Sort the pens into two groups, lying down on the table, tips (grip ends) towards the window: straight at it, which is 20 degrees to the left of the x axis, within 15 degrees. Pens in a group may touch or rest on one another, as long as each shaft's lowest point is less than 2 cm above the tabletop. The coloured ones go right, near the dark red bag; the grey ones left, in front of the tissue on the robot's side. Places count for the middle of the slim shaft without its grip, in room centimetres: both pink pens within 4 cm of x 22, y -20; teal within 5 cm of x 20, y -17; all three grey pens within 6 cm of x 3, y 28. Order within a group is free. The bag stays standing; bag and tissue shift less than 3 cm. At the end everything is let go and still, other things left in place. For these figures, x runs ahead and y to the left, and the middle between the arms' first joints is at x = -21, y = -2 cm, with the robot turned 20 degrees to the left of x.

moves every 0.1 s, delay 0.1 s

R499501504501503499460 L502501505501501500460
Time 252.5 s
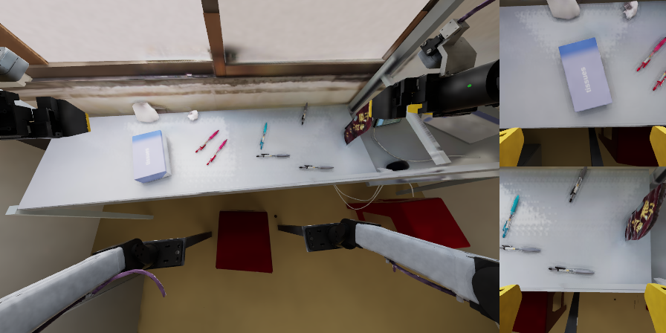C568 R586565309494587548599501510093 L408566295497589545600500507093

R499501507502506499460 L504502509503503501460
R485511515503510499467 L515513522504508501465
R473519521504513499485 L527523533505514501485
R456533525504514500493 L541538542505521501492
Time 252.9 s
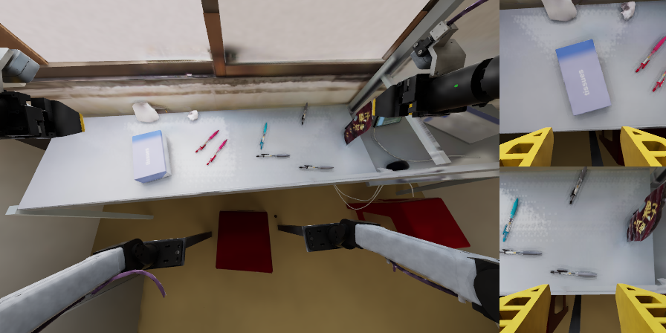C568 R582568311496588548600501508044 L411569297499589546600500503044

R449538528506517501500 L547547549506524501500
R445544530506518502500 L551557551505526501500
R444547532505519502500 L554560552505527500500
R444550532504520502500 L555560551506528500500
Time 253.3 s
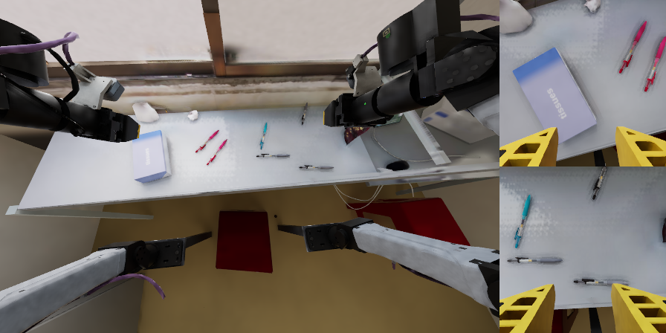C568 R562584316498589545600501502040 L426588308509590542598501478040

R443551531504519502500 L556559550506529499500
R443552528504519502500 L556559547505528499500
R444552527503518502500 L555559544504527499500
R445552525502517501500 L545551533502522499500
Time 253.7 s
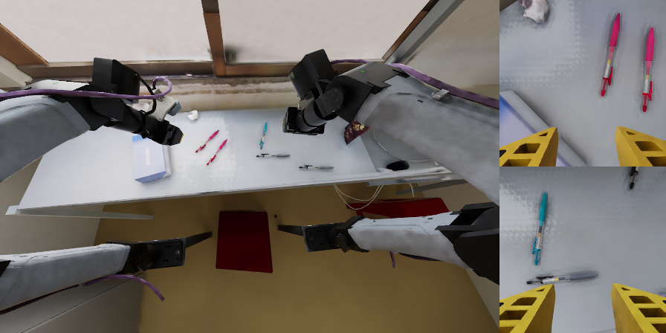C568 R541604323503591542600501491040 L443611321519592536588501453040

R445549526502515501500 L535544523501518499500
R453535525505512502500 L521526513501511498500
R463525522506510502500 L513513507501507498500
R481511515505507501500 L509504504502505497500
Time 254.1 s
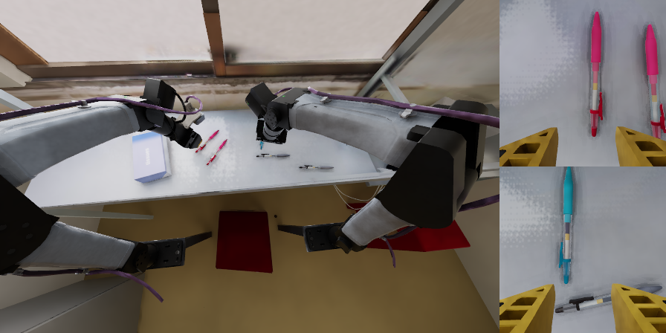C568 R525624327508593537598499482040 L451625326522593530580500440040

R491503512505505499500 L508502501501504497500
R497497509504503499500 L507503500500503498500
R498495508504503498500 L507504498499503498500
R498495507504502498500 L507504498499503498500
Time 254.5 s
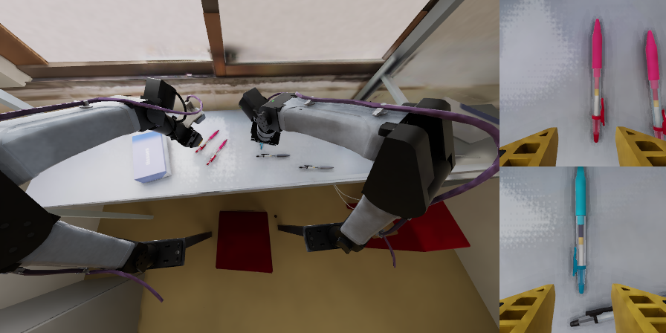C568 R522628329508592537598501478040 L452625328523592532580501440040

R499495506503502498500 L506504498499503498500
R499496505503501498500 L506504498499503498500
R499496505503501498500 L504504498
R500497504502501498500 L503503498
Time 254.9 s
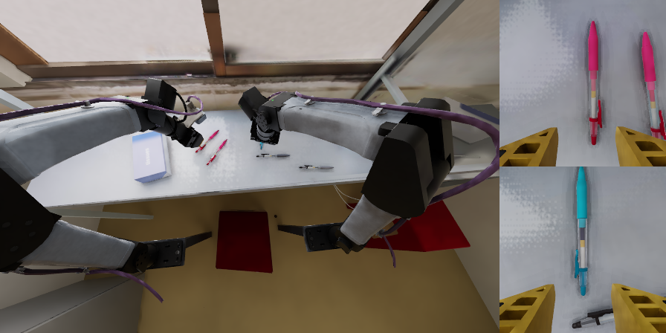C568 R521627330508592539597501478040 L453626328525592531579500438040

R500498503 L501502498
hold
R502500499
R502501498
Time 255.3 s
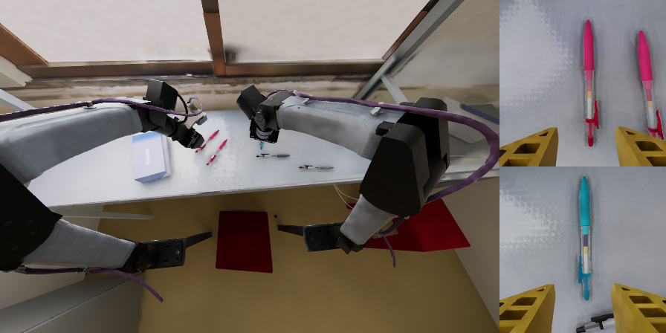C568 R521626331509591541597501477040 L453626327526592530578499437040

R502501497
R501501498
R501501498
R501501498
R501501498
R501501498
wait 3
R501505508501499500500 L505504507501499500500
R500509518501498501500 L510507514
R503519528 L516516521502499500500
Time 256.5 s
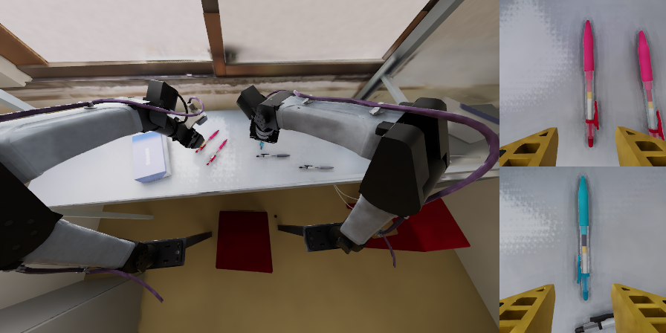C568 R521627331510591540597500477040 L454627327526592530578499437040

R504524537503497502500 L520519527503498500500
R504524535503498503500 L517515529505497500500
R501522529504498504500 L512511527506497500500
R496516519503498504500 L505506521505496500500
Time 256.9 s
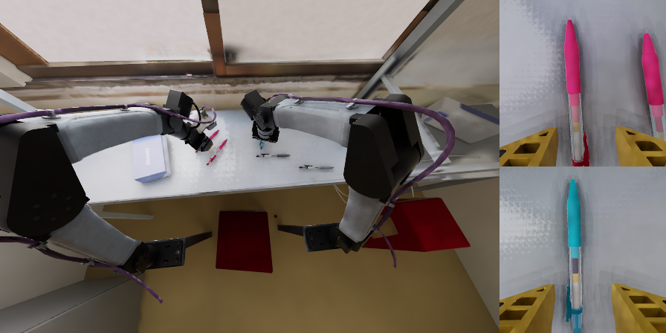C568 R525636337513592538597496477040 L460637329527593526575497434040

R495511512503498504500 L501503516504496501500
R495506508502498504500 L499498513503496501500
R496504507502498504500 L499496512503496501500
R497504506501498503500 L499496510502496501500
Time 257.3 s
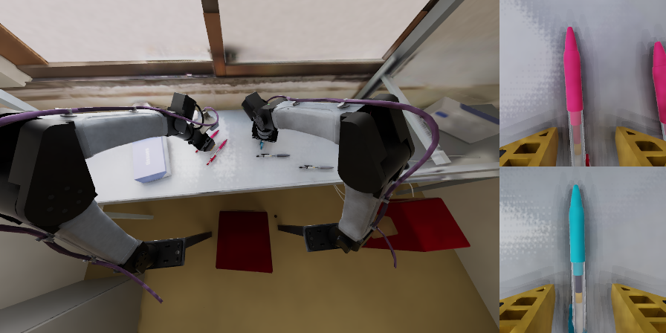C568 R524639339512591539597497477040 L461640331527592528575497434040

R497505505501498503500 L498496510502496501500
R498505504500498503500 L498496510502496501500
R498505504500498503500 L499496510502496501500
R499505503 L499496509502496501500
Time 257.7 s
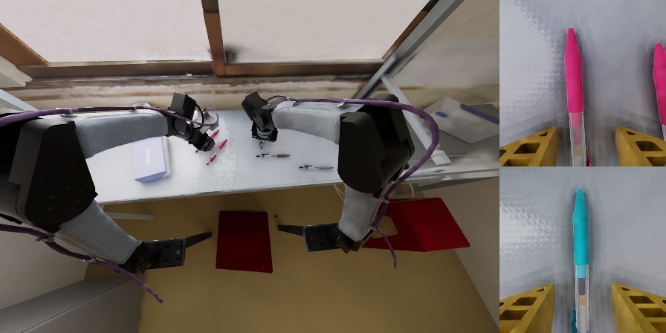C568 R524639340511591540597498477040 L461640332527592528576497435039

R500505501 L499496507502497501500
R501504499 L500497504
R501503498 L500497503
R500502499 L501498502
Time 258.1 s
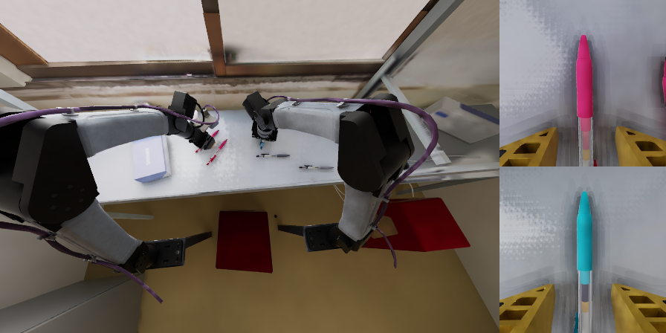C568 R524640341509591540598500478040 L460640333525592530578499437039

hold
hold
hold
hold
R501499500500500500461 L500500500500501500461
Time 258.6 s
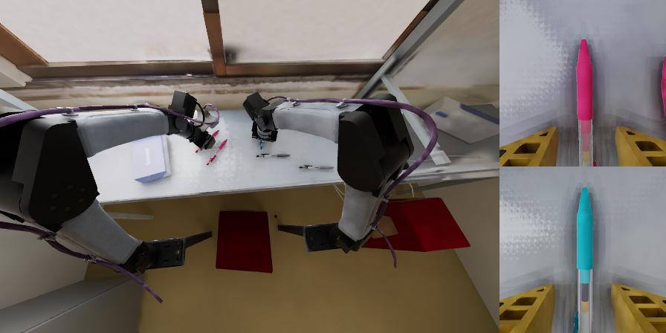C568 R524640341509591540598500479040 L461639334525592530578499437039

R501499500500500500461 L500500500500501500461
R500499500500500500485 L500500500500501500484
R500499500500500500492 L499500500500501500491
R500499500500500500491 L500500500500501500491
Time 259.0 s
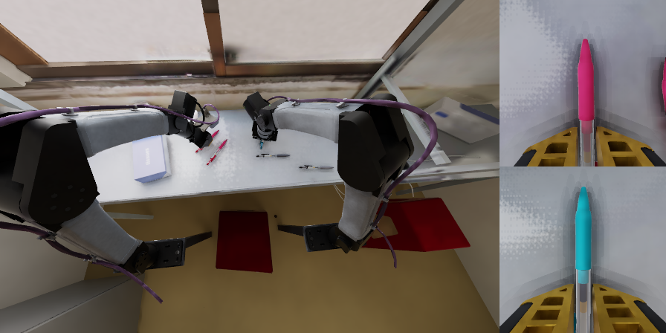C568 R524640341509591540598500479010 L461639334525592531578499438010

R500499500500500500491 L500500500500500500491
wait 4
R501497498500500499507 L499499498499500500507
R502495497499500499500 L498497496498500501500
R503485496499498499500 L498487495497496501500
R504474496499497499500 L499478493497492502500
R515463494501492500500 L511470483497480502500
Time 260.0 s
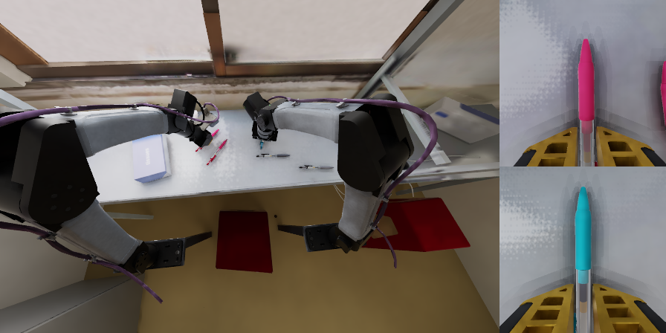C568 R524640341509591540598499479010 L461638335525592531579499438010

R526451491502488502500 L523462473498470502500
R543451486504484503500 L540463460500460501500
R552458483505481504500 L548470451501453500500
R556474480505480503500 L548486445500451500500
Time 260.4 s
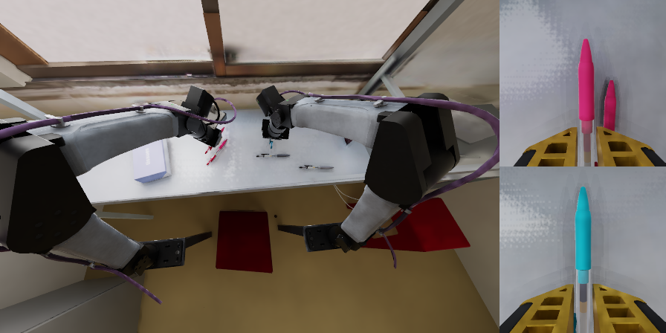C568 R535632336505592538599499489010 L474629328517592536590501457010

R553483482506479503500 L544498443499450501500
R542491489507482503500 L535504455499457501500
R533494495509485503500 L530508469501464500500
R515501503509490503500 L512519484500474501500
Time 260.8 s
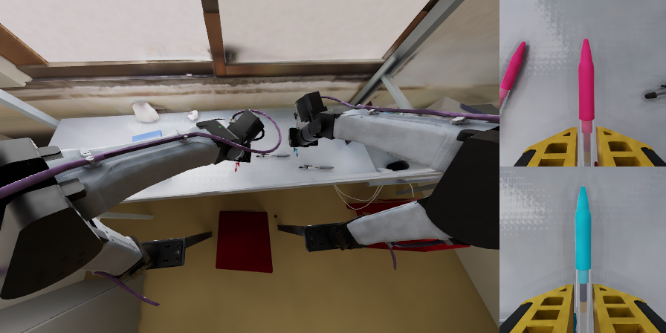C568 R556632327501593537600499501010 L497627311507591541599497489010

R504506506509493503500 L497525492500483502500
R496506509508495503500 L487525497499489504500
R494508508507497503500 L485523497499493505500
R494506506505498502500 L485521496499495505500
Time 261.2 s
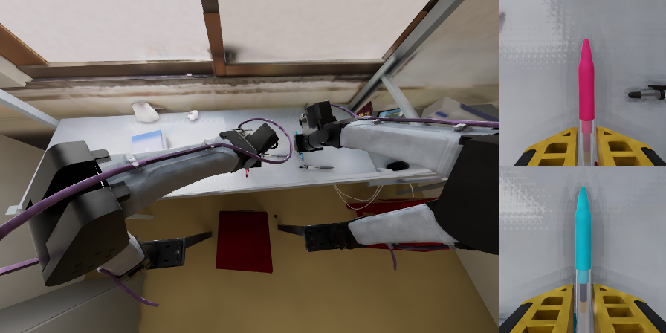C568 R561637326499592539600499507010 L502632308503591541600496502010

R495506503502498502500 L483519495499496506500
R495502503 L484514495499496506500
R495499504503499502500 L485511496500497505500
R495498504503499502500 L485510496500497505500
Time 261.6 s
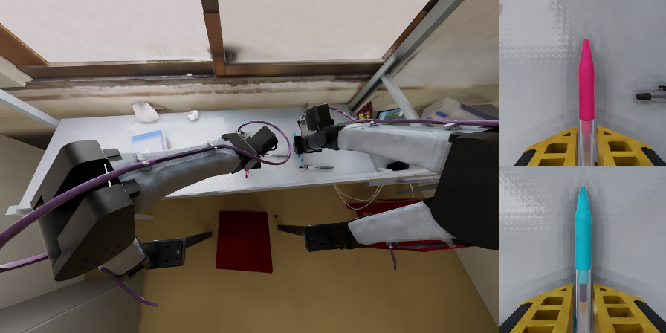C568 R561639326498592539600499507010 L502635307502592540600496504010

R495498503503499502500 L485510497500497505500
R495498503 L485510497500497505500
R495498503 L488508497500497504500
R496498503 L492505498500498503500
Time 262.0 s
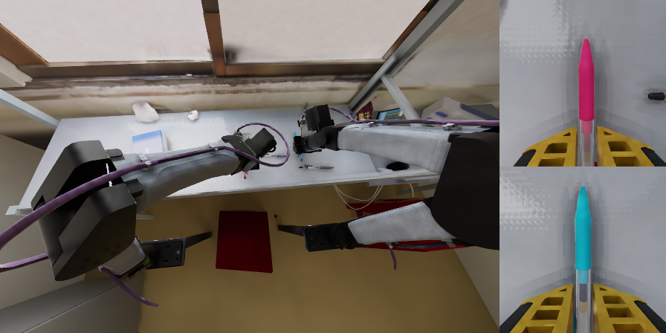C568 R561639326498592540600499507010 L500636307499592540600499505010

R497498502 L496502499
R498498501 L498501500
R499498501 L499501499
R500498501 L499501499
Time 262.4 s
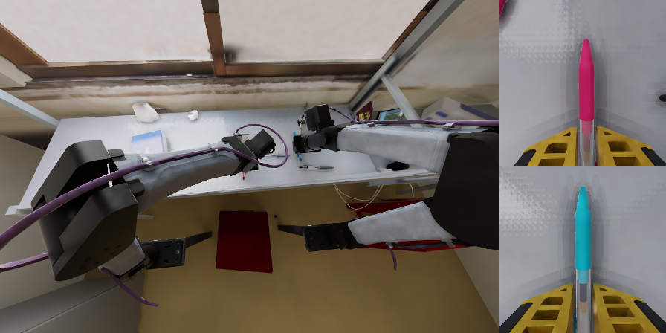C568 R560639326497591541600500508010 L498637307497591541600500506010

L499501499
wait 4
R500499500500500500530 L499500499499500500529
R500498500500500500530 L500500499499500500529
R500498500500500500516 L500500499499500500517
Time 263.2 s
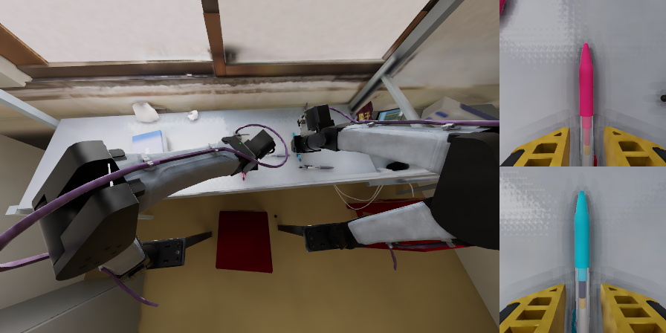C568 R560639327497591541600500508031 L498637307497591541600501506029

hold
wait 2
L499498498499501500500
L497495496498501501500
R501497497498500499500 L498483496498505501500
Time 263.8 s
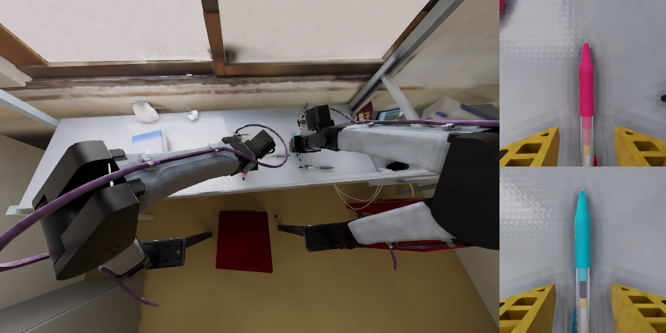C568 R560639327497591541600500508039 L498637307497591541600501506038

R502496493496501499500 L498470496497508501500
R501483490495502498500 L497455500499521498500
R500468489496503498500 L496440504501533495500
R484454488499504498500 L488440505502546492500
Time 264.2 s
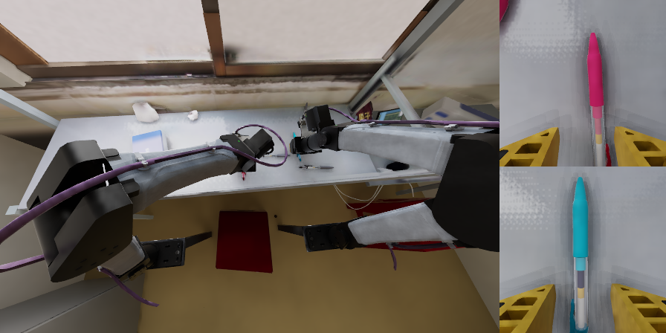C568 R561638324497593538600500508039 L496634306497593537600504498038

R470449484501505499500 L479453500502554494500
R454462476501505498500 L472473493500559497500
R448476470500507497500 L475482492501562496500
R445490466500508497500 L477481491502564494500
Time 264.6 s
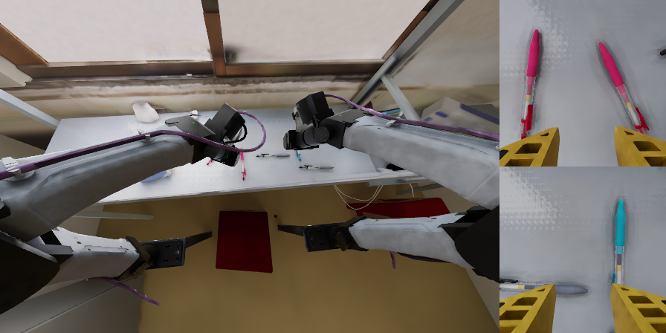C568 R546623320494591541599502511039 L484623307514594531591501458038

R445495466500510497500 L478478490503564492500
R446501468501510496500 L476477488503564492500
R445507470501510495500 L474478483502564493500
R447514471500509495500 L475475486502561492500
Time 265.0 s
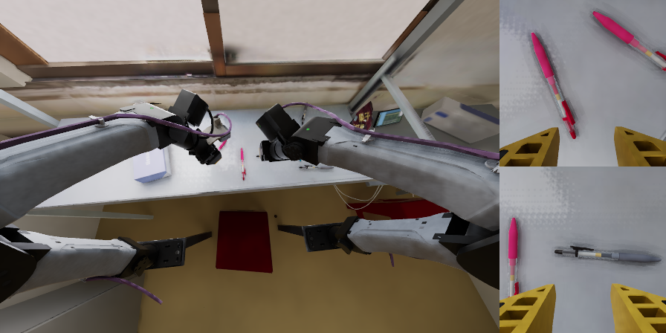C568 R522620308491591541599504512039 L471622308528595516558497418038

R448516472501509495500 L477472493504558491500
R460514480501508495500 L484477498504546492500
R470513486502506495500 L489484497502536493500
R488510495502506494500 L499486495501524493500
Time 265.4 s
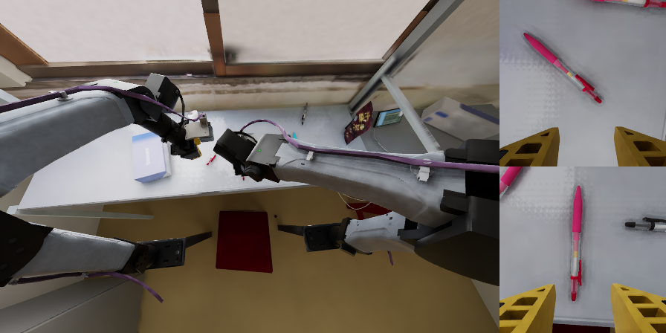C568 R502624297490591539599505513039 L460617310534594504516498401038

R499508501503505494500 L505486497502515493500
R506506504503505493500 L508487497501509494500
R507506504503504493500 L508488497501506494500
R506506503502503493500 L508489498501504494500
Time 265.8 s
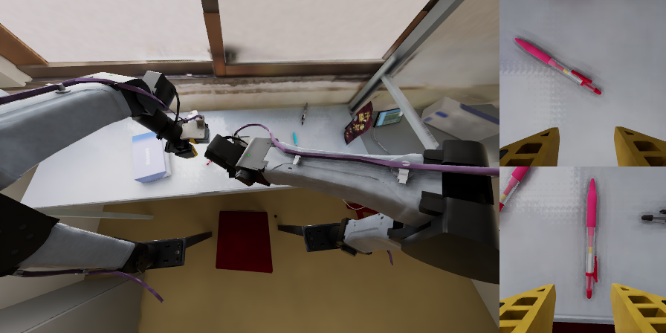C568 R499625296491591540599506510039 L459616310535594500504498400038

R506506503502502494500 L508489497500504494500
R505506502502502495500 L508489497500504494500
R504503501502501496500 L508490497500504494500
R503502501 L507491498500503495500
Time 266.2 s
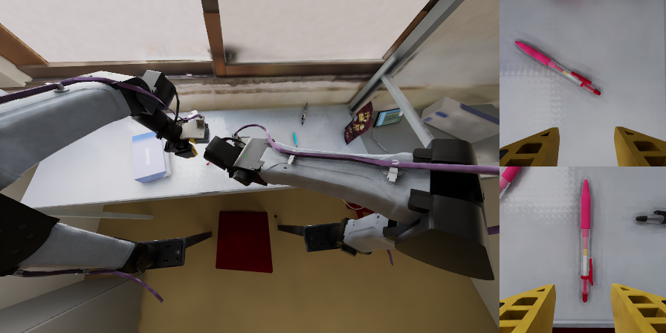C568 R500626297495591541600502508039 L459615310536593499502498400038

L505493499500502496500
L503495499
L501497500
hold
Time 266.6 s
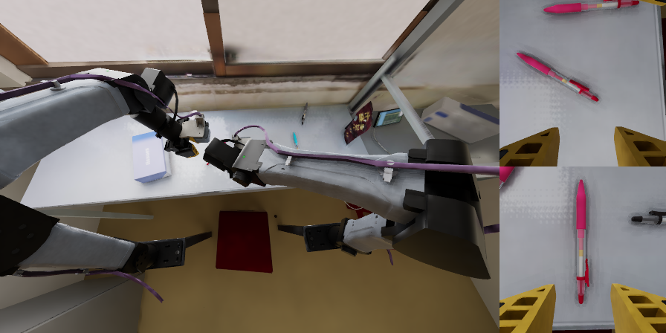C568 R501626297497591542600499508039 L461614310540592498499498400038

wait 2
R496504508500500502500
R492508517
R491518525500500503500
R490525532500500503500
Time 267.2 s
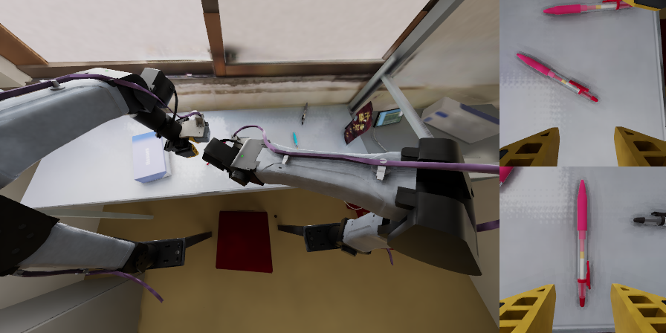C568 R500628298498591542600499508039 L461613310540591498499498400038

R492527527500500504500
R491526520500499504500
R491519510500498504500
R494515504500497504500
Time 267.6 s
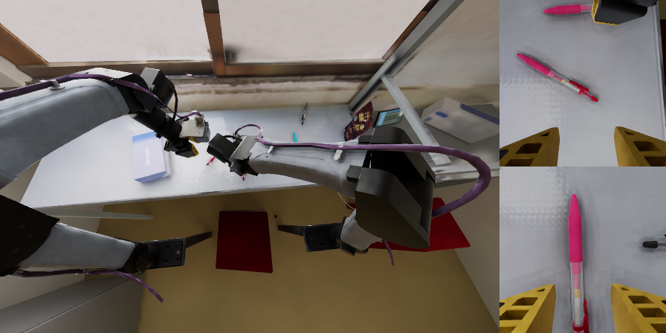C568 R500636306501591542600497505039 L461613310540591498499498400038

R496511501499498503500
R498509500499498503500
R500510499498498502500
R501510498498498501500
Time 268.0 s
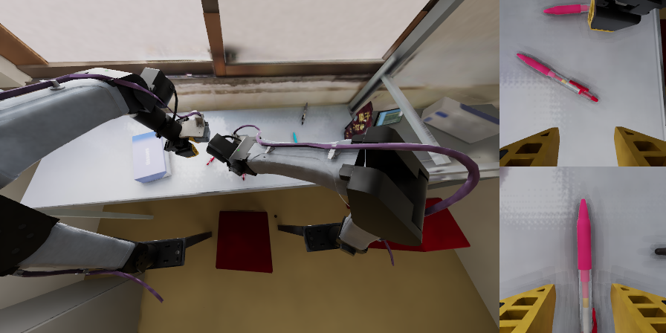C568 R499637307499590543600499505039 L461613310540591498499498400038

R501510498498498501500
R502510498498498501500
R502509498498498501500
R501506499
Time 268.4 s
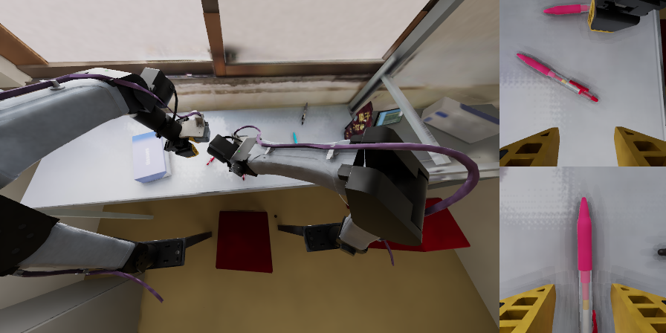C568 R499638306499590543600499506039 L461613310540591498499498400038

R499503500
R498501499
hold
hold
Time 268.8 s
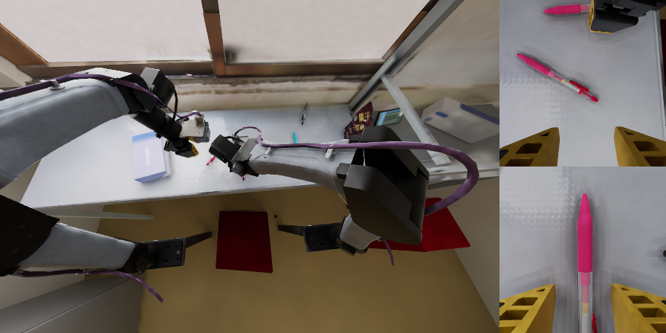C568 R499639306497591542600500507039 L461613310540591498499498400038

hold
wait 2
R500500499499501500461
R500500499500501500461
R500500500500501500485
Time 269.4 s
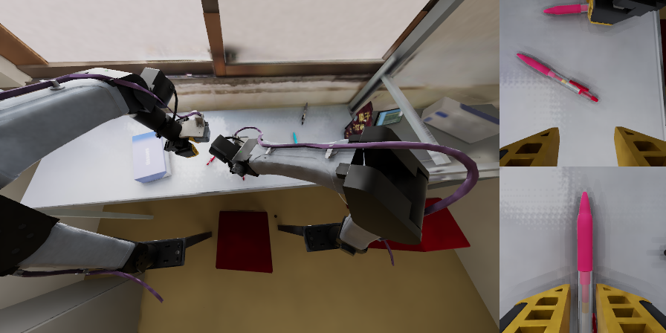C568 R499640306497591541600500507013 L461613310540591498499498400038

R500499500500500500492
R501499500500500500492
R500499500500500500492
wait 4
R503497498499500498507
R505495497498500497500
R507483498498500498500
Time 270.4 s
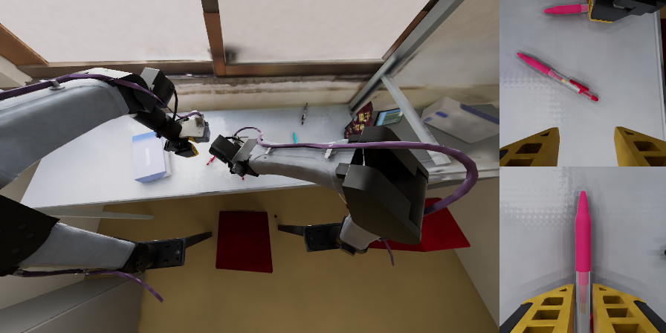C568 R499640306497591541600500507010 L461613310540592498499498400038

R509470499498499497500
R521457506499498499500
R532444515501496502500
R550445524503496505500 L505501502501499500500
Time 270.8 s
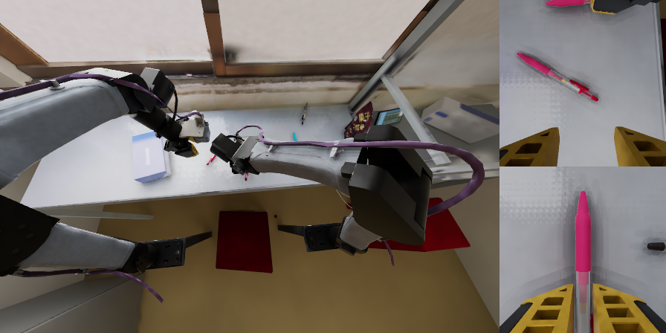C568 R503637306500592539600497508010 L461613310540592498499498400038

R564458526503495504500 L509501505501497500500
R573479523501494501500 L529504508502496500500
R571489523501492501500 L548507512502496500500
R566489524503491503500 L572511513502497499500
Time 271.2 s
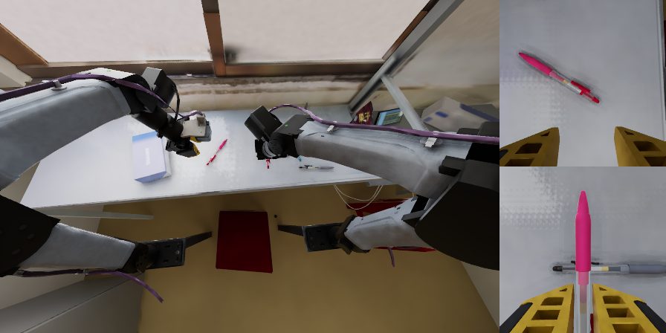C568 R526627314500593538600498505010 L464613310539592499501498400038

R563485527505490504500 L584518514501496499500
R560483531507491505500 L586524513499495500500
R560484534509491505500 L585526513498495500500
R551492531509493504500 L583524513499495500500
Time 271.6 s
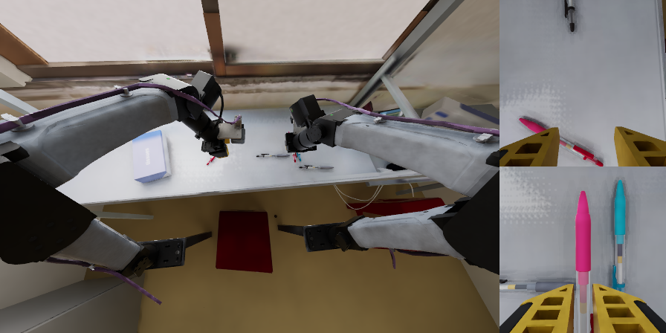C568 R553628321500594535600499505010 L490617311539592498499498400038

R542498528510494503500 L581523512500495500500
R521506521510494502500 L566521509500496500500
R506515517509494502500 L553520507500497500500
R497520511506495502500 L530517506500497500500
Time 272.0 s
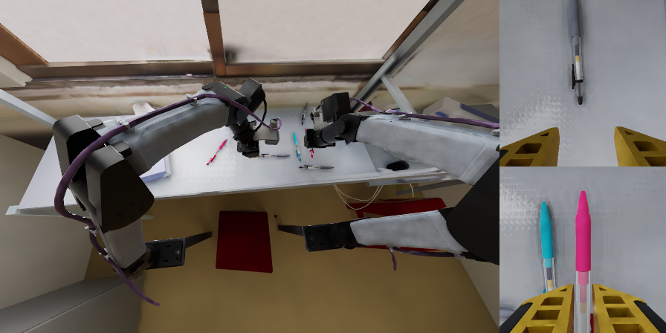C568 R569631326500592539600499503010 L514621313540592498498499400038

R496521508504496502500 L516515504
R495512507504497502500 L506514502
R495505507504497502500 L506513502
R495499508505498502500 L506513502
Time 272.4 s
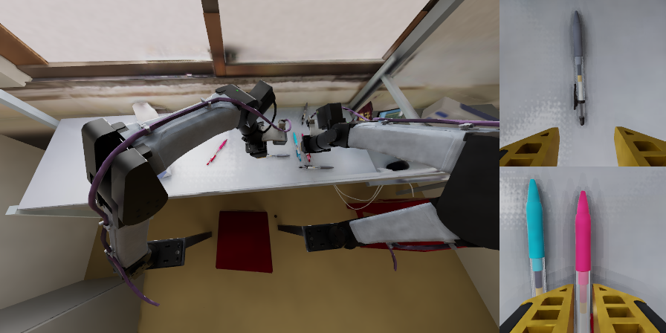C568 R569638325499593537600499506010 L519622313540592499499499400038

R496497508505498502500 L506513502
R496497507504498502500 L505511503
R496497507504498502500 L504507503
R496497507504498502500 L504501502
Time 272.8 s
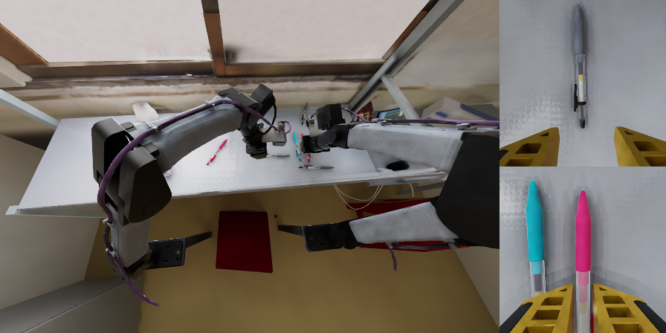C568 R569639326499593538600499506010 L519625314539592499501498400038

R496497507503498502500 L503499501
R497497505503498501500 L502499500
R497498504
R498499502 L501499498
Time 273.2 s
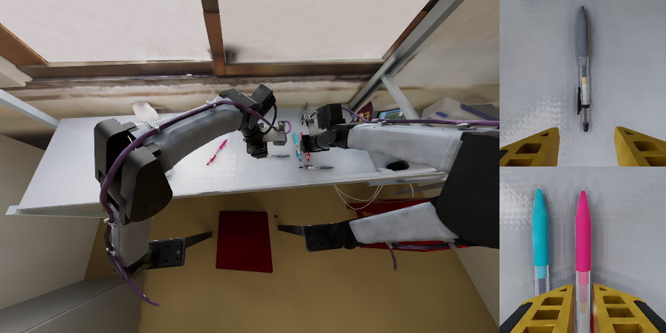C568 R568638327498592540600500507010 L520626315539592500502499400038

R500499501
hold
hold
hold
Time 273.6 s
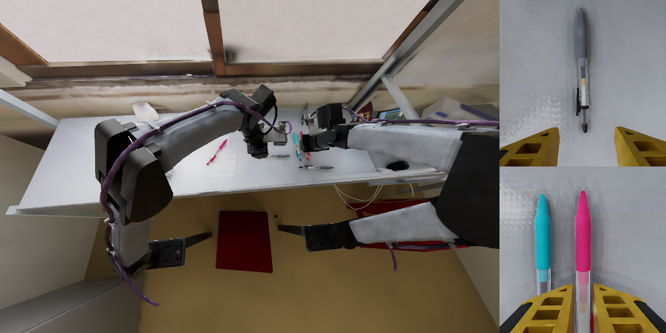C568 R568638327497591541600500508010 L520626314539592500501499400038

hold
R500500499500500500517
R500500499500500500517
R500499500500500500510
hold
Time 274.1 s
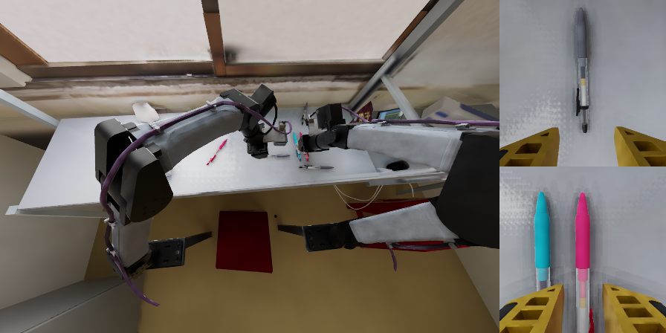C568 R568638327497591541600500508026 L520626314539592500501499400038

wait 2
R501496496498500500500
R501493492496500500500
R502476496497502500500
R503459502499504499500
R504448527508510500500
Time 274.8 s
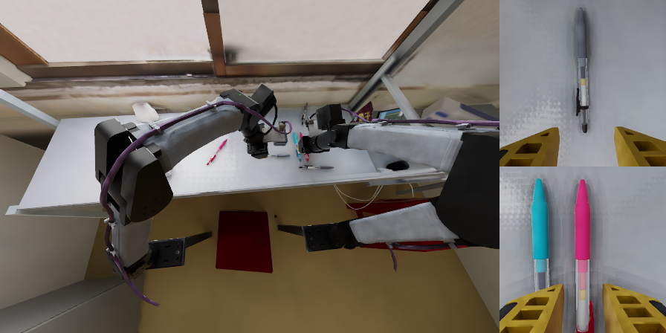C568 R568638325497593537600500508026 L520626314539592500501499400038

R507447546515515500500
R511464558517522499500 L509505501
R516480565517527498500 L519509502499499500500
R517495569516529497500 L532519503499498500500
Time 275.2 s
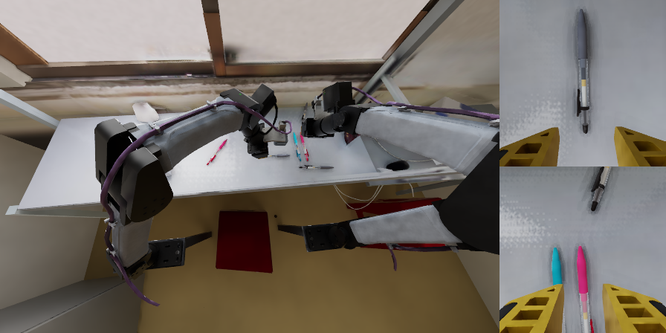C568 R568625339500587549600501498026 L521625315540592500501500400038

R517500569516528497500 L537532501498498501500
R514498558515524497500 L528539499497498502500
R511496548514519497500 L519538500498498501500
R508494531510513497500 L508528503
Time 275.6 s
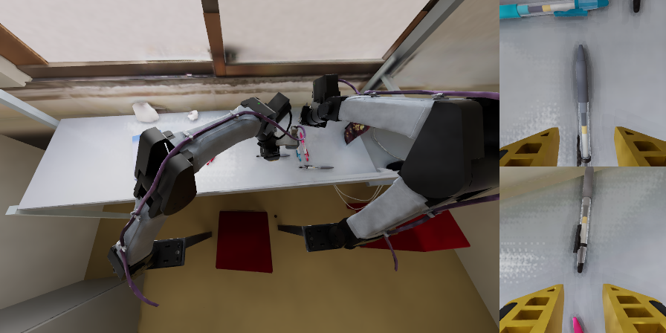C568 R572629356513582555597500477026 L532632314540592499500499400038

R505494520507509498500 L503519505500498500500
R503493513506506498500 L500515504
R502492512505505498500 L498515502
R502492512505505498500 L498515502
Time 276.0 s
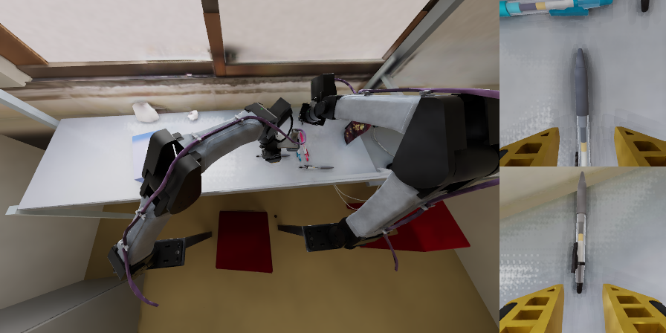C568 R573630359517580557596500471026 L534635314541591500501499400038

R502493511505504498500 L498515502
R502493511504504498500 L498515502
R502493511504504498500 L498515502
R501494509504504498500 L498512502
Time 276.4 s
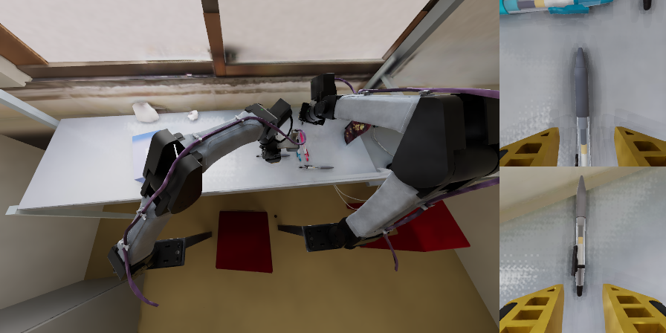C568 R573629360518580558596500470026 L534636315540591499501499400038

R501495505503503499500 L498508501
R501498502 L498504500
R501499501 L499502499
L498503498
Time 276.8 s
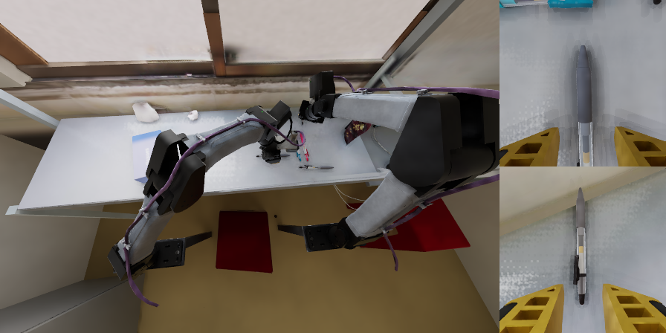C568 R573628362520578560595500468026 L534638315540592499502499400038

L498502498
L499501499
hold
L500498500
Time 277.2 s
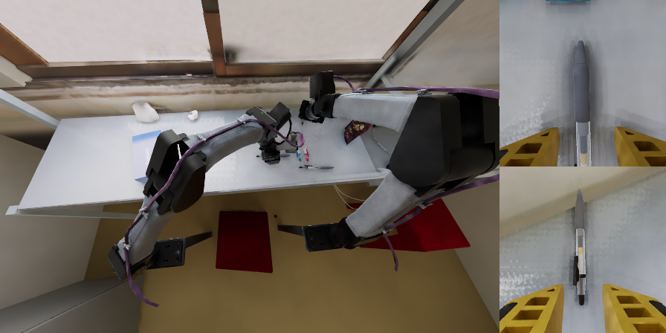C568 R573628362521577560594500467026 L534639315540592499502498400038

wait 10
L500498500500500500462
L500498500500500500462
L500498500500500500484
L500498500500500500491
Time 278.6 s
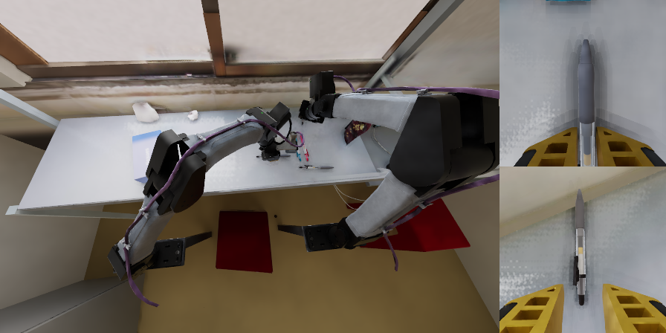C568 R573628362521577560594500467026 L534639315539592499502498400010

L500498500500500500491
L500498500500500500491
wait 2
L501498500
L501498501
L501498501
L501498501
hold
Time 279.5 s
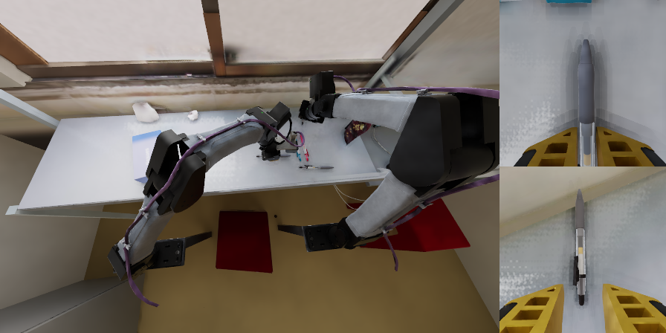C568 R573628362521577560594500467026 L534639315540592499502498400010

hold
hold
R502504511499499500514 L499498499500500501507
R505508522499498500514 L497496498
R508516534500498500507 L495484500500497501500
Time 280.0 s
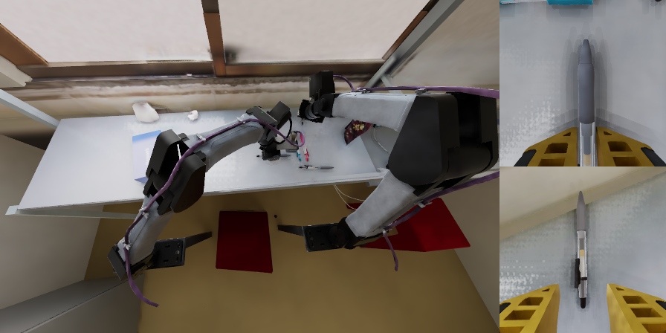C568 R573628364520577560595500468036 L534639315540592499502499400010

R512523537 L494471503501495500500
R513525529 L480458506503486498500
R509522521 L467446510507477496500
R504515509 L443449509508467496500
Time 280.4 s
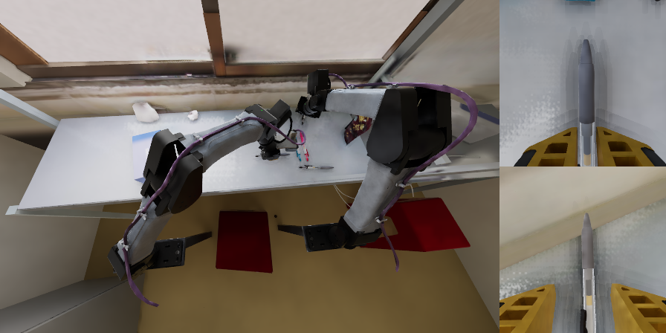C568 R576636375520578560595500467039 L530635314537593501508497400010

R501510504 L432457515510460495500
R501505502 L424475514509456496500
R501503500 L421489512508455498500
R502505498 L421495508507456499500
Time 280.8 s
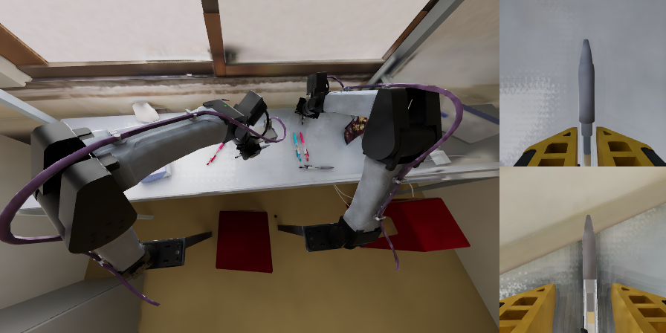C568 R576638377520577561595501468039 L507625313533593517544501410010

R502506497 L421493507507456499500
R502506496 L420490507508456499500
R502507496 L419490506509456500500
R502507496 L419492504508456501500
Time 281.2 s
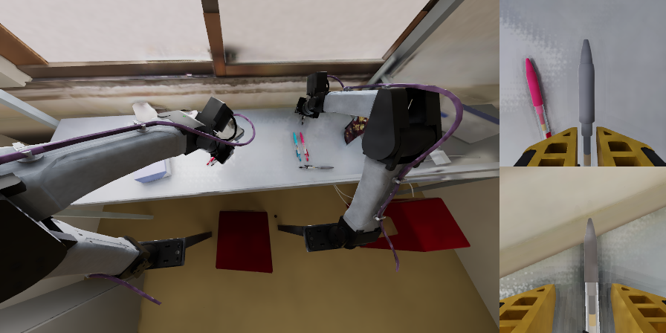C568 R576638377519576561595501469039 L480625312519594530577504437010

R502507496 L418494502507456502500
R502507495 L419496502507457502500
R501506495 L419498501508458502500
R500504497 L432505502508465502500
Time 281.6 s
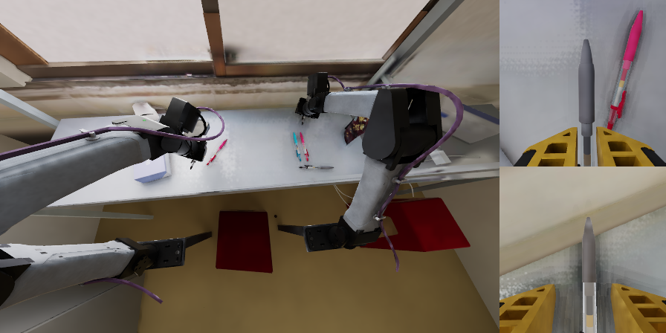C568 R577639377519577561595501469039 L455624312502593537597508476010

R500502499 L445511504508472501500
L467519506508482500500
L481525506507490500500
L491527504505495501500
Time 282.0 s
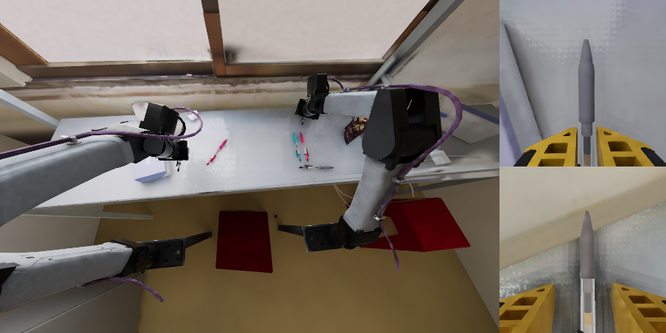C568 R577639376519577560595500469039 L439628312491592538600509502010

L494529502503497501500
L493524499502497502500
L493517497501497502500
L493510499502498502500
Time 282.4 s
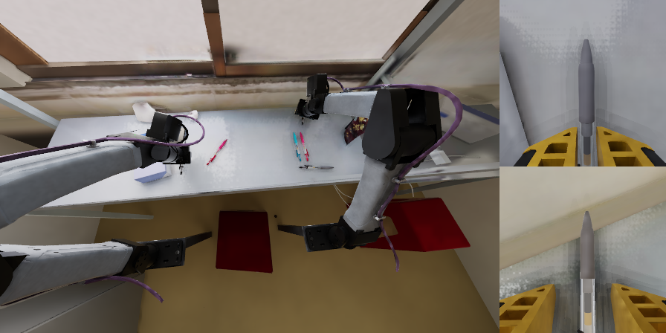C568 R577639376519577560595500469039 L439635311490592538600509504010

L493508500502498502500
L493508499502498502500
L493509498501498502500
L493509497501498502500
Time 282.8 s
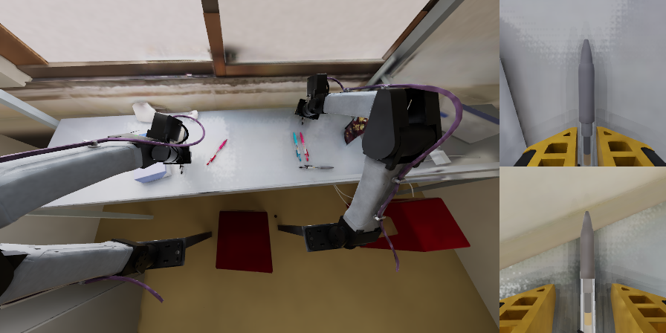C568 R577639376519577560595500469039 L439635312490592539600509504010

L493509497501498502500
L494507497
L496503500
L498500502
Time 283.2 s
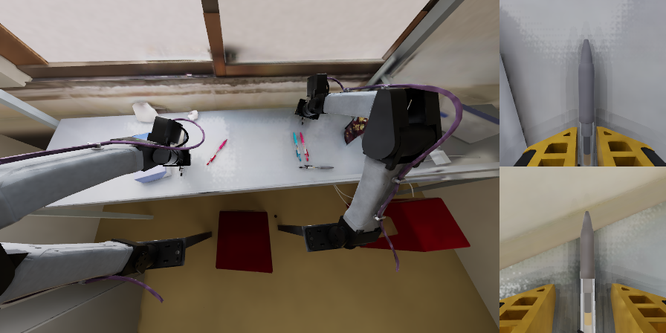C568 R577639376519577560595500469039 L437637311489592539599510505010

hold
hold
hold
L500501498
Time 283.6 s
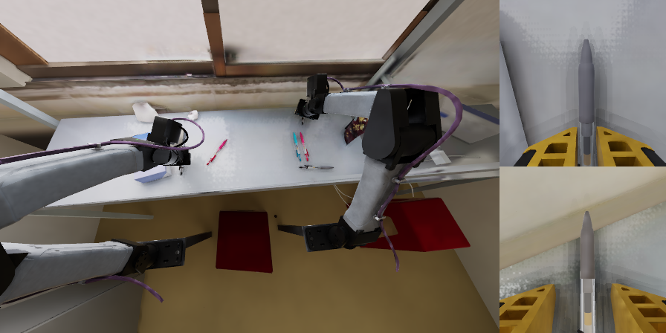C568 R577639376519577560595500469039 L437637312488591540599510506010

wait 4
R500500500499500500461
R500499500499500500461
R500499500499500500485
R500499500499500500492
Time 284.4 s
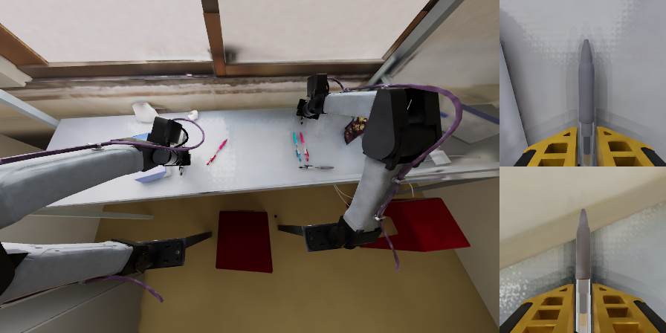C568 R577639376519577560595500469010 L437637311488591540599510506010

R500499500499500500492
R500500500499500500492
hold
hold
hold
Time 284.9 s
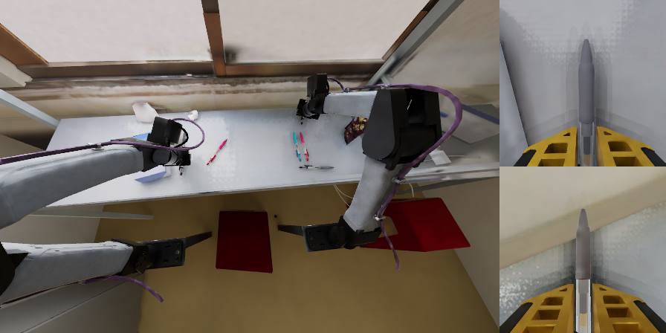C568 R577640376519578560595500469010 L437637311488591540599510506010

hold
hold
hold
R500497499500500500507 L500500499499500500522
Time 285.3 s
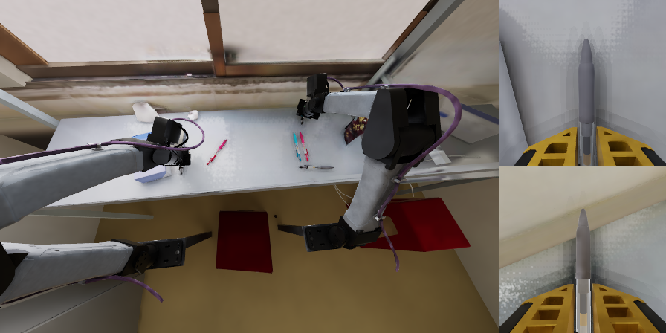C568 R577640376519578559595500469010 L437637311488591540599510506010

R500496497498500500500 L500500499499500500522
R498484494 L499497494497500501513
R496472493 L498495488494500502500
R479457489501500502500 L495473484492501502500
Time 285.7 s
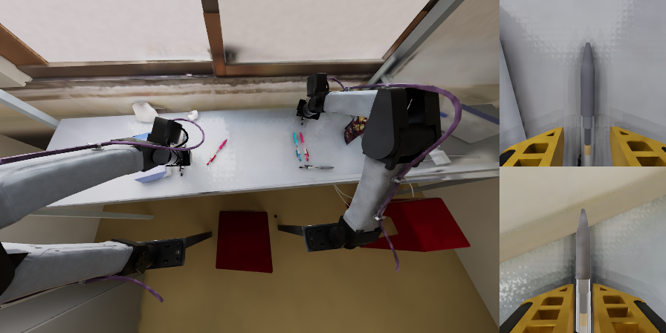C568 R577640375520580557595499469010 L437637310488592538599511506030

R463444483504499503500 L494449484492502502500
R442442476507498504500 L486420487497503500500
R426444472511496505500 L479404487501504499500
R423462464509497505500 L467411478501504498500
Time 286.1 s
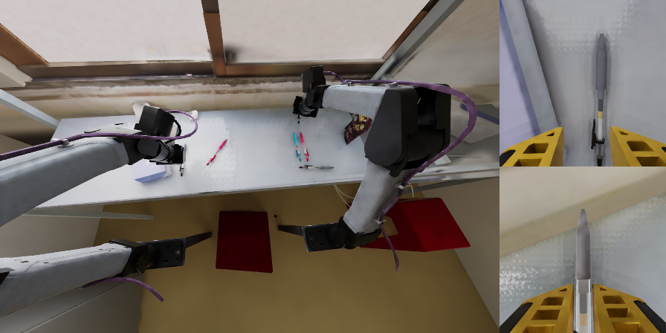C568 R565631371515581557596501473010 L433624308486593534599513507030

R430479458506498504500 L462425471499506498500
R436486458505500504500 L468442472498506499500
R438484459505500504500 L477449479499506499500
R436479461506501505500 L492461490501507499500
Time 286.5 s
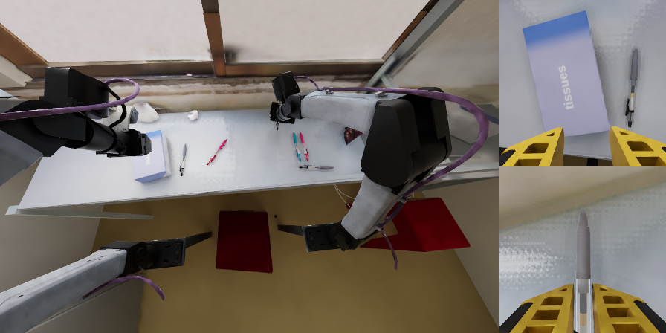C568 R538630359505581559598506483010 L419601302484592536599512512030

R436476461507500505500 L499469498503506499500
R436477461507500505500 L504479499503506499500
R436476463507500505500 L505482500504505499500
R435476466507500505500 L505484501504505499500
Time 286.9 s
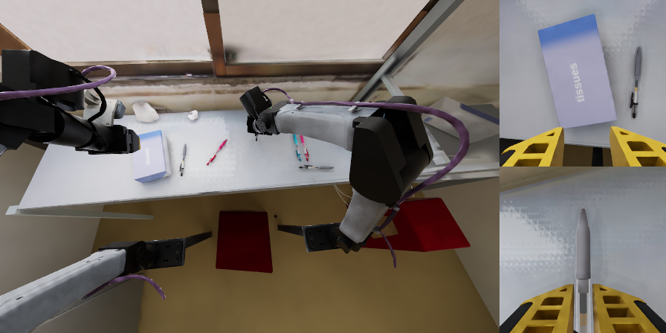C568 R513630345497581559599510491010 L416596301485592535599512510030

R433478468506500506500 L505483502504505499500
R434488467505500504500 L504483502504505499500
R437498464502500502500 L504483502505505499500
R438501463502500501500 L504486502504504499500
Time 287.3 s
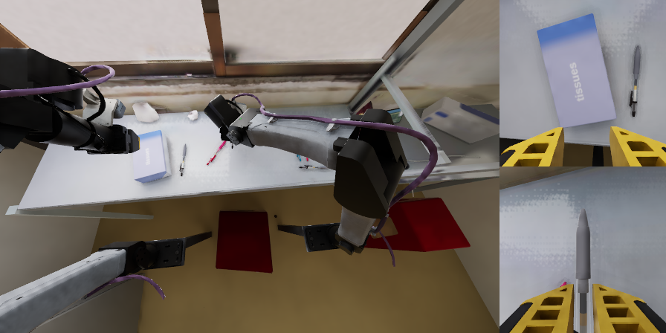C568 R487624334487578561598518499010 L417595301486592536599512509030

R438499464502500501500 L503491500503502499500
R437496465503499503500 L501495501
R437497466503499503500
R446503472504500503500
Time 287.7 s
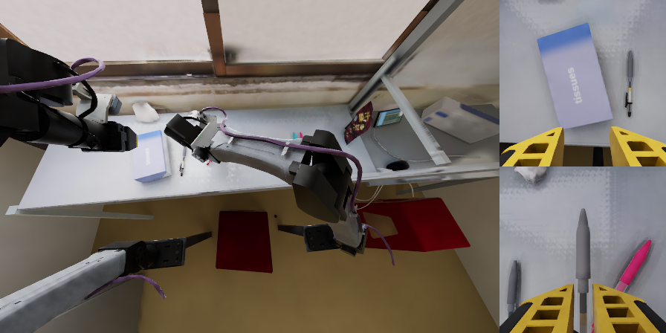C568 R462626322479578559597522506010 L418592301487591539599511507030

R454508478504500504500
R475518489504502502500
R489522498504503501500
R498521502505504501500
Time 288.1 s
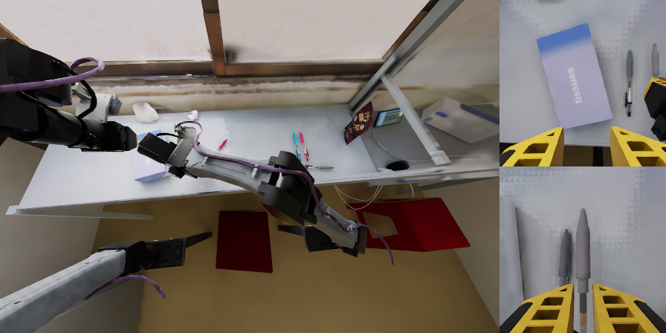C568 R447631313473577558596526510010 L418592302488591539599511506030

R499517504505504502500
R501512504505504501500
R503510504505504500500
R503507504505503500500
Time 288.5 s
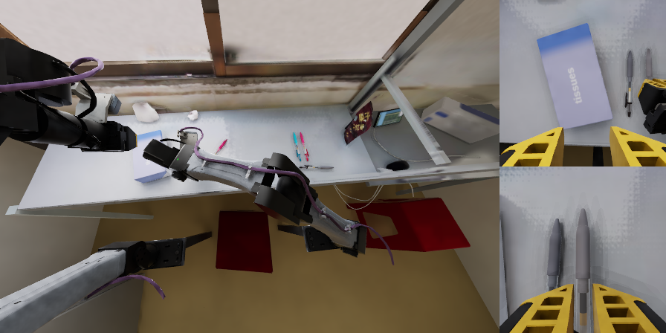C568 R446636313474577558596525510010 L418592302488591539599511506030

R503505504505504500500
R502503504505503501500
R502502504505503501500
R502502504505503501500
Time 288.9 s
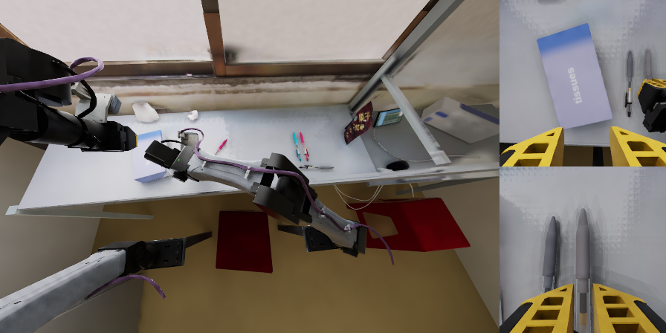C568 R447637313474577558596525510010 L418592302488591539599511506030

R502500504504503500500
R501498503504503501500
R500497502503502501500
hold
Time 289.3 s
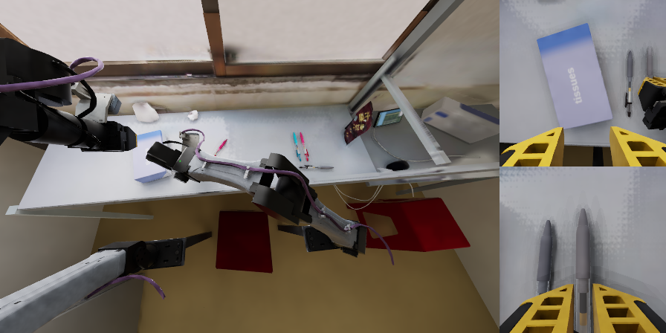C568 R447638314476576561597524508010 L418592302488591539599511506030

hold
R499498498
R499499498
R499499498
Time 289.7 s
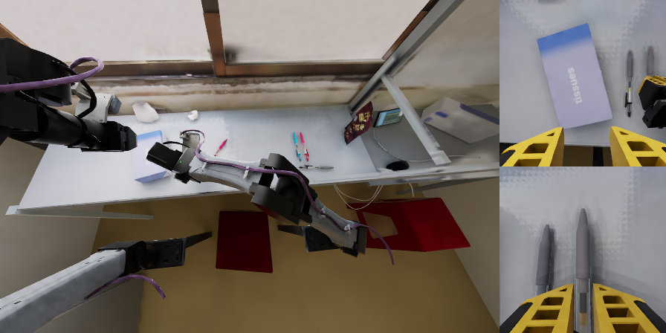C568 R447638315476575562597525507010 L417592302488591539599511506030

hold
hold
hold
hold
R500499499500500500517
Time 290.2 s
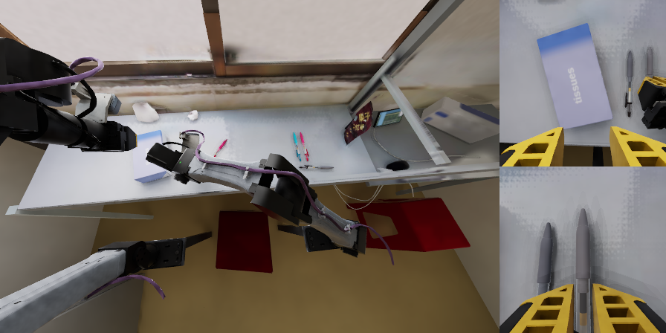C568 R447638314476575562597525508010 L417592302488591539599511506030

R500499500500500500517
R500499500500500500510
hold
hold
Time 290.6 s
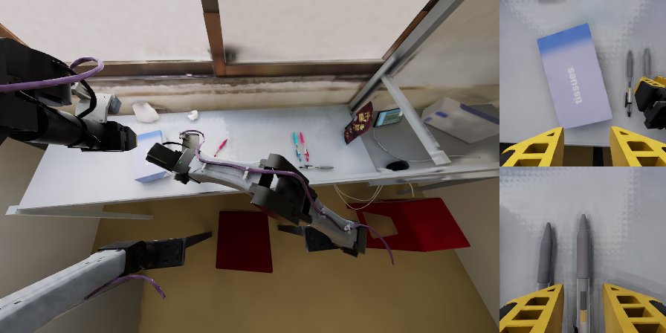C568 R447638314476575562597525508026 L417592302488591539599511506030

hold
R503496498499500498500
R506494497498500497500
R511479496497503496500
R514464496496505496500
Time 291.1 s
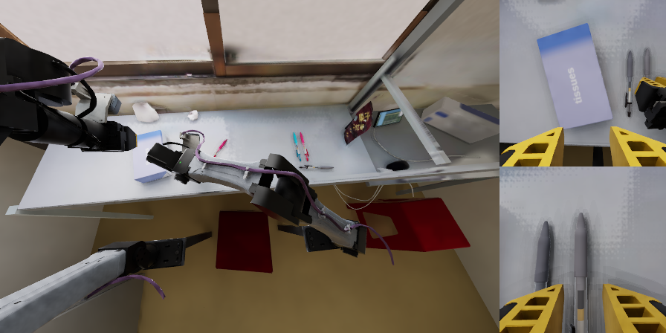C568 R448639314478576562597523507026 L417592302488591539599511506030

R521456496494512498500
R528455495492519500500
R540467493489527502500
R547475493487533503500
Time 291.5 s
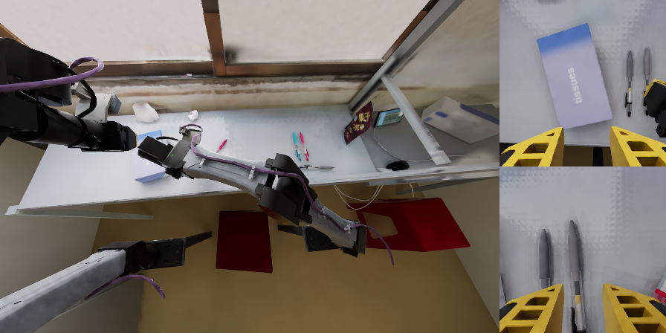C568 R451631313484579559597523495026 L417592302488591539599511506030

R550482495487534504500
R547481496488534507500
R540481500490528507500
R535482501492522507500
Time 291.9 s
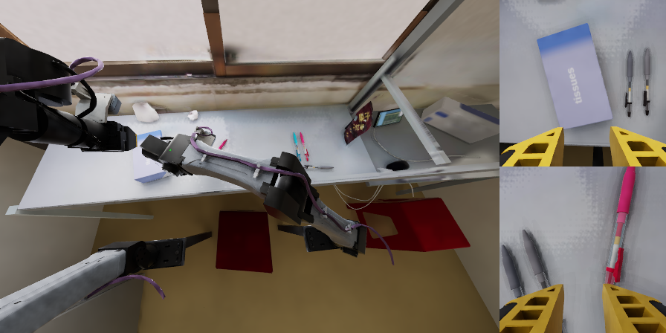C568 R462630310498585553590524464026 L417592302488591539599511506030

R525486499493514504500
R518490497495507501500
R511490496496503501500
R510490496496502500500
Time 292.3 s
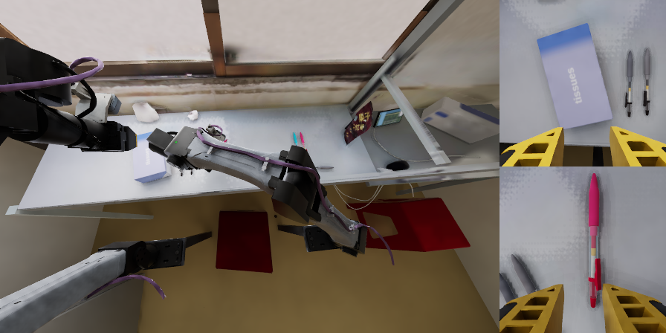C568 R467629311502586551583527451026 L417592302488591539599511506030

R509488497496501500500
R508486497496501501500
R507486498497501501500
R506488500
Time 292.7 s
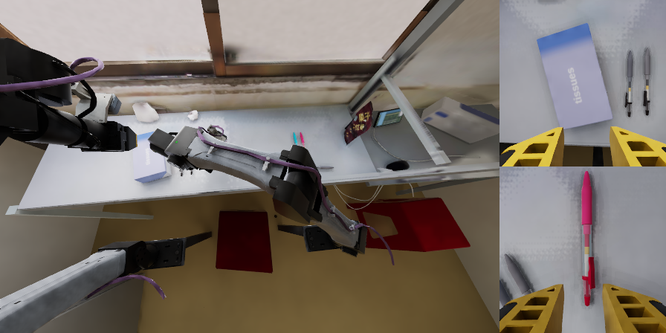C568 R468628310503587549583526450026 L418592302488591539599511506031

R504495500
R502502499
R501505499
R500504500
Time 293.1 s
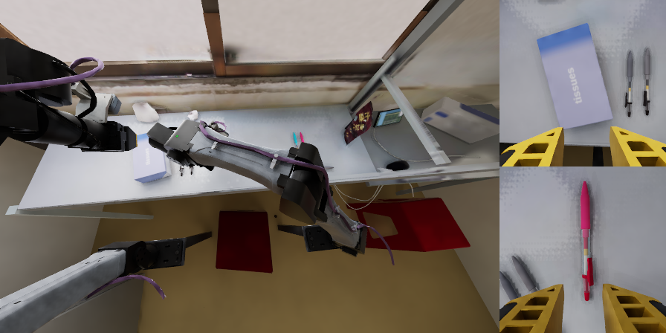C568 R470625310502588548582526449026 L417592302488591539599511506031

R499504500
R499504500
R499504500
R499504500
R499503500
R499503500
R499503500
R499503500
R500503500
R500503500
R500503500
R500503500
R500503500
R500503501
R500503501
R501508508500499498500
R502513515499498497500
R504522525499498497500
R504526534499498497500
R501525530
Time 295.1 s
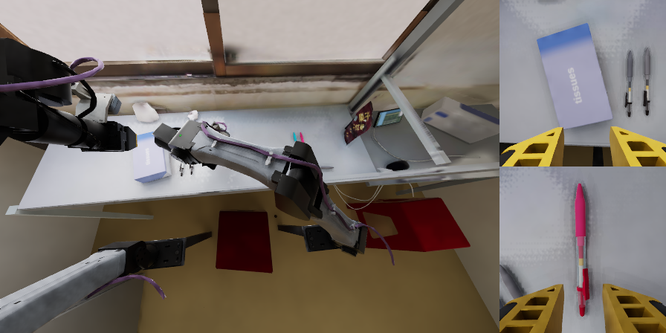C568 R472630314506588546583521448026 L418592302488591539599511506031

R496524523
R494517511500497502500
R495515504500497501500
R497513500
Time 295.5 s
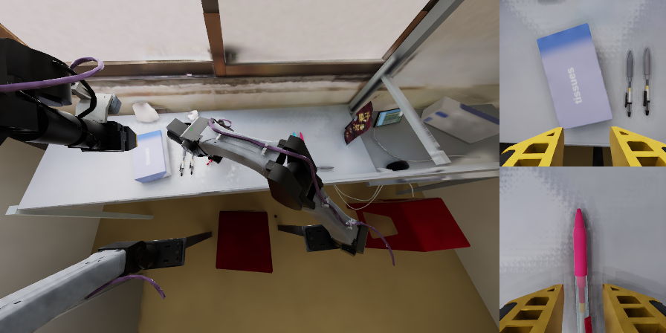C568 R474636321508588546582521447026 L418592302488591539599511506031

R498512499
R497509500
R497508499
R497509499
R498508499
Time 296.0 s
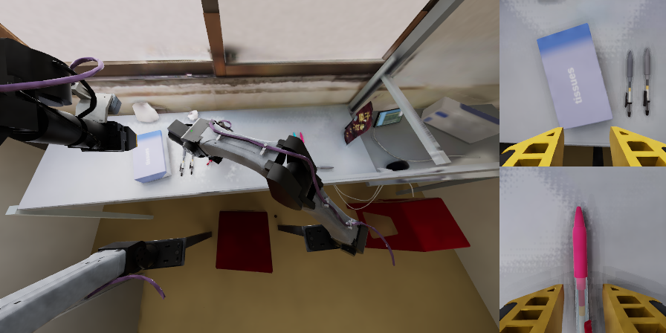C568 R474638321508588546583520447026 L417592302488591539599511506031

R498508499
R499505499
R499502500
hold
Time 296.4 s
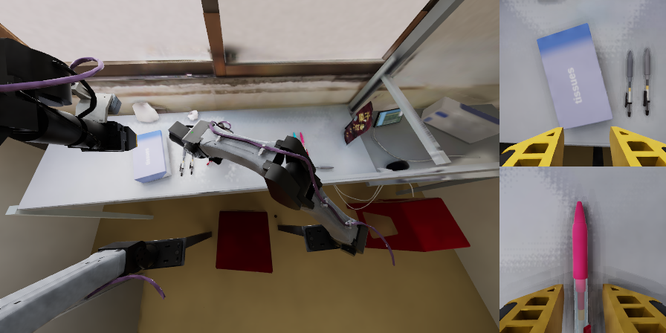C568 R474640321507589546584520449026 L417592302488591539599511506031

hold
R500501500499501501474
R500500500499501501474
R500500500500501500492
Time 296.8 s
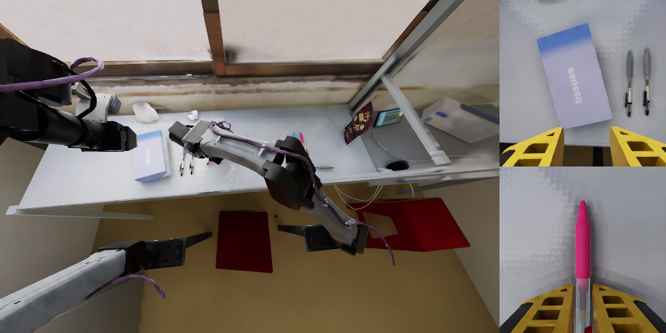C568 R473640321507589546584520449009 L417592302488591539599511506031

R500500500500501500492
R500500500500501500492
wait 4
R502497499500500499507
R503494498499500498500
R504482500500498499500
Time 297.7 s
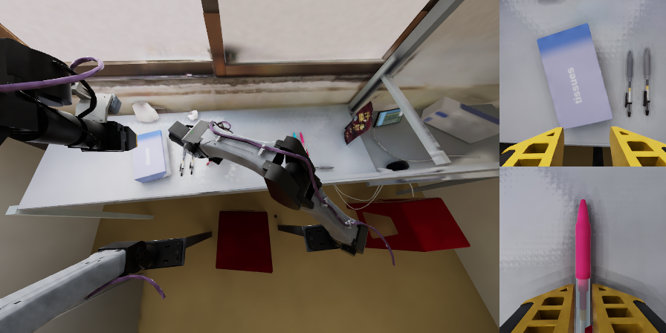C568 R473640321506589545584520449009 L417592302488591539599511506031

R505469501500497500500
R518456505501492501500
R530443507501488502500
R554441511502484502500
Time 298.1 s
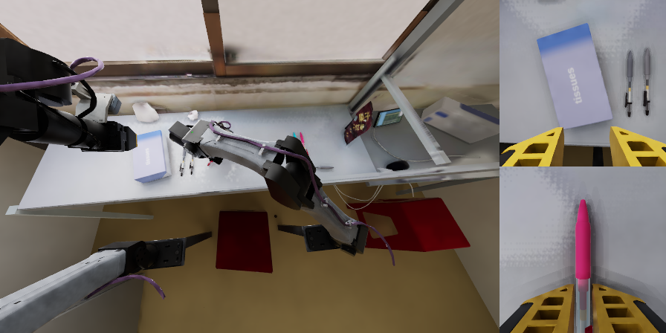C568 R476639320508590543586516451010 L418592302488591539599511506031

R564441519504481504500
R572453519505479504500
R571465517504477502500
R570474514504475501500
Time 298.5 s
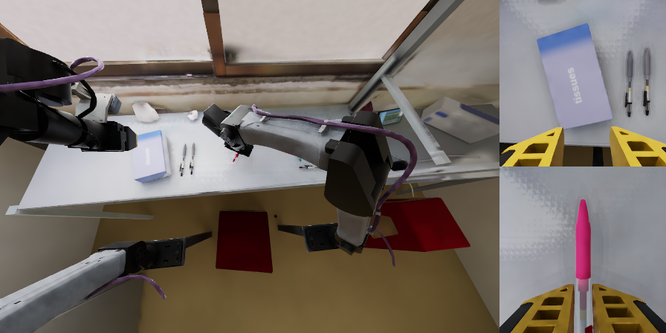C568 R503630322507591540592510461010 L418592302488591539599511506031

R569477512504474501500
R570476512505474501500
R569475512506473501500
R568476513507473500500
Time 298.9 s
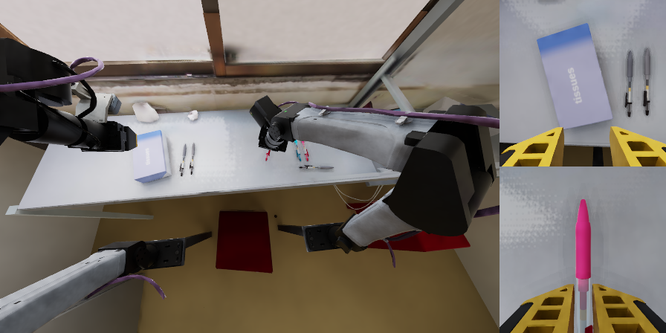C568 R531629323504593536597504477010 L418592302488591539599511506031

R569478512507472500500
R569481513508473499500
R569482514510474499500
R558489515511478499500
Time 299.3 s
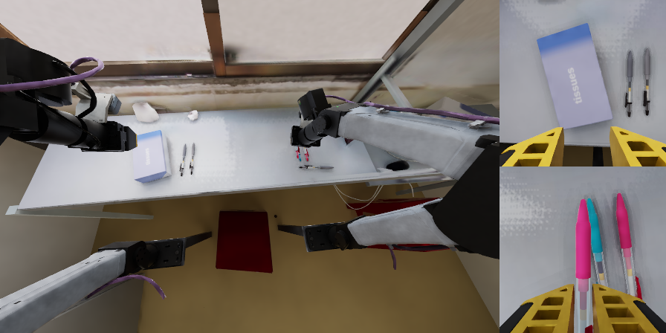C568 R559628326501594534600502492010 L418592302488591539599511506031

R547494516512481499500
R524503514512485499500
R508511512511489500500
R497516508509492501500
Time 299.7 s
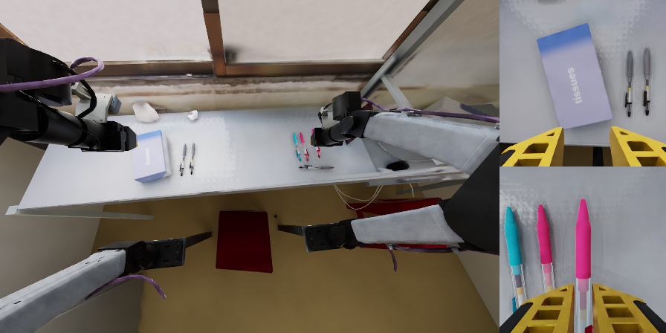C568 R577632328500593537600499502010 L418592302488591539599511506031

R496518506507494502500
R495511504506495502500
R495502504506496502500
R496496506506496502500
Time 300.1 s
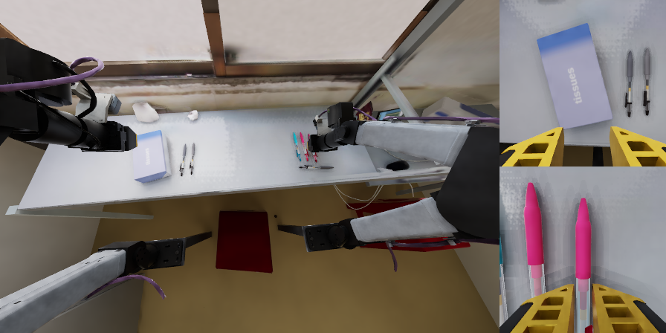C568 R577639326499593536600499505010 L418592302488591539599511506031

R496495506506496502500
R496495506506497502500
R495495505506497502500
R496496505505497502500
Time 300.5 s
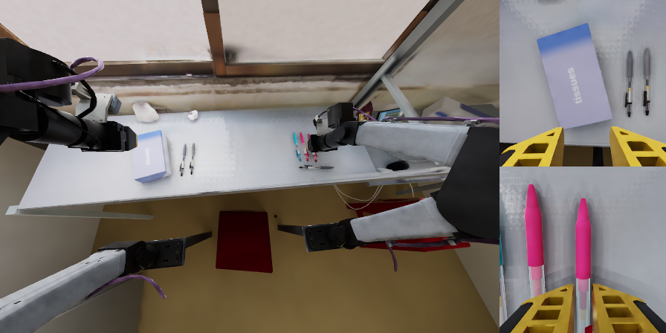C568 R577639327499593537600499506010 L417592302488591539599511506031

R496496504505497502500
R496495504504497501500
R496495503504498501500
R497495503503498502500
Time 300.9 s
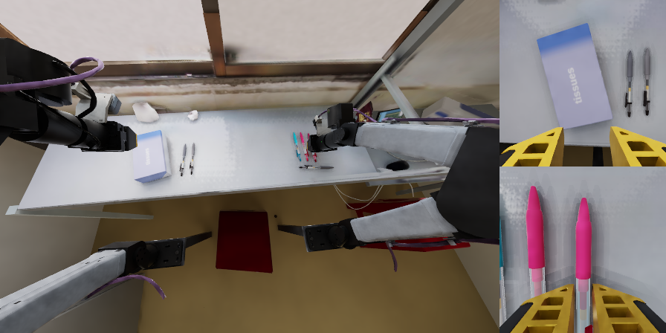C568 R577640327498592538600499507010 L418592302488591539599511506031

R497494503503498502500
R497494503503498502500
R496495503503499501500
R496495503503499501517
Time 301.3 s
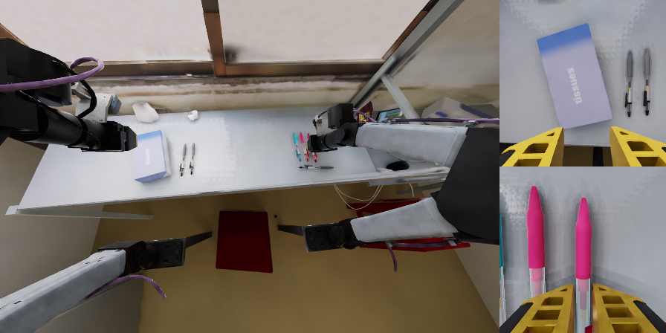C568 R577640327498592539600499507010 L417592302488591539599511506031

R497495503503499501517
R499494502502500501510
R501494501
R501495500
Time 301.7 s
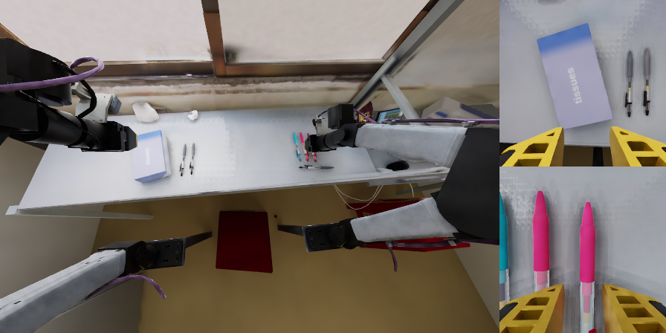C568 R576640328496592540600501508025 L418592302488591539599511506031

R501495500
R501494497499500499500
R502494493497501499500
R504486489495505499500
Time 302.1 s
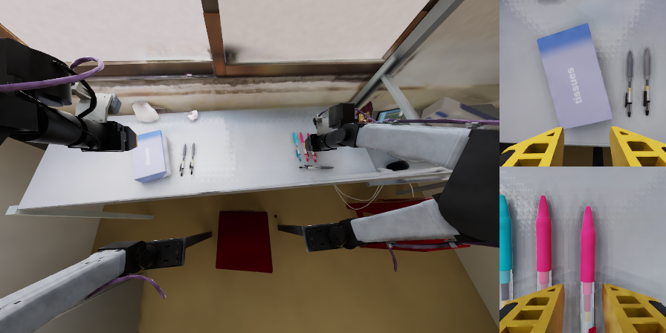C568 R576638328496591541600501508025 L418592302488591539599511506031

R507477485493509498500
R507467482493522498500
R507459482494534497500
R505467476494546497500
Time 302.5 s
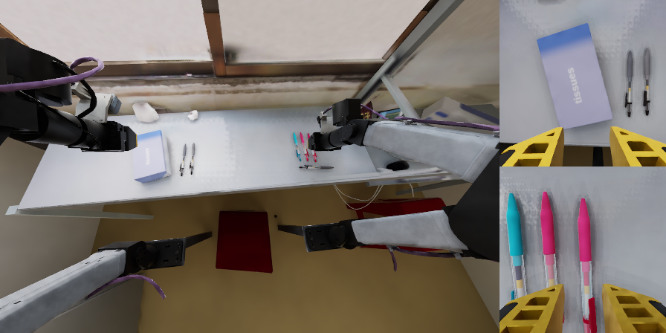C568 R576631325498592539600502499025 L418592302488591539599511506031

R505478469493555497500
R506490463492559498500
R507494462492561498500
R506494463494562498500
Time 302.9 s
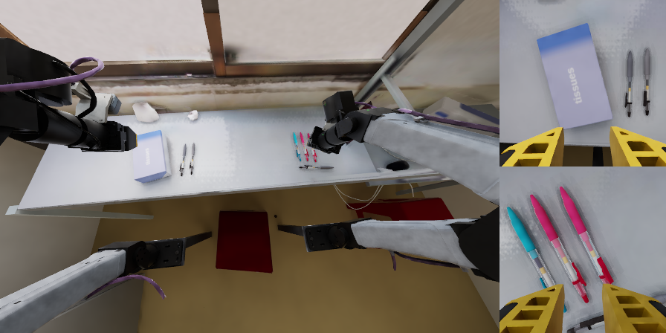C568 R572625318512594532590503457025 L418592302488591539599511507031

R505494465494562498500
R504498464494562498500
R504502464493561498500
R504507464492559498500
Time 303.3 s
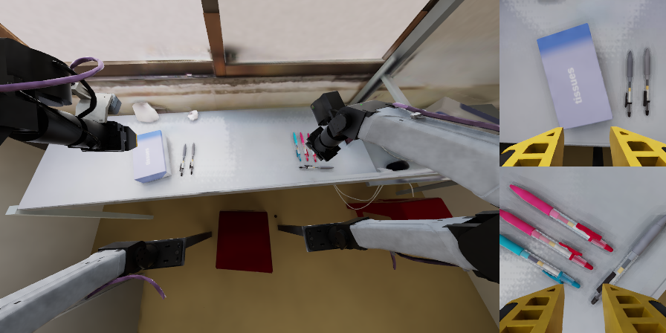C568 R569623310519596520553507416025 L418592302488591539599511506031

R503507465492556498500
R503506471493545497500
R502505475493534497500
R503504482493521497500
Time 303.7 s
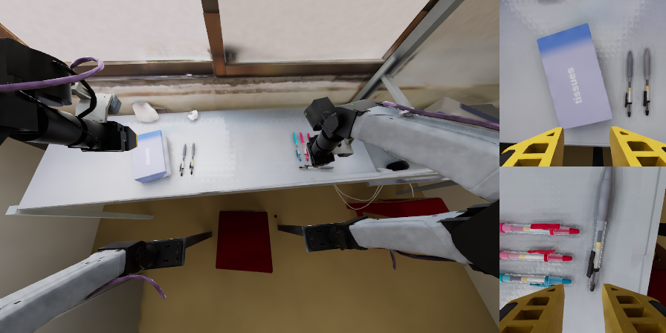C568 R568625304522597508508506401025 L418592302488591539599511507031

R505503485492511496500
R505503487492506495500
R506503487491504495500
R506503487491503495500
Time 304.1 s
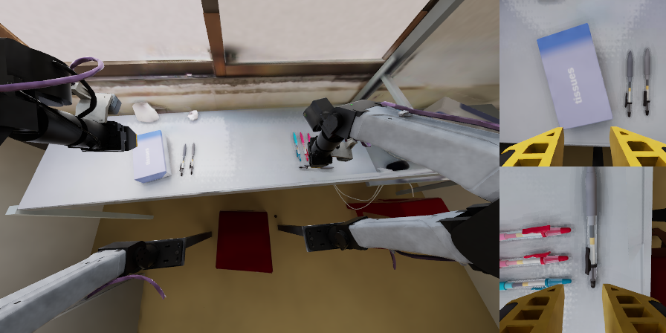C568 R567625303521597507496508400025 L418592302488591539599511507031

R506503487491502495500
R506503487491502494500
R506502488492502495500
R505499491495501496500
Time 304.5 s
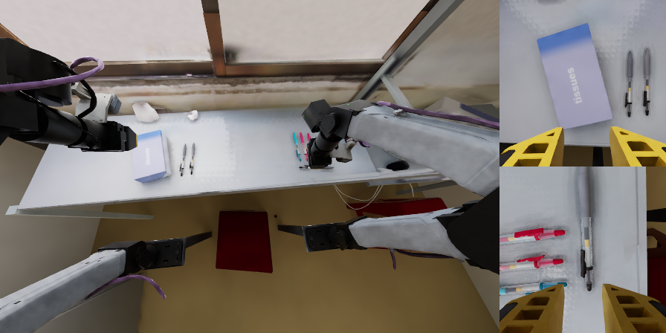C568 R568626301523597502495504400025 L418592302488591539599511507031

R505498493497500497500
R504498496498500497500
R503498498
R502499500
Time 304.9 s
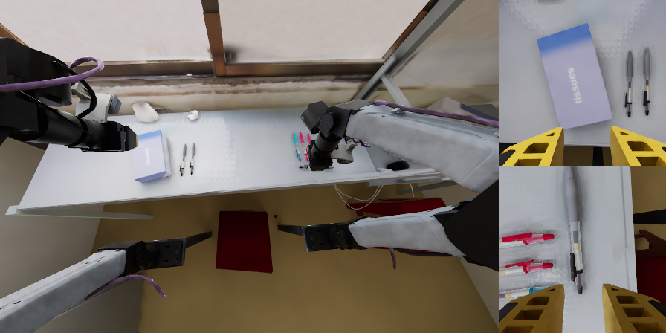C568 R568626299524597498494500400025 L418592302488591539599511507031

R502500501
R502500501
hold
hold
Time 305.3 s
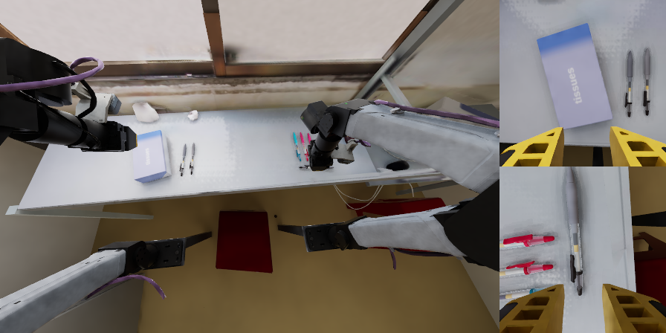C568 R569626299526597498494500400025 L418592302488591539599511507031

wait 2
R505506506502497501500
R511511511504495501500
R519521513504494501500
R526531512504494501500
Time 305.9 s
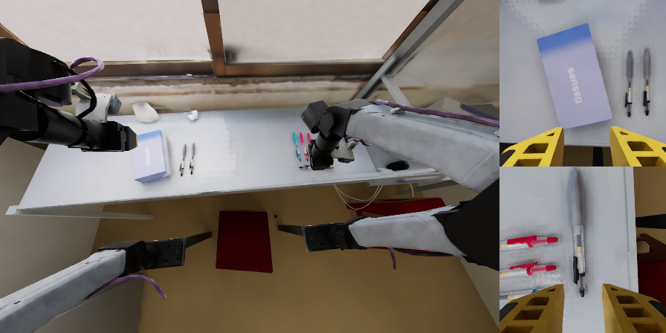C568 R570626300526597500496501400025 L418592302488591539599511507031

R522534508503495501500
R516534506502495501500
R507527504502496501500
R505521502501497500500
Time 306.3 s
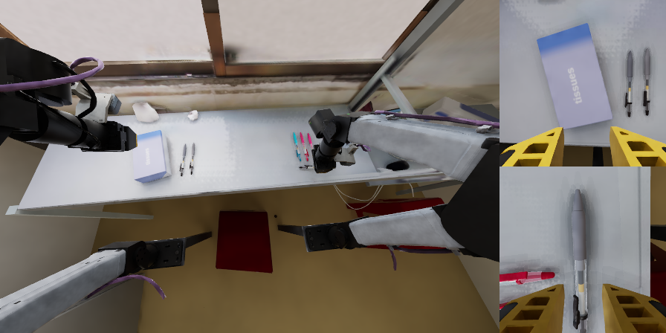C568 R577635300526596499498499400025 L418592302488591539599511507031

R503514502
R503510502
R503508501
R503507500
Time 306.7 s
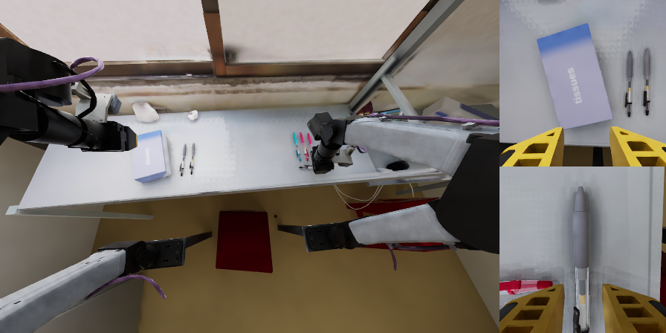C568 R577638301527596499499499400025 L418592302488591539599511507031

R503507500
R502505500
R501503502
R500501502
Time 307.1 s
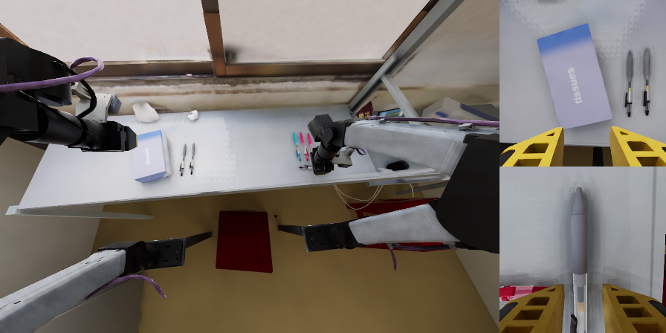C568 R578639300526596500500500400025 L418592302488591539599511507031

hold
hold
hold
hold
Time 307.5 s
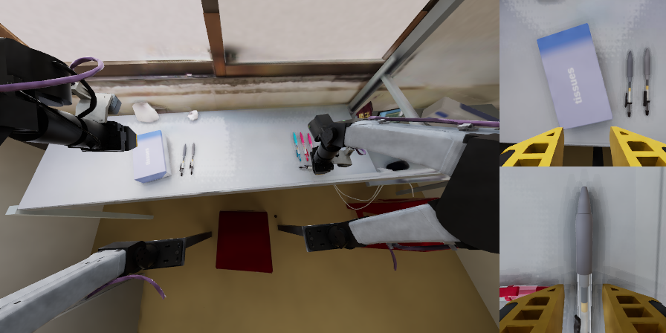C568 R578640301526597501500501400025 L418592302488591539599511507031

R500500499500501500475
R500500499500501500475
R500500499500501500492
R500500499500501500492
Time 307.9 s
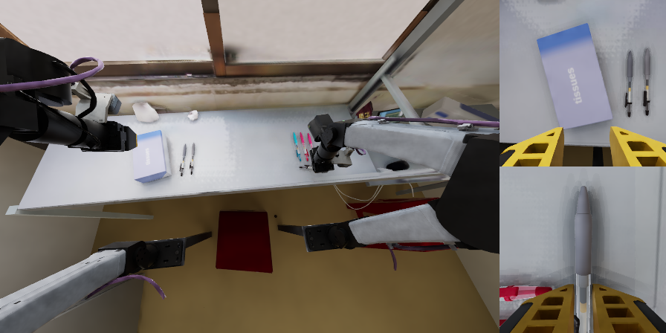C568 R578640301526596501500501400010 L418592302488591539599511507031

R500500499500500500492
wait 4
R501497496498500500507
R502493492496500500500
R499480491496499499500
R497466490495498499500
R476453499500490500500
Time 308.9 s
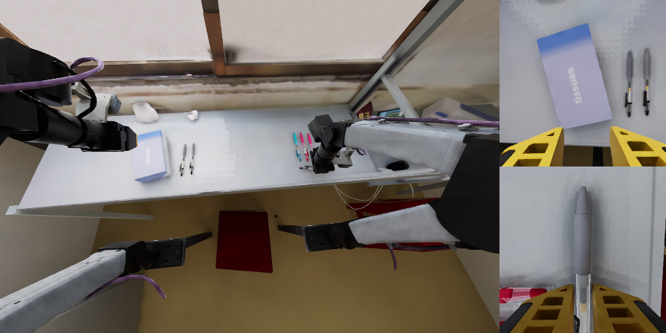C568 R578639299527596498500497400010 L418592302488591539599511507031

R456445510506483501500
R430454514509473503500
R418467513509469503500
R413479511508467504500
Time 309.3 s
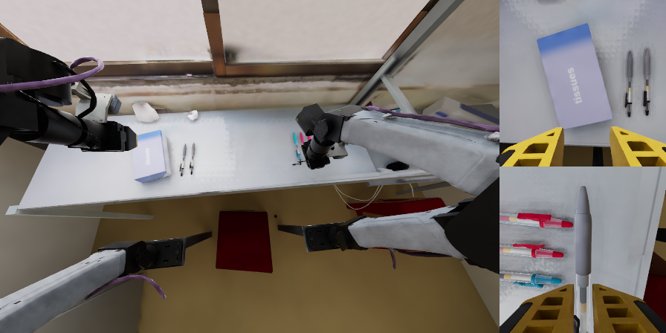C568 R563627302525596509521504402010 L418592302488591539599511507031

R411487512507466503500
R410493512506464503500
R407495515507463505500
R404493516507462507500
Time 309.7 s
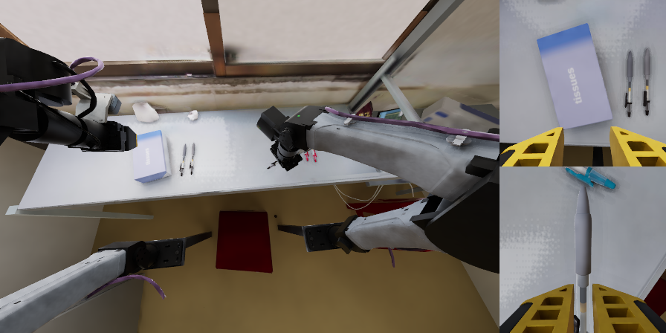C568 R535625304517596521555509417010 L418592302488591539599511507031

R401491517507461508500
R399492514506460509500
R398493511504459510500
R398494507502459510500
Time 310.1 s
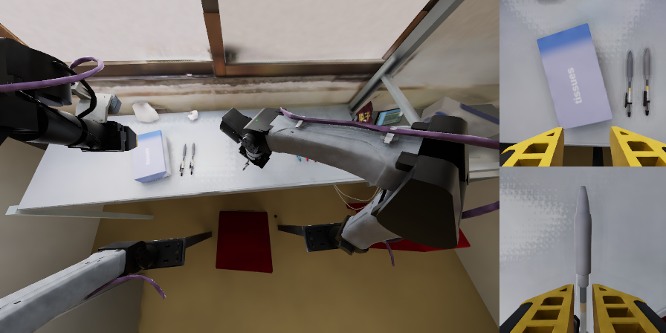C568 R508625308504595530582514444010 L418592302488591539599511507031

R397494504500458510500
R397495502499458511500
R399497500498458511500
R412503499499464511500
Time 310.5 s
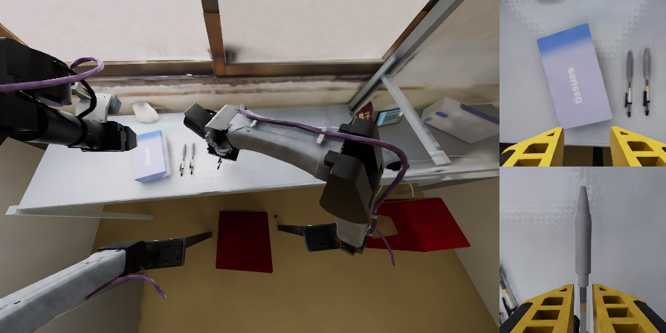C568 R478626313485594531595522478010 L418592302488591539599511507031

R426509498499470509500
R451518495499480507500
R466522495499487506500
R480522492498491505500
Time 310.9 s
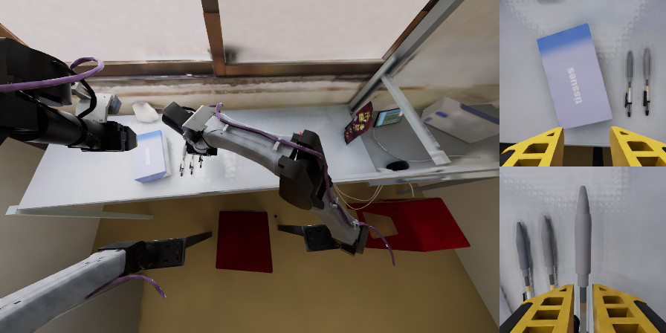C568 R460631316473593527596527501010 L418592302488591539599511507031

R482521493499493505500
R485519492498494504500
R485514492498495504500
R483508493498495505500
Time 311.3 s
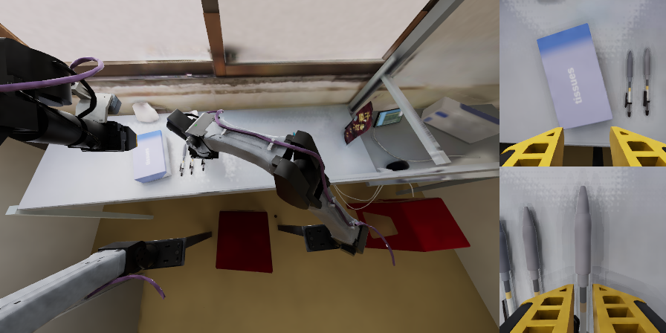C568 R460636315474593525597526503010 L418592302488591539599511507031

R483505493499495506500
R483505493499495506500
R483504493499495505500
R482500494499495506500
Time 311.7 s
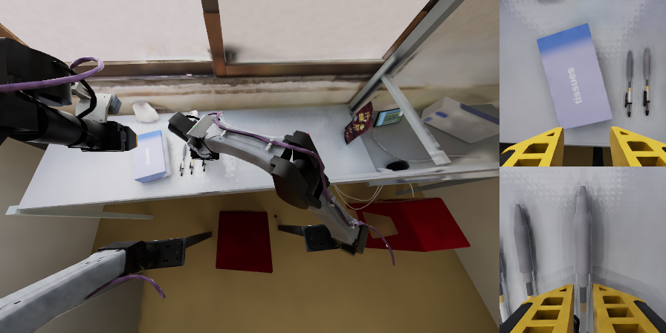C568 R461638315475594525597525503010 L418592302488591539599511507031

R482499494499495506500
R483499495499496506500
R487499496499497504500
R492497499500499503500
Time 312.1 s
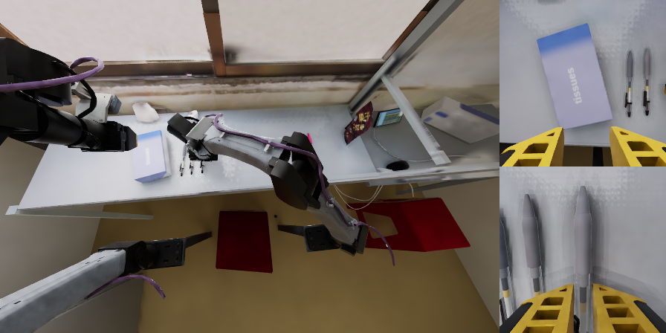C568 R458639313471593523596528506010 L418592302488591539599511507031

R495495502
R498494503
R499495502
R500497502
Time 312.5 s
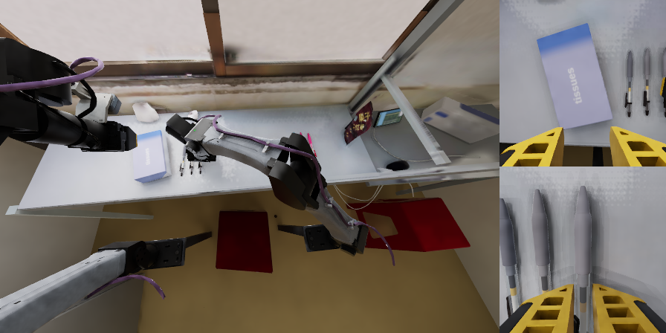C568 R456639313469593522595530507010 L418592302488591539599511507031

R501498501
R501498501
R501498501
R501498501
R501498501
hold
R501498501
R501498501
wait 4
R501499501500500500517
R501499500500500500517
R500499500500500500510
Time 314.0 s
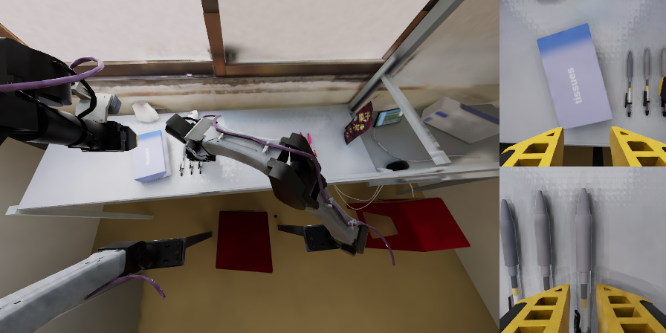C568 R456639313469592522595530507021 L418592302488591539599511507031

hold
hold
hold
R504496498499500498500
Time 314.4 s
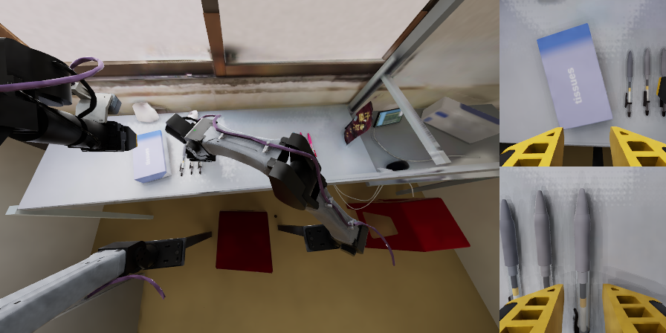C568 R456639313469592522595530507026 L418592302488591539599511507031

R507493496498500496500
R510476491498500495500
R513462485497501494500
R512449475498501496500
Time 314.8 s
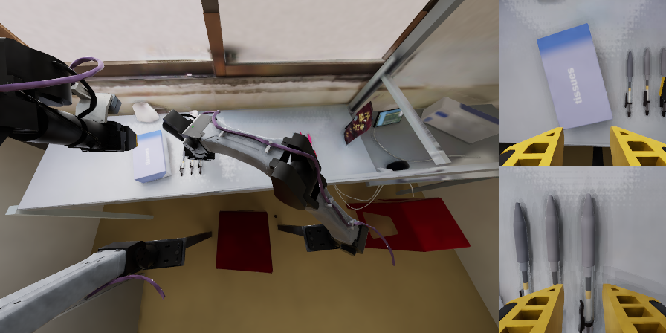C568 R456634313469593522595530507026 L418592302488591539599511507031

R509438466
R505445470501500499500
R501454481502500501500
R506473492
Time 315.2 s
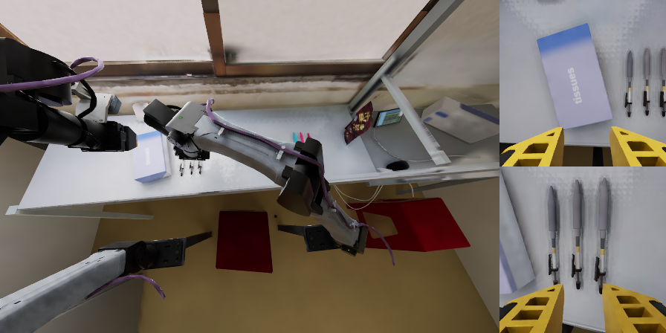C568 R454619306468592521595531508026 L418592302488591539599511507031

R509487498
R510494498500501497500
R509494500
R507493500
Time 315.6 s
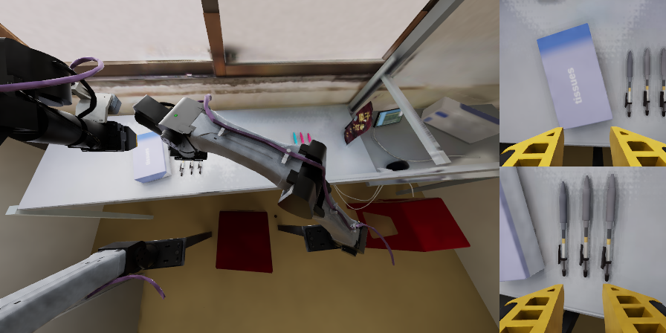C568 R454616304468592521595531508026 L418592302488591539599511507031

R507493500
R507493500
R505493500
R504494501
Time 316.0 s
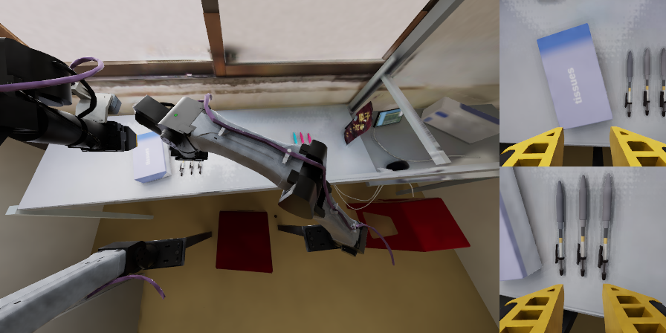C568 R455615304469593521595530508026 L418592302488591539599511507031

R503499500
R502505500
R502508500
R502507500
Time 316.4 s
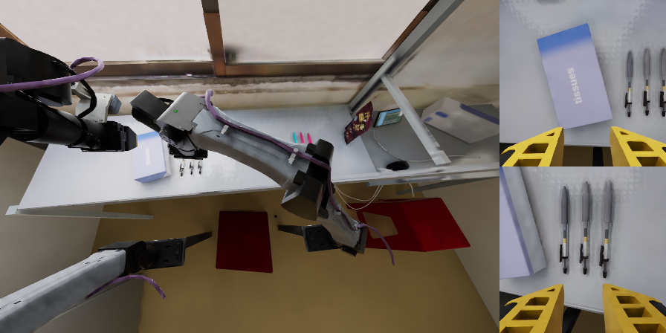C568 R455613304468592523595531508026 L418592302488591539599511507031

R501507500
R501505500
R500504500
R500504500
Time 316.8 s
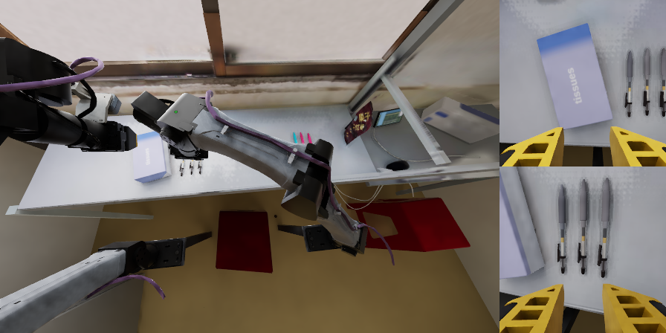C568 R456613304468592522595530508026 L418592302488591539599511507031

R500503501
R500503501
R500503500
R499503500
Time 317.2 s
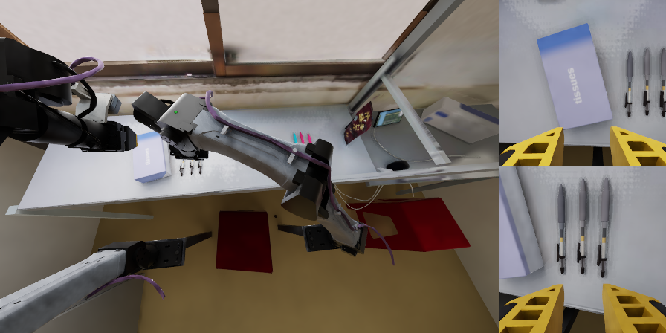C568 R456614304469592522595530508026 L418592302488591539599511507031

R499503500
R499502500
R499502500
R499502500
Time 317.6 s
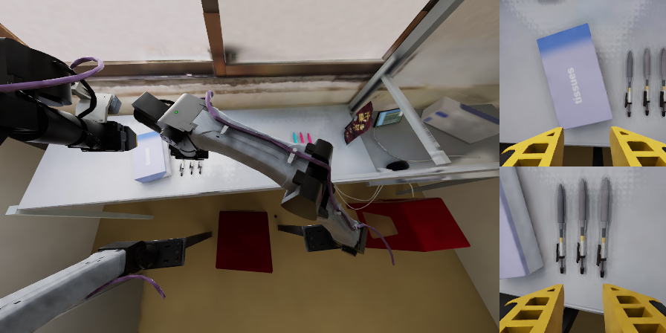C568 R456614304469592522595530508026 L418592302488591539599511507031

R499502500
R499502500
R499502500
R499502500
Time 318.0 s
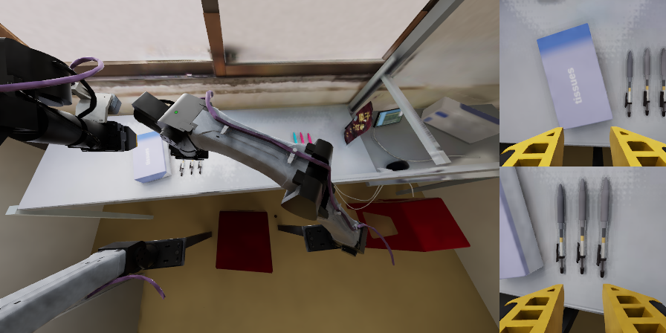C568 R456614304469592522595530508026 L418592302488591539599511507031

done
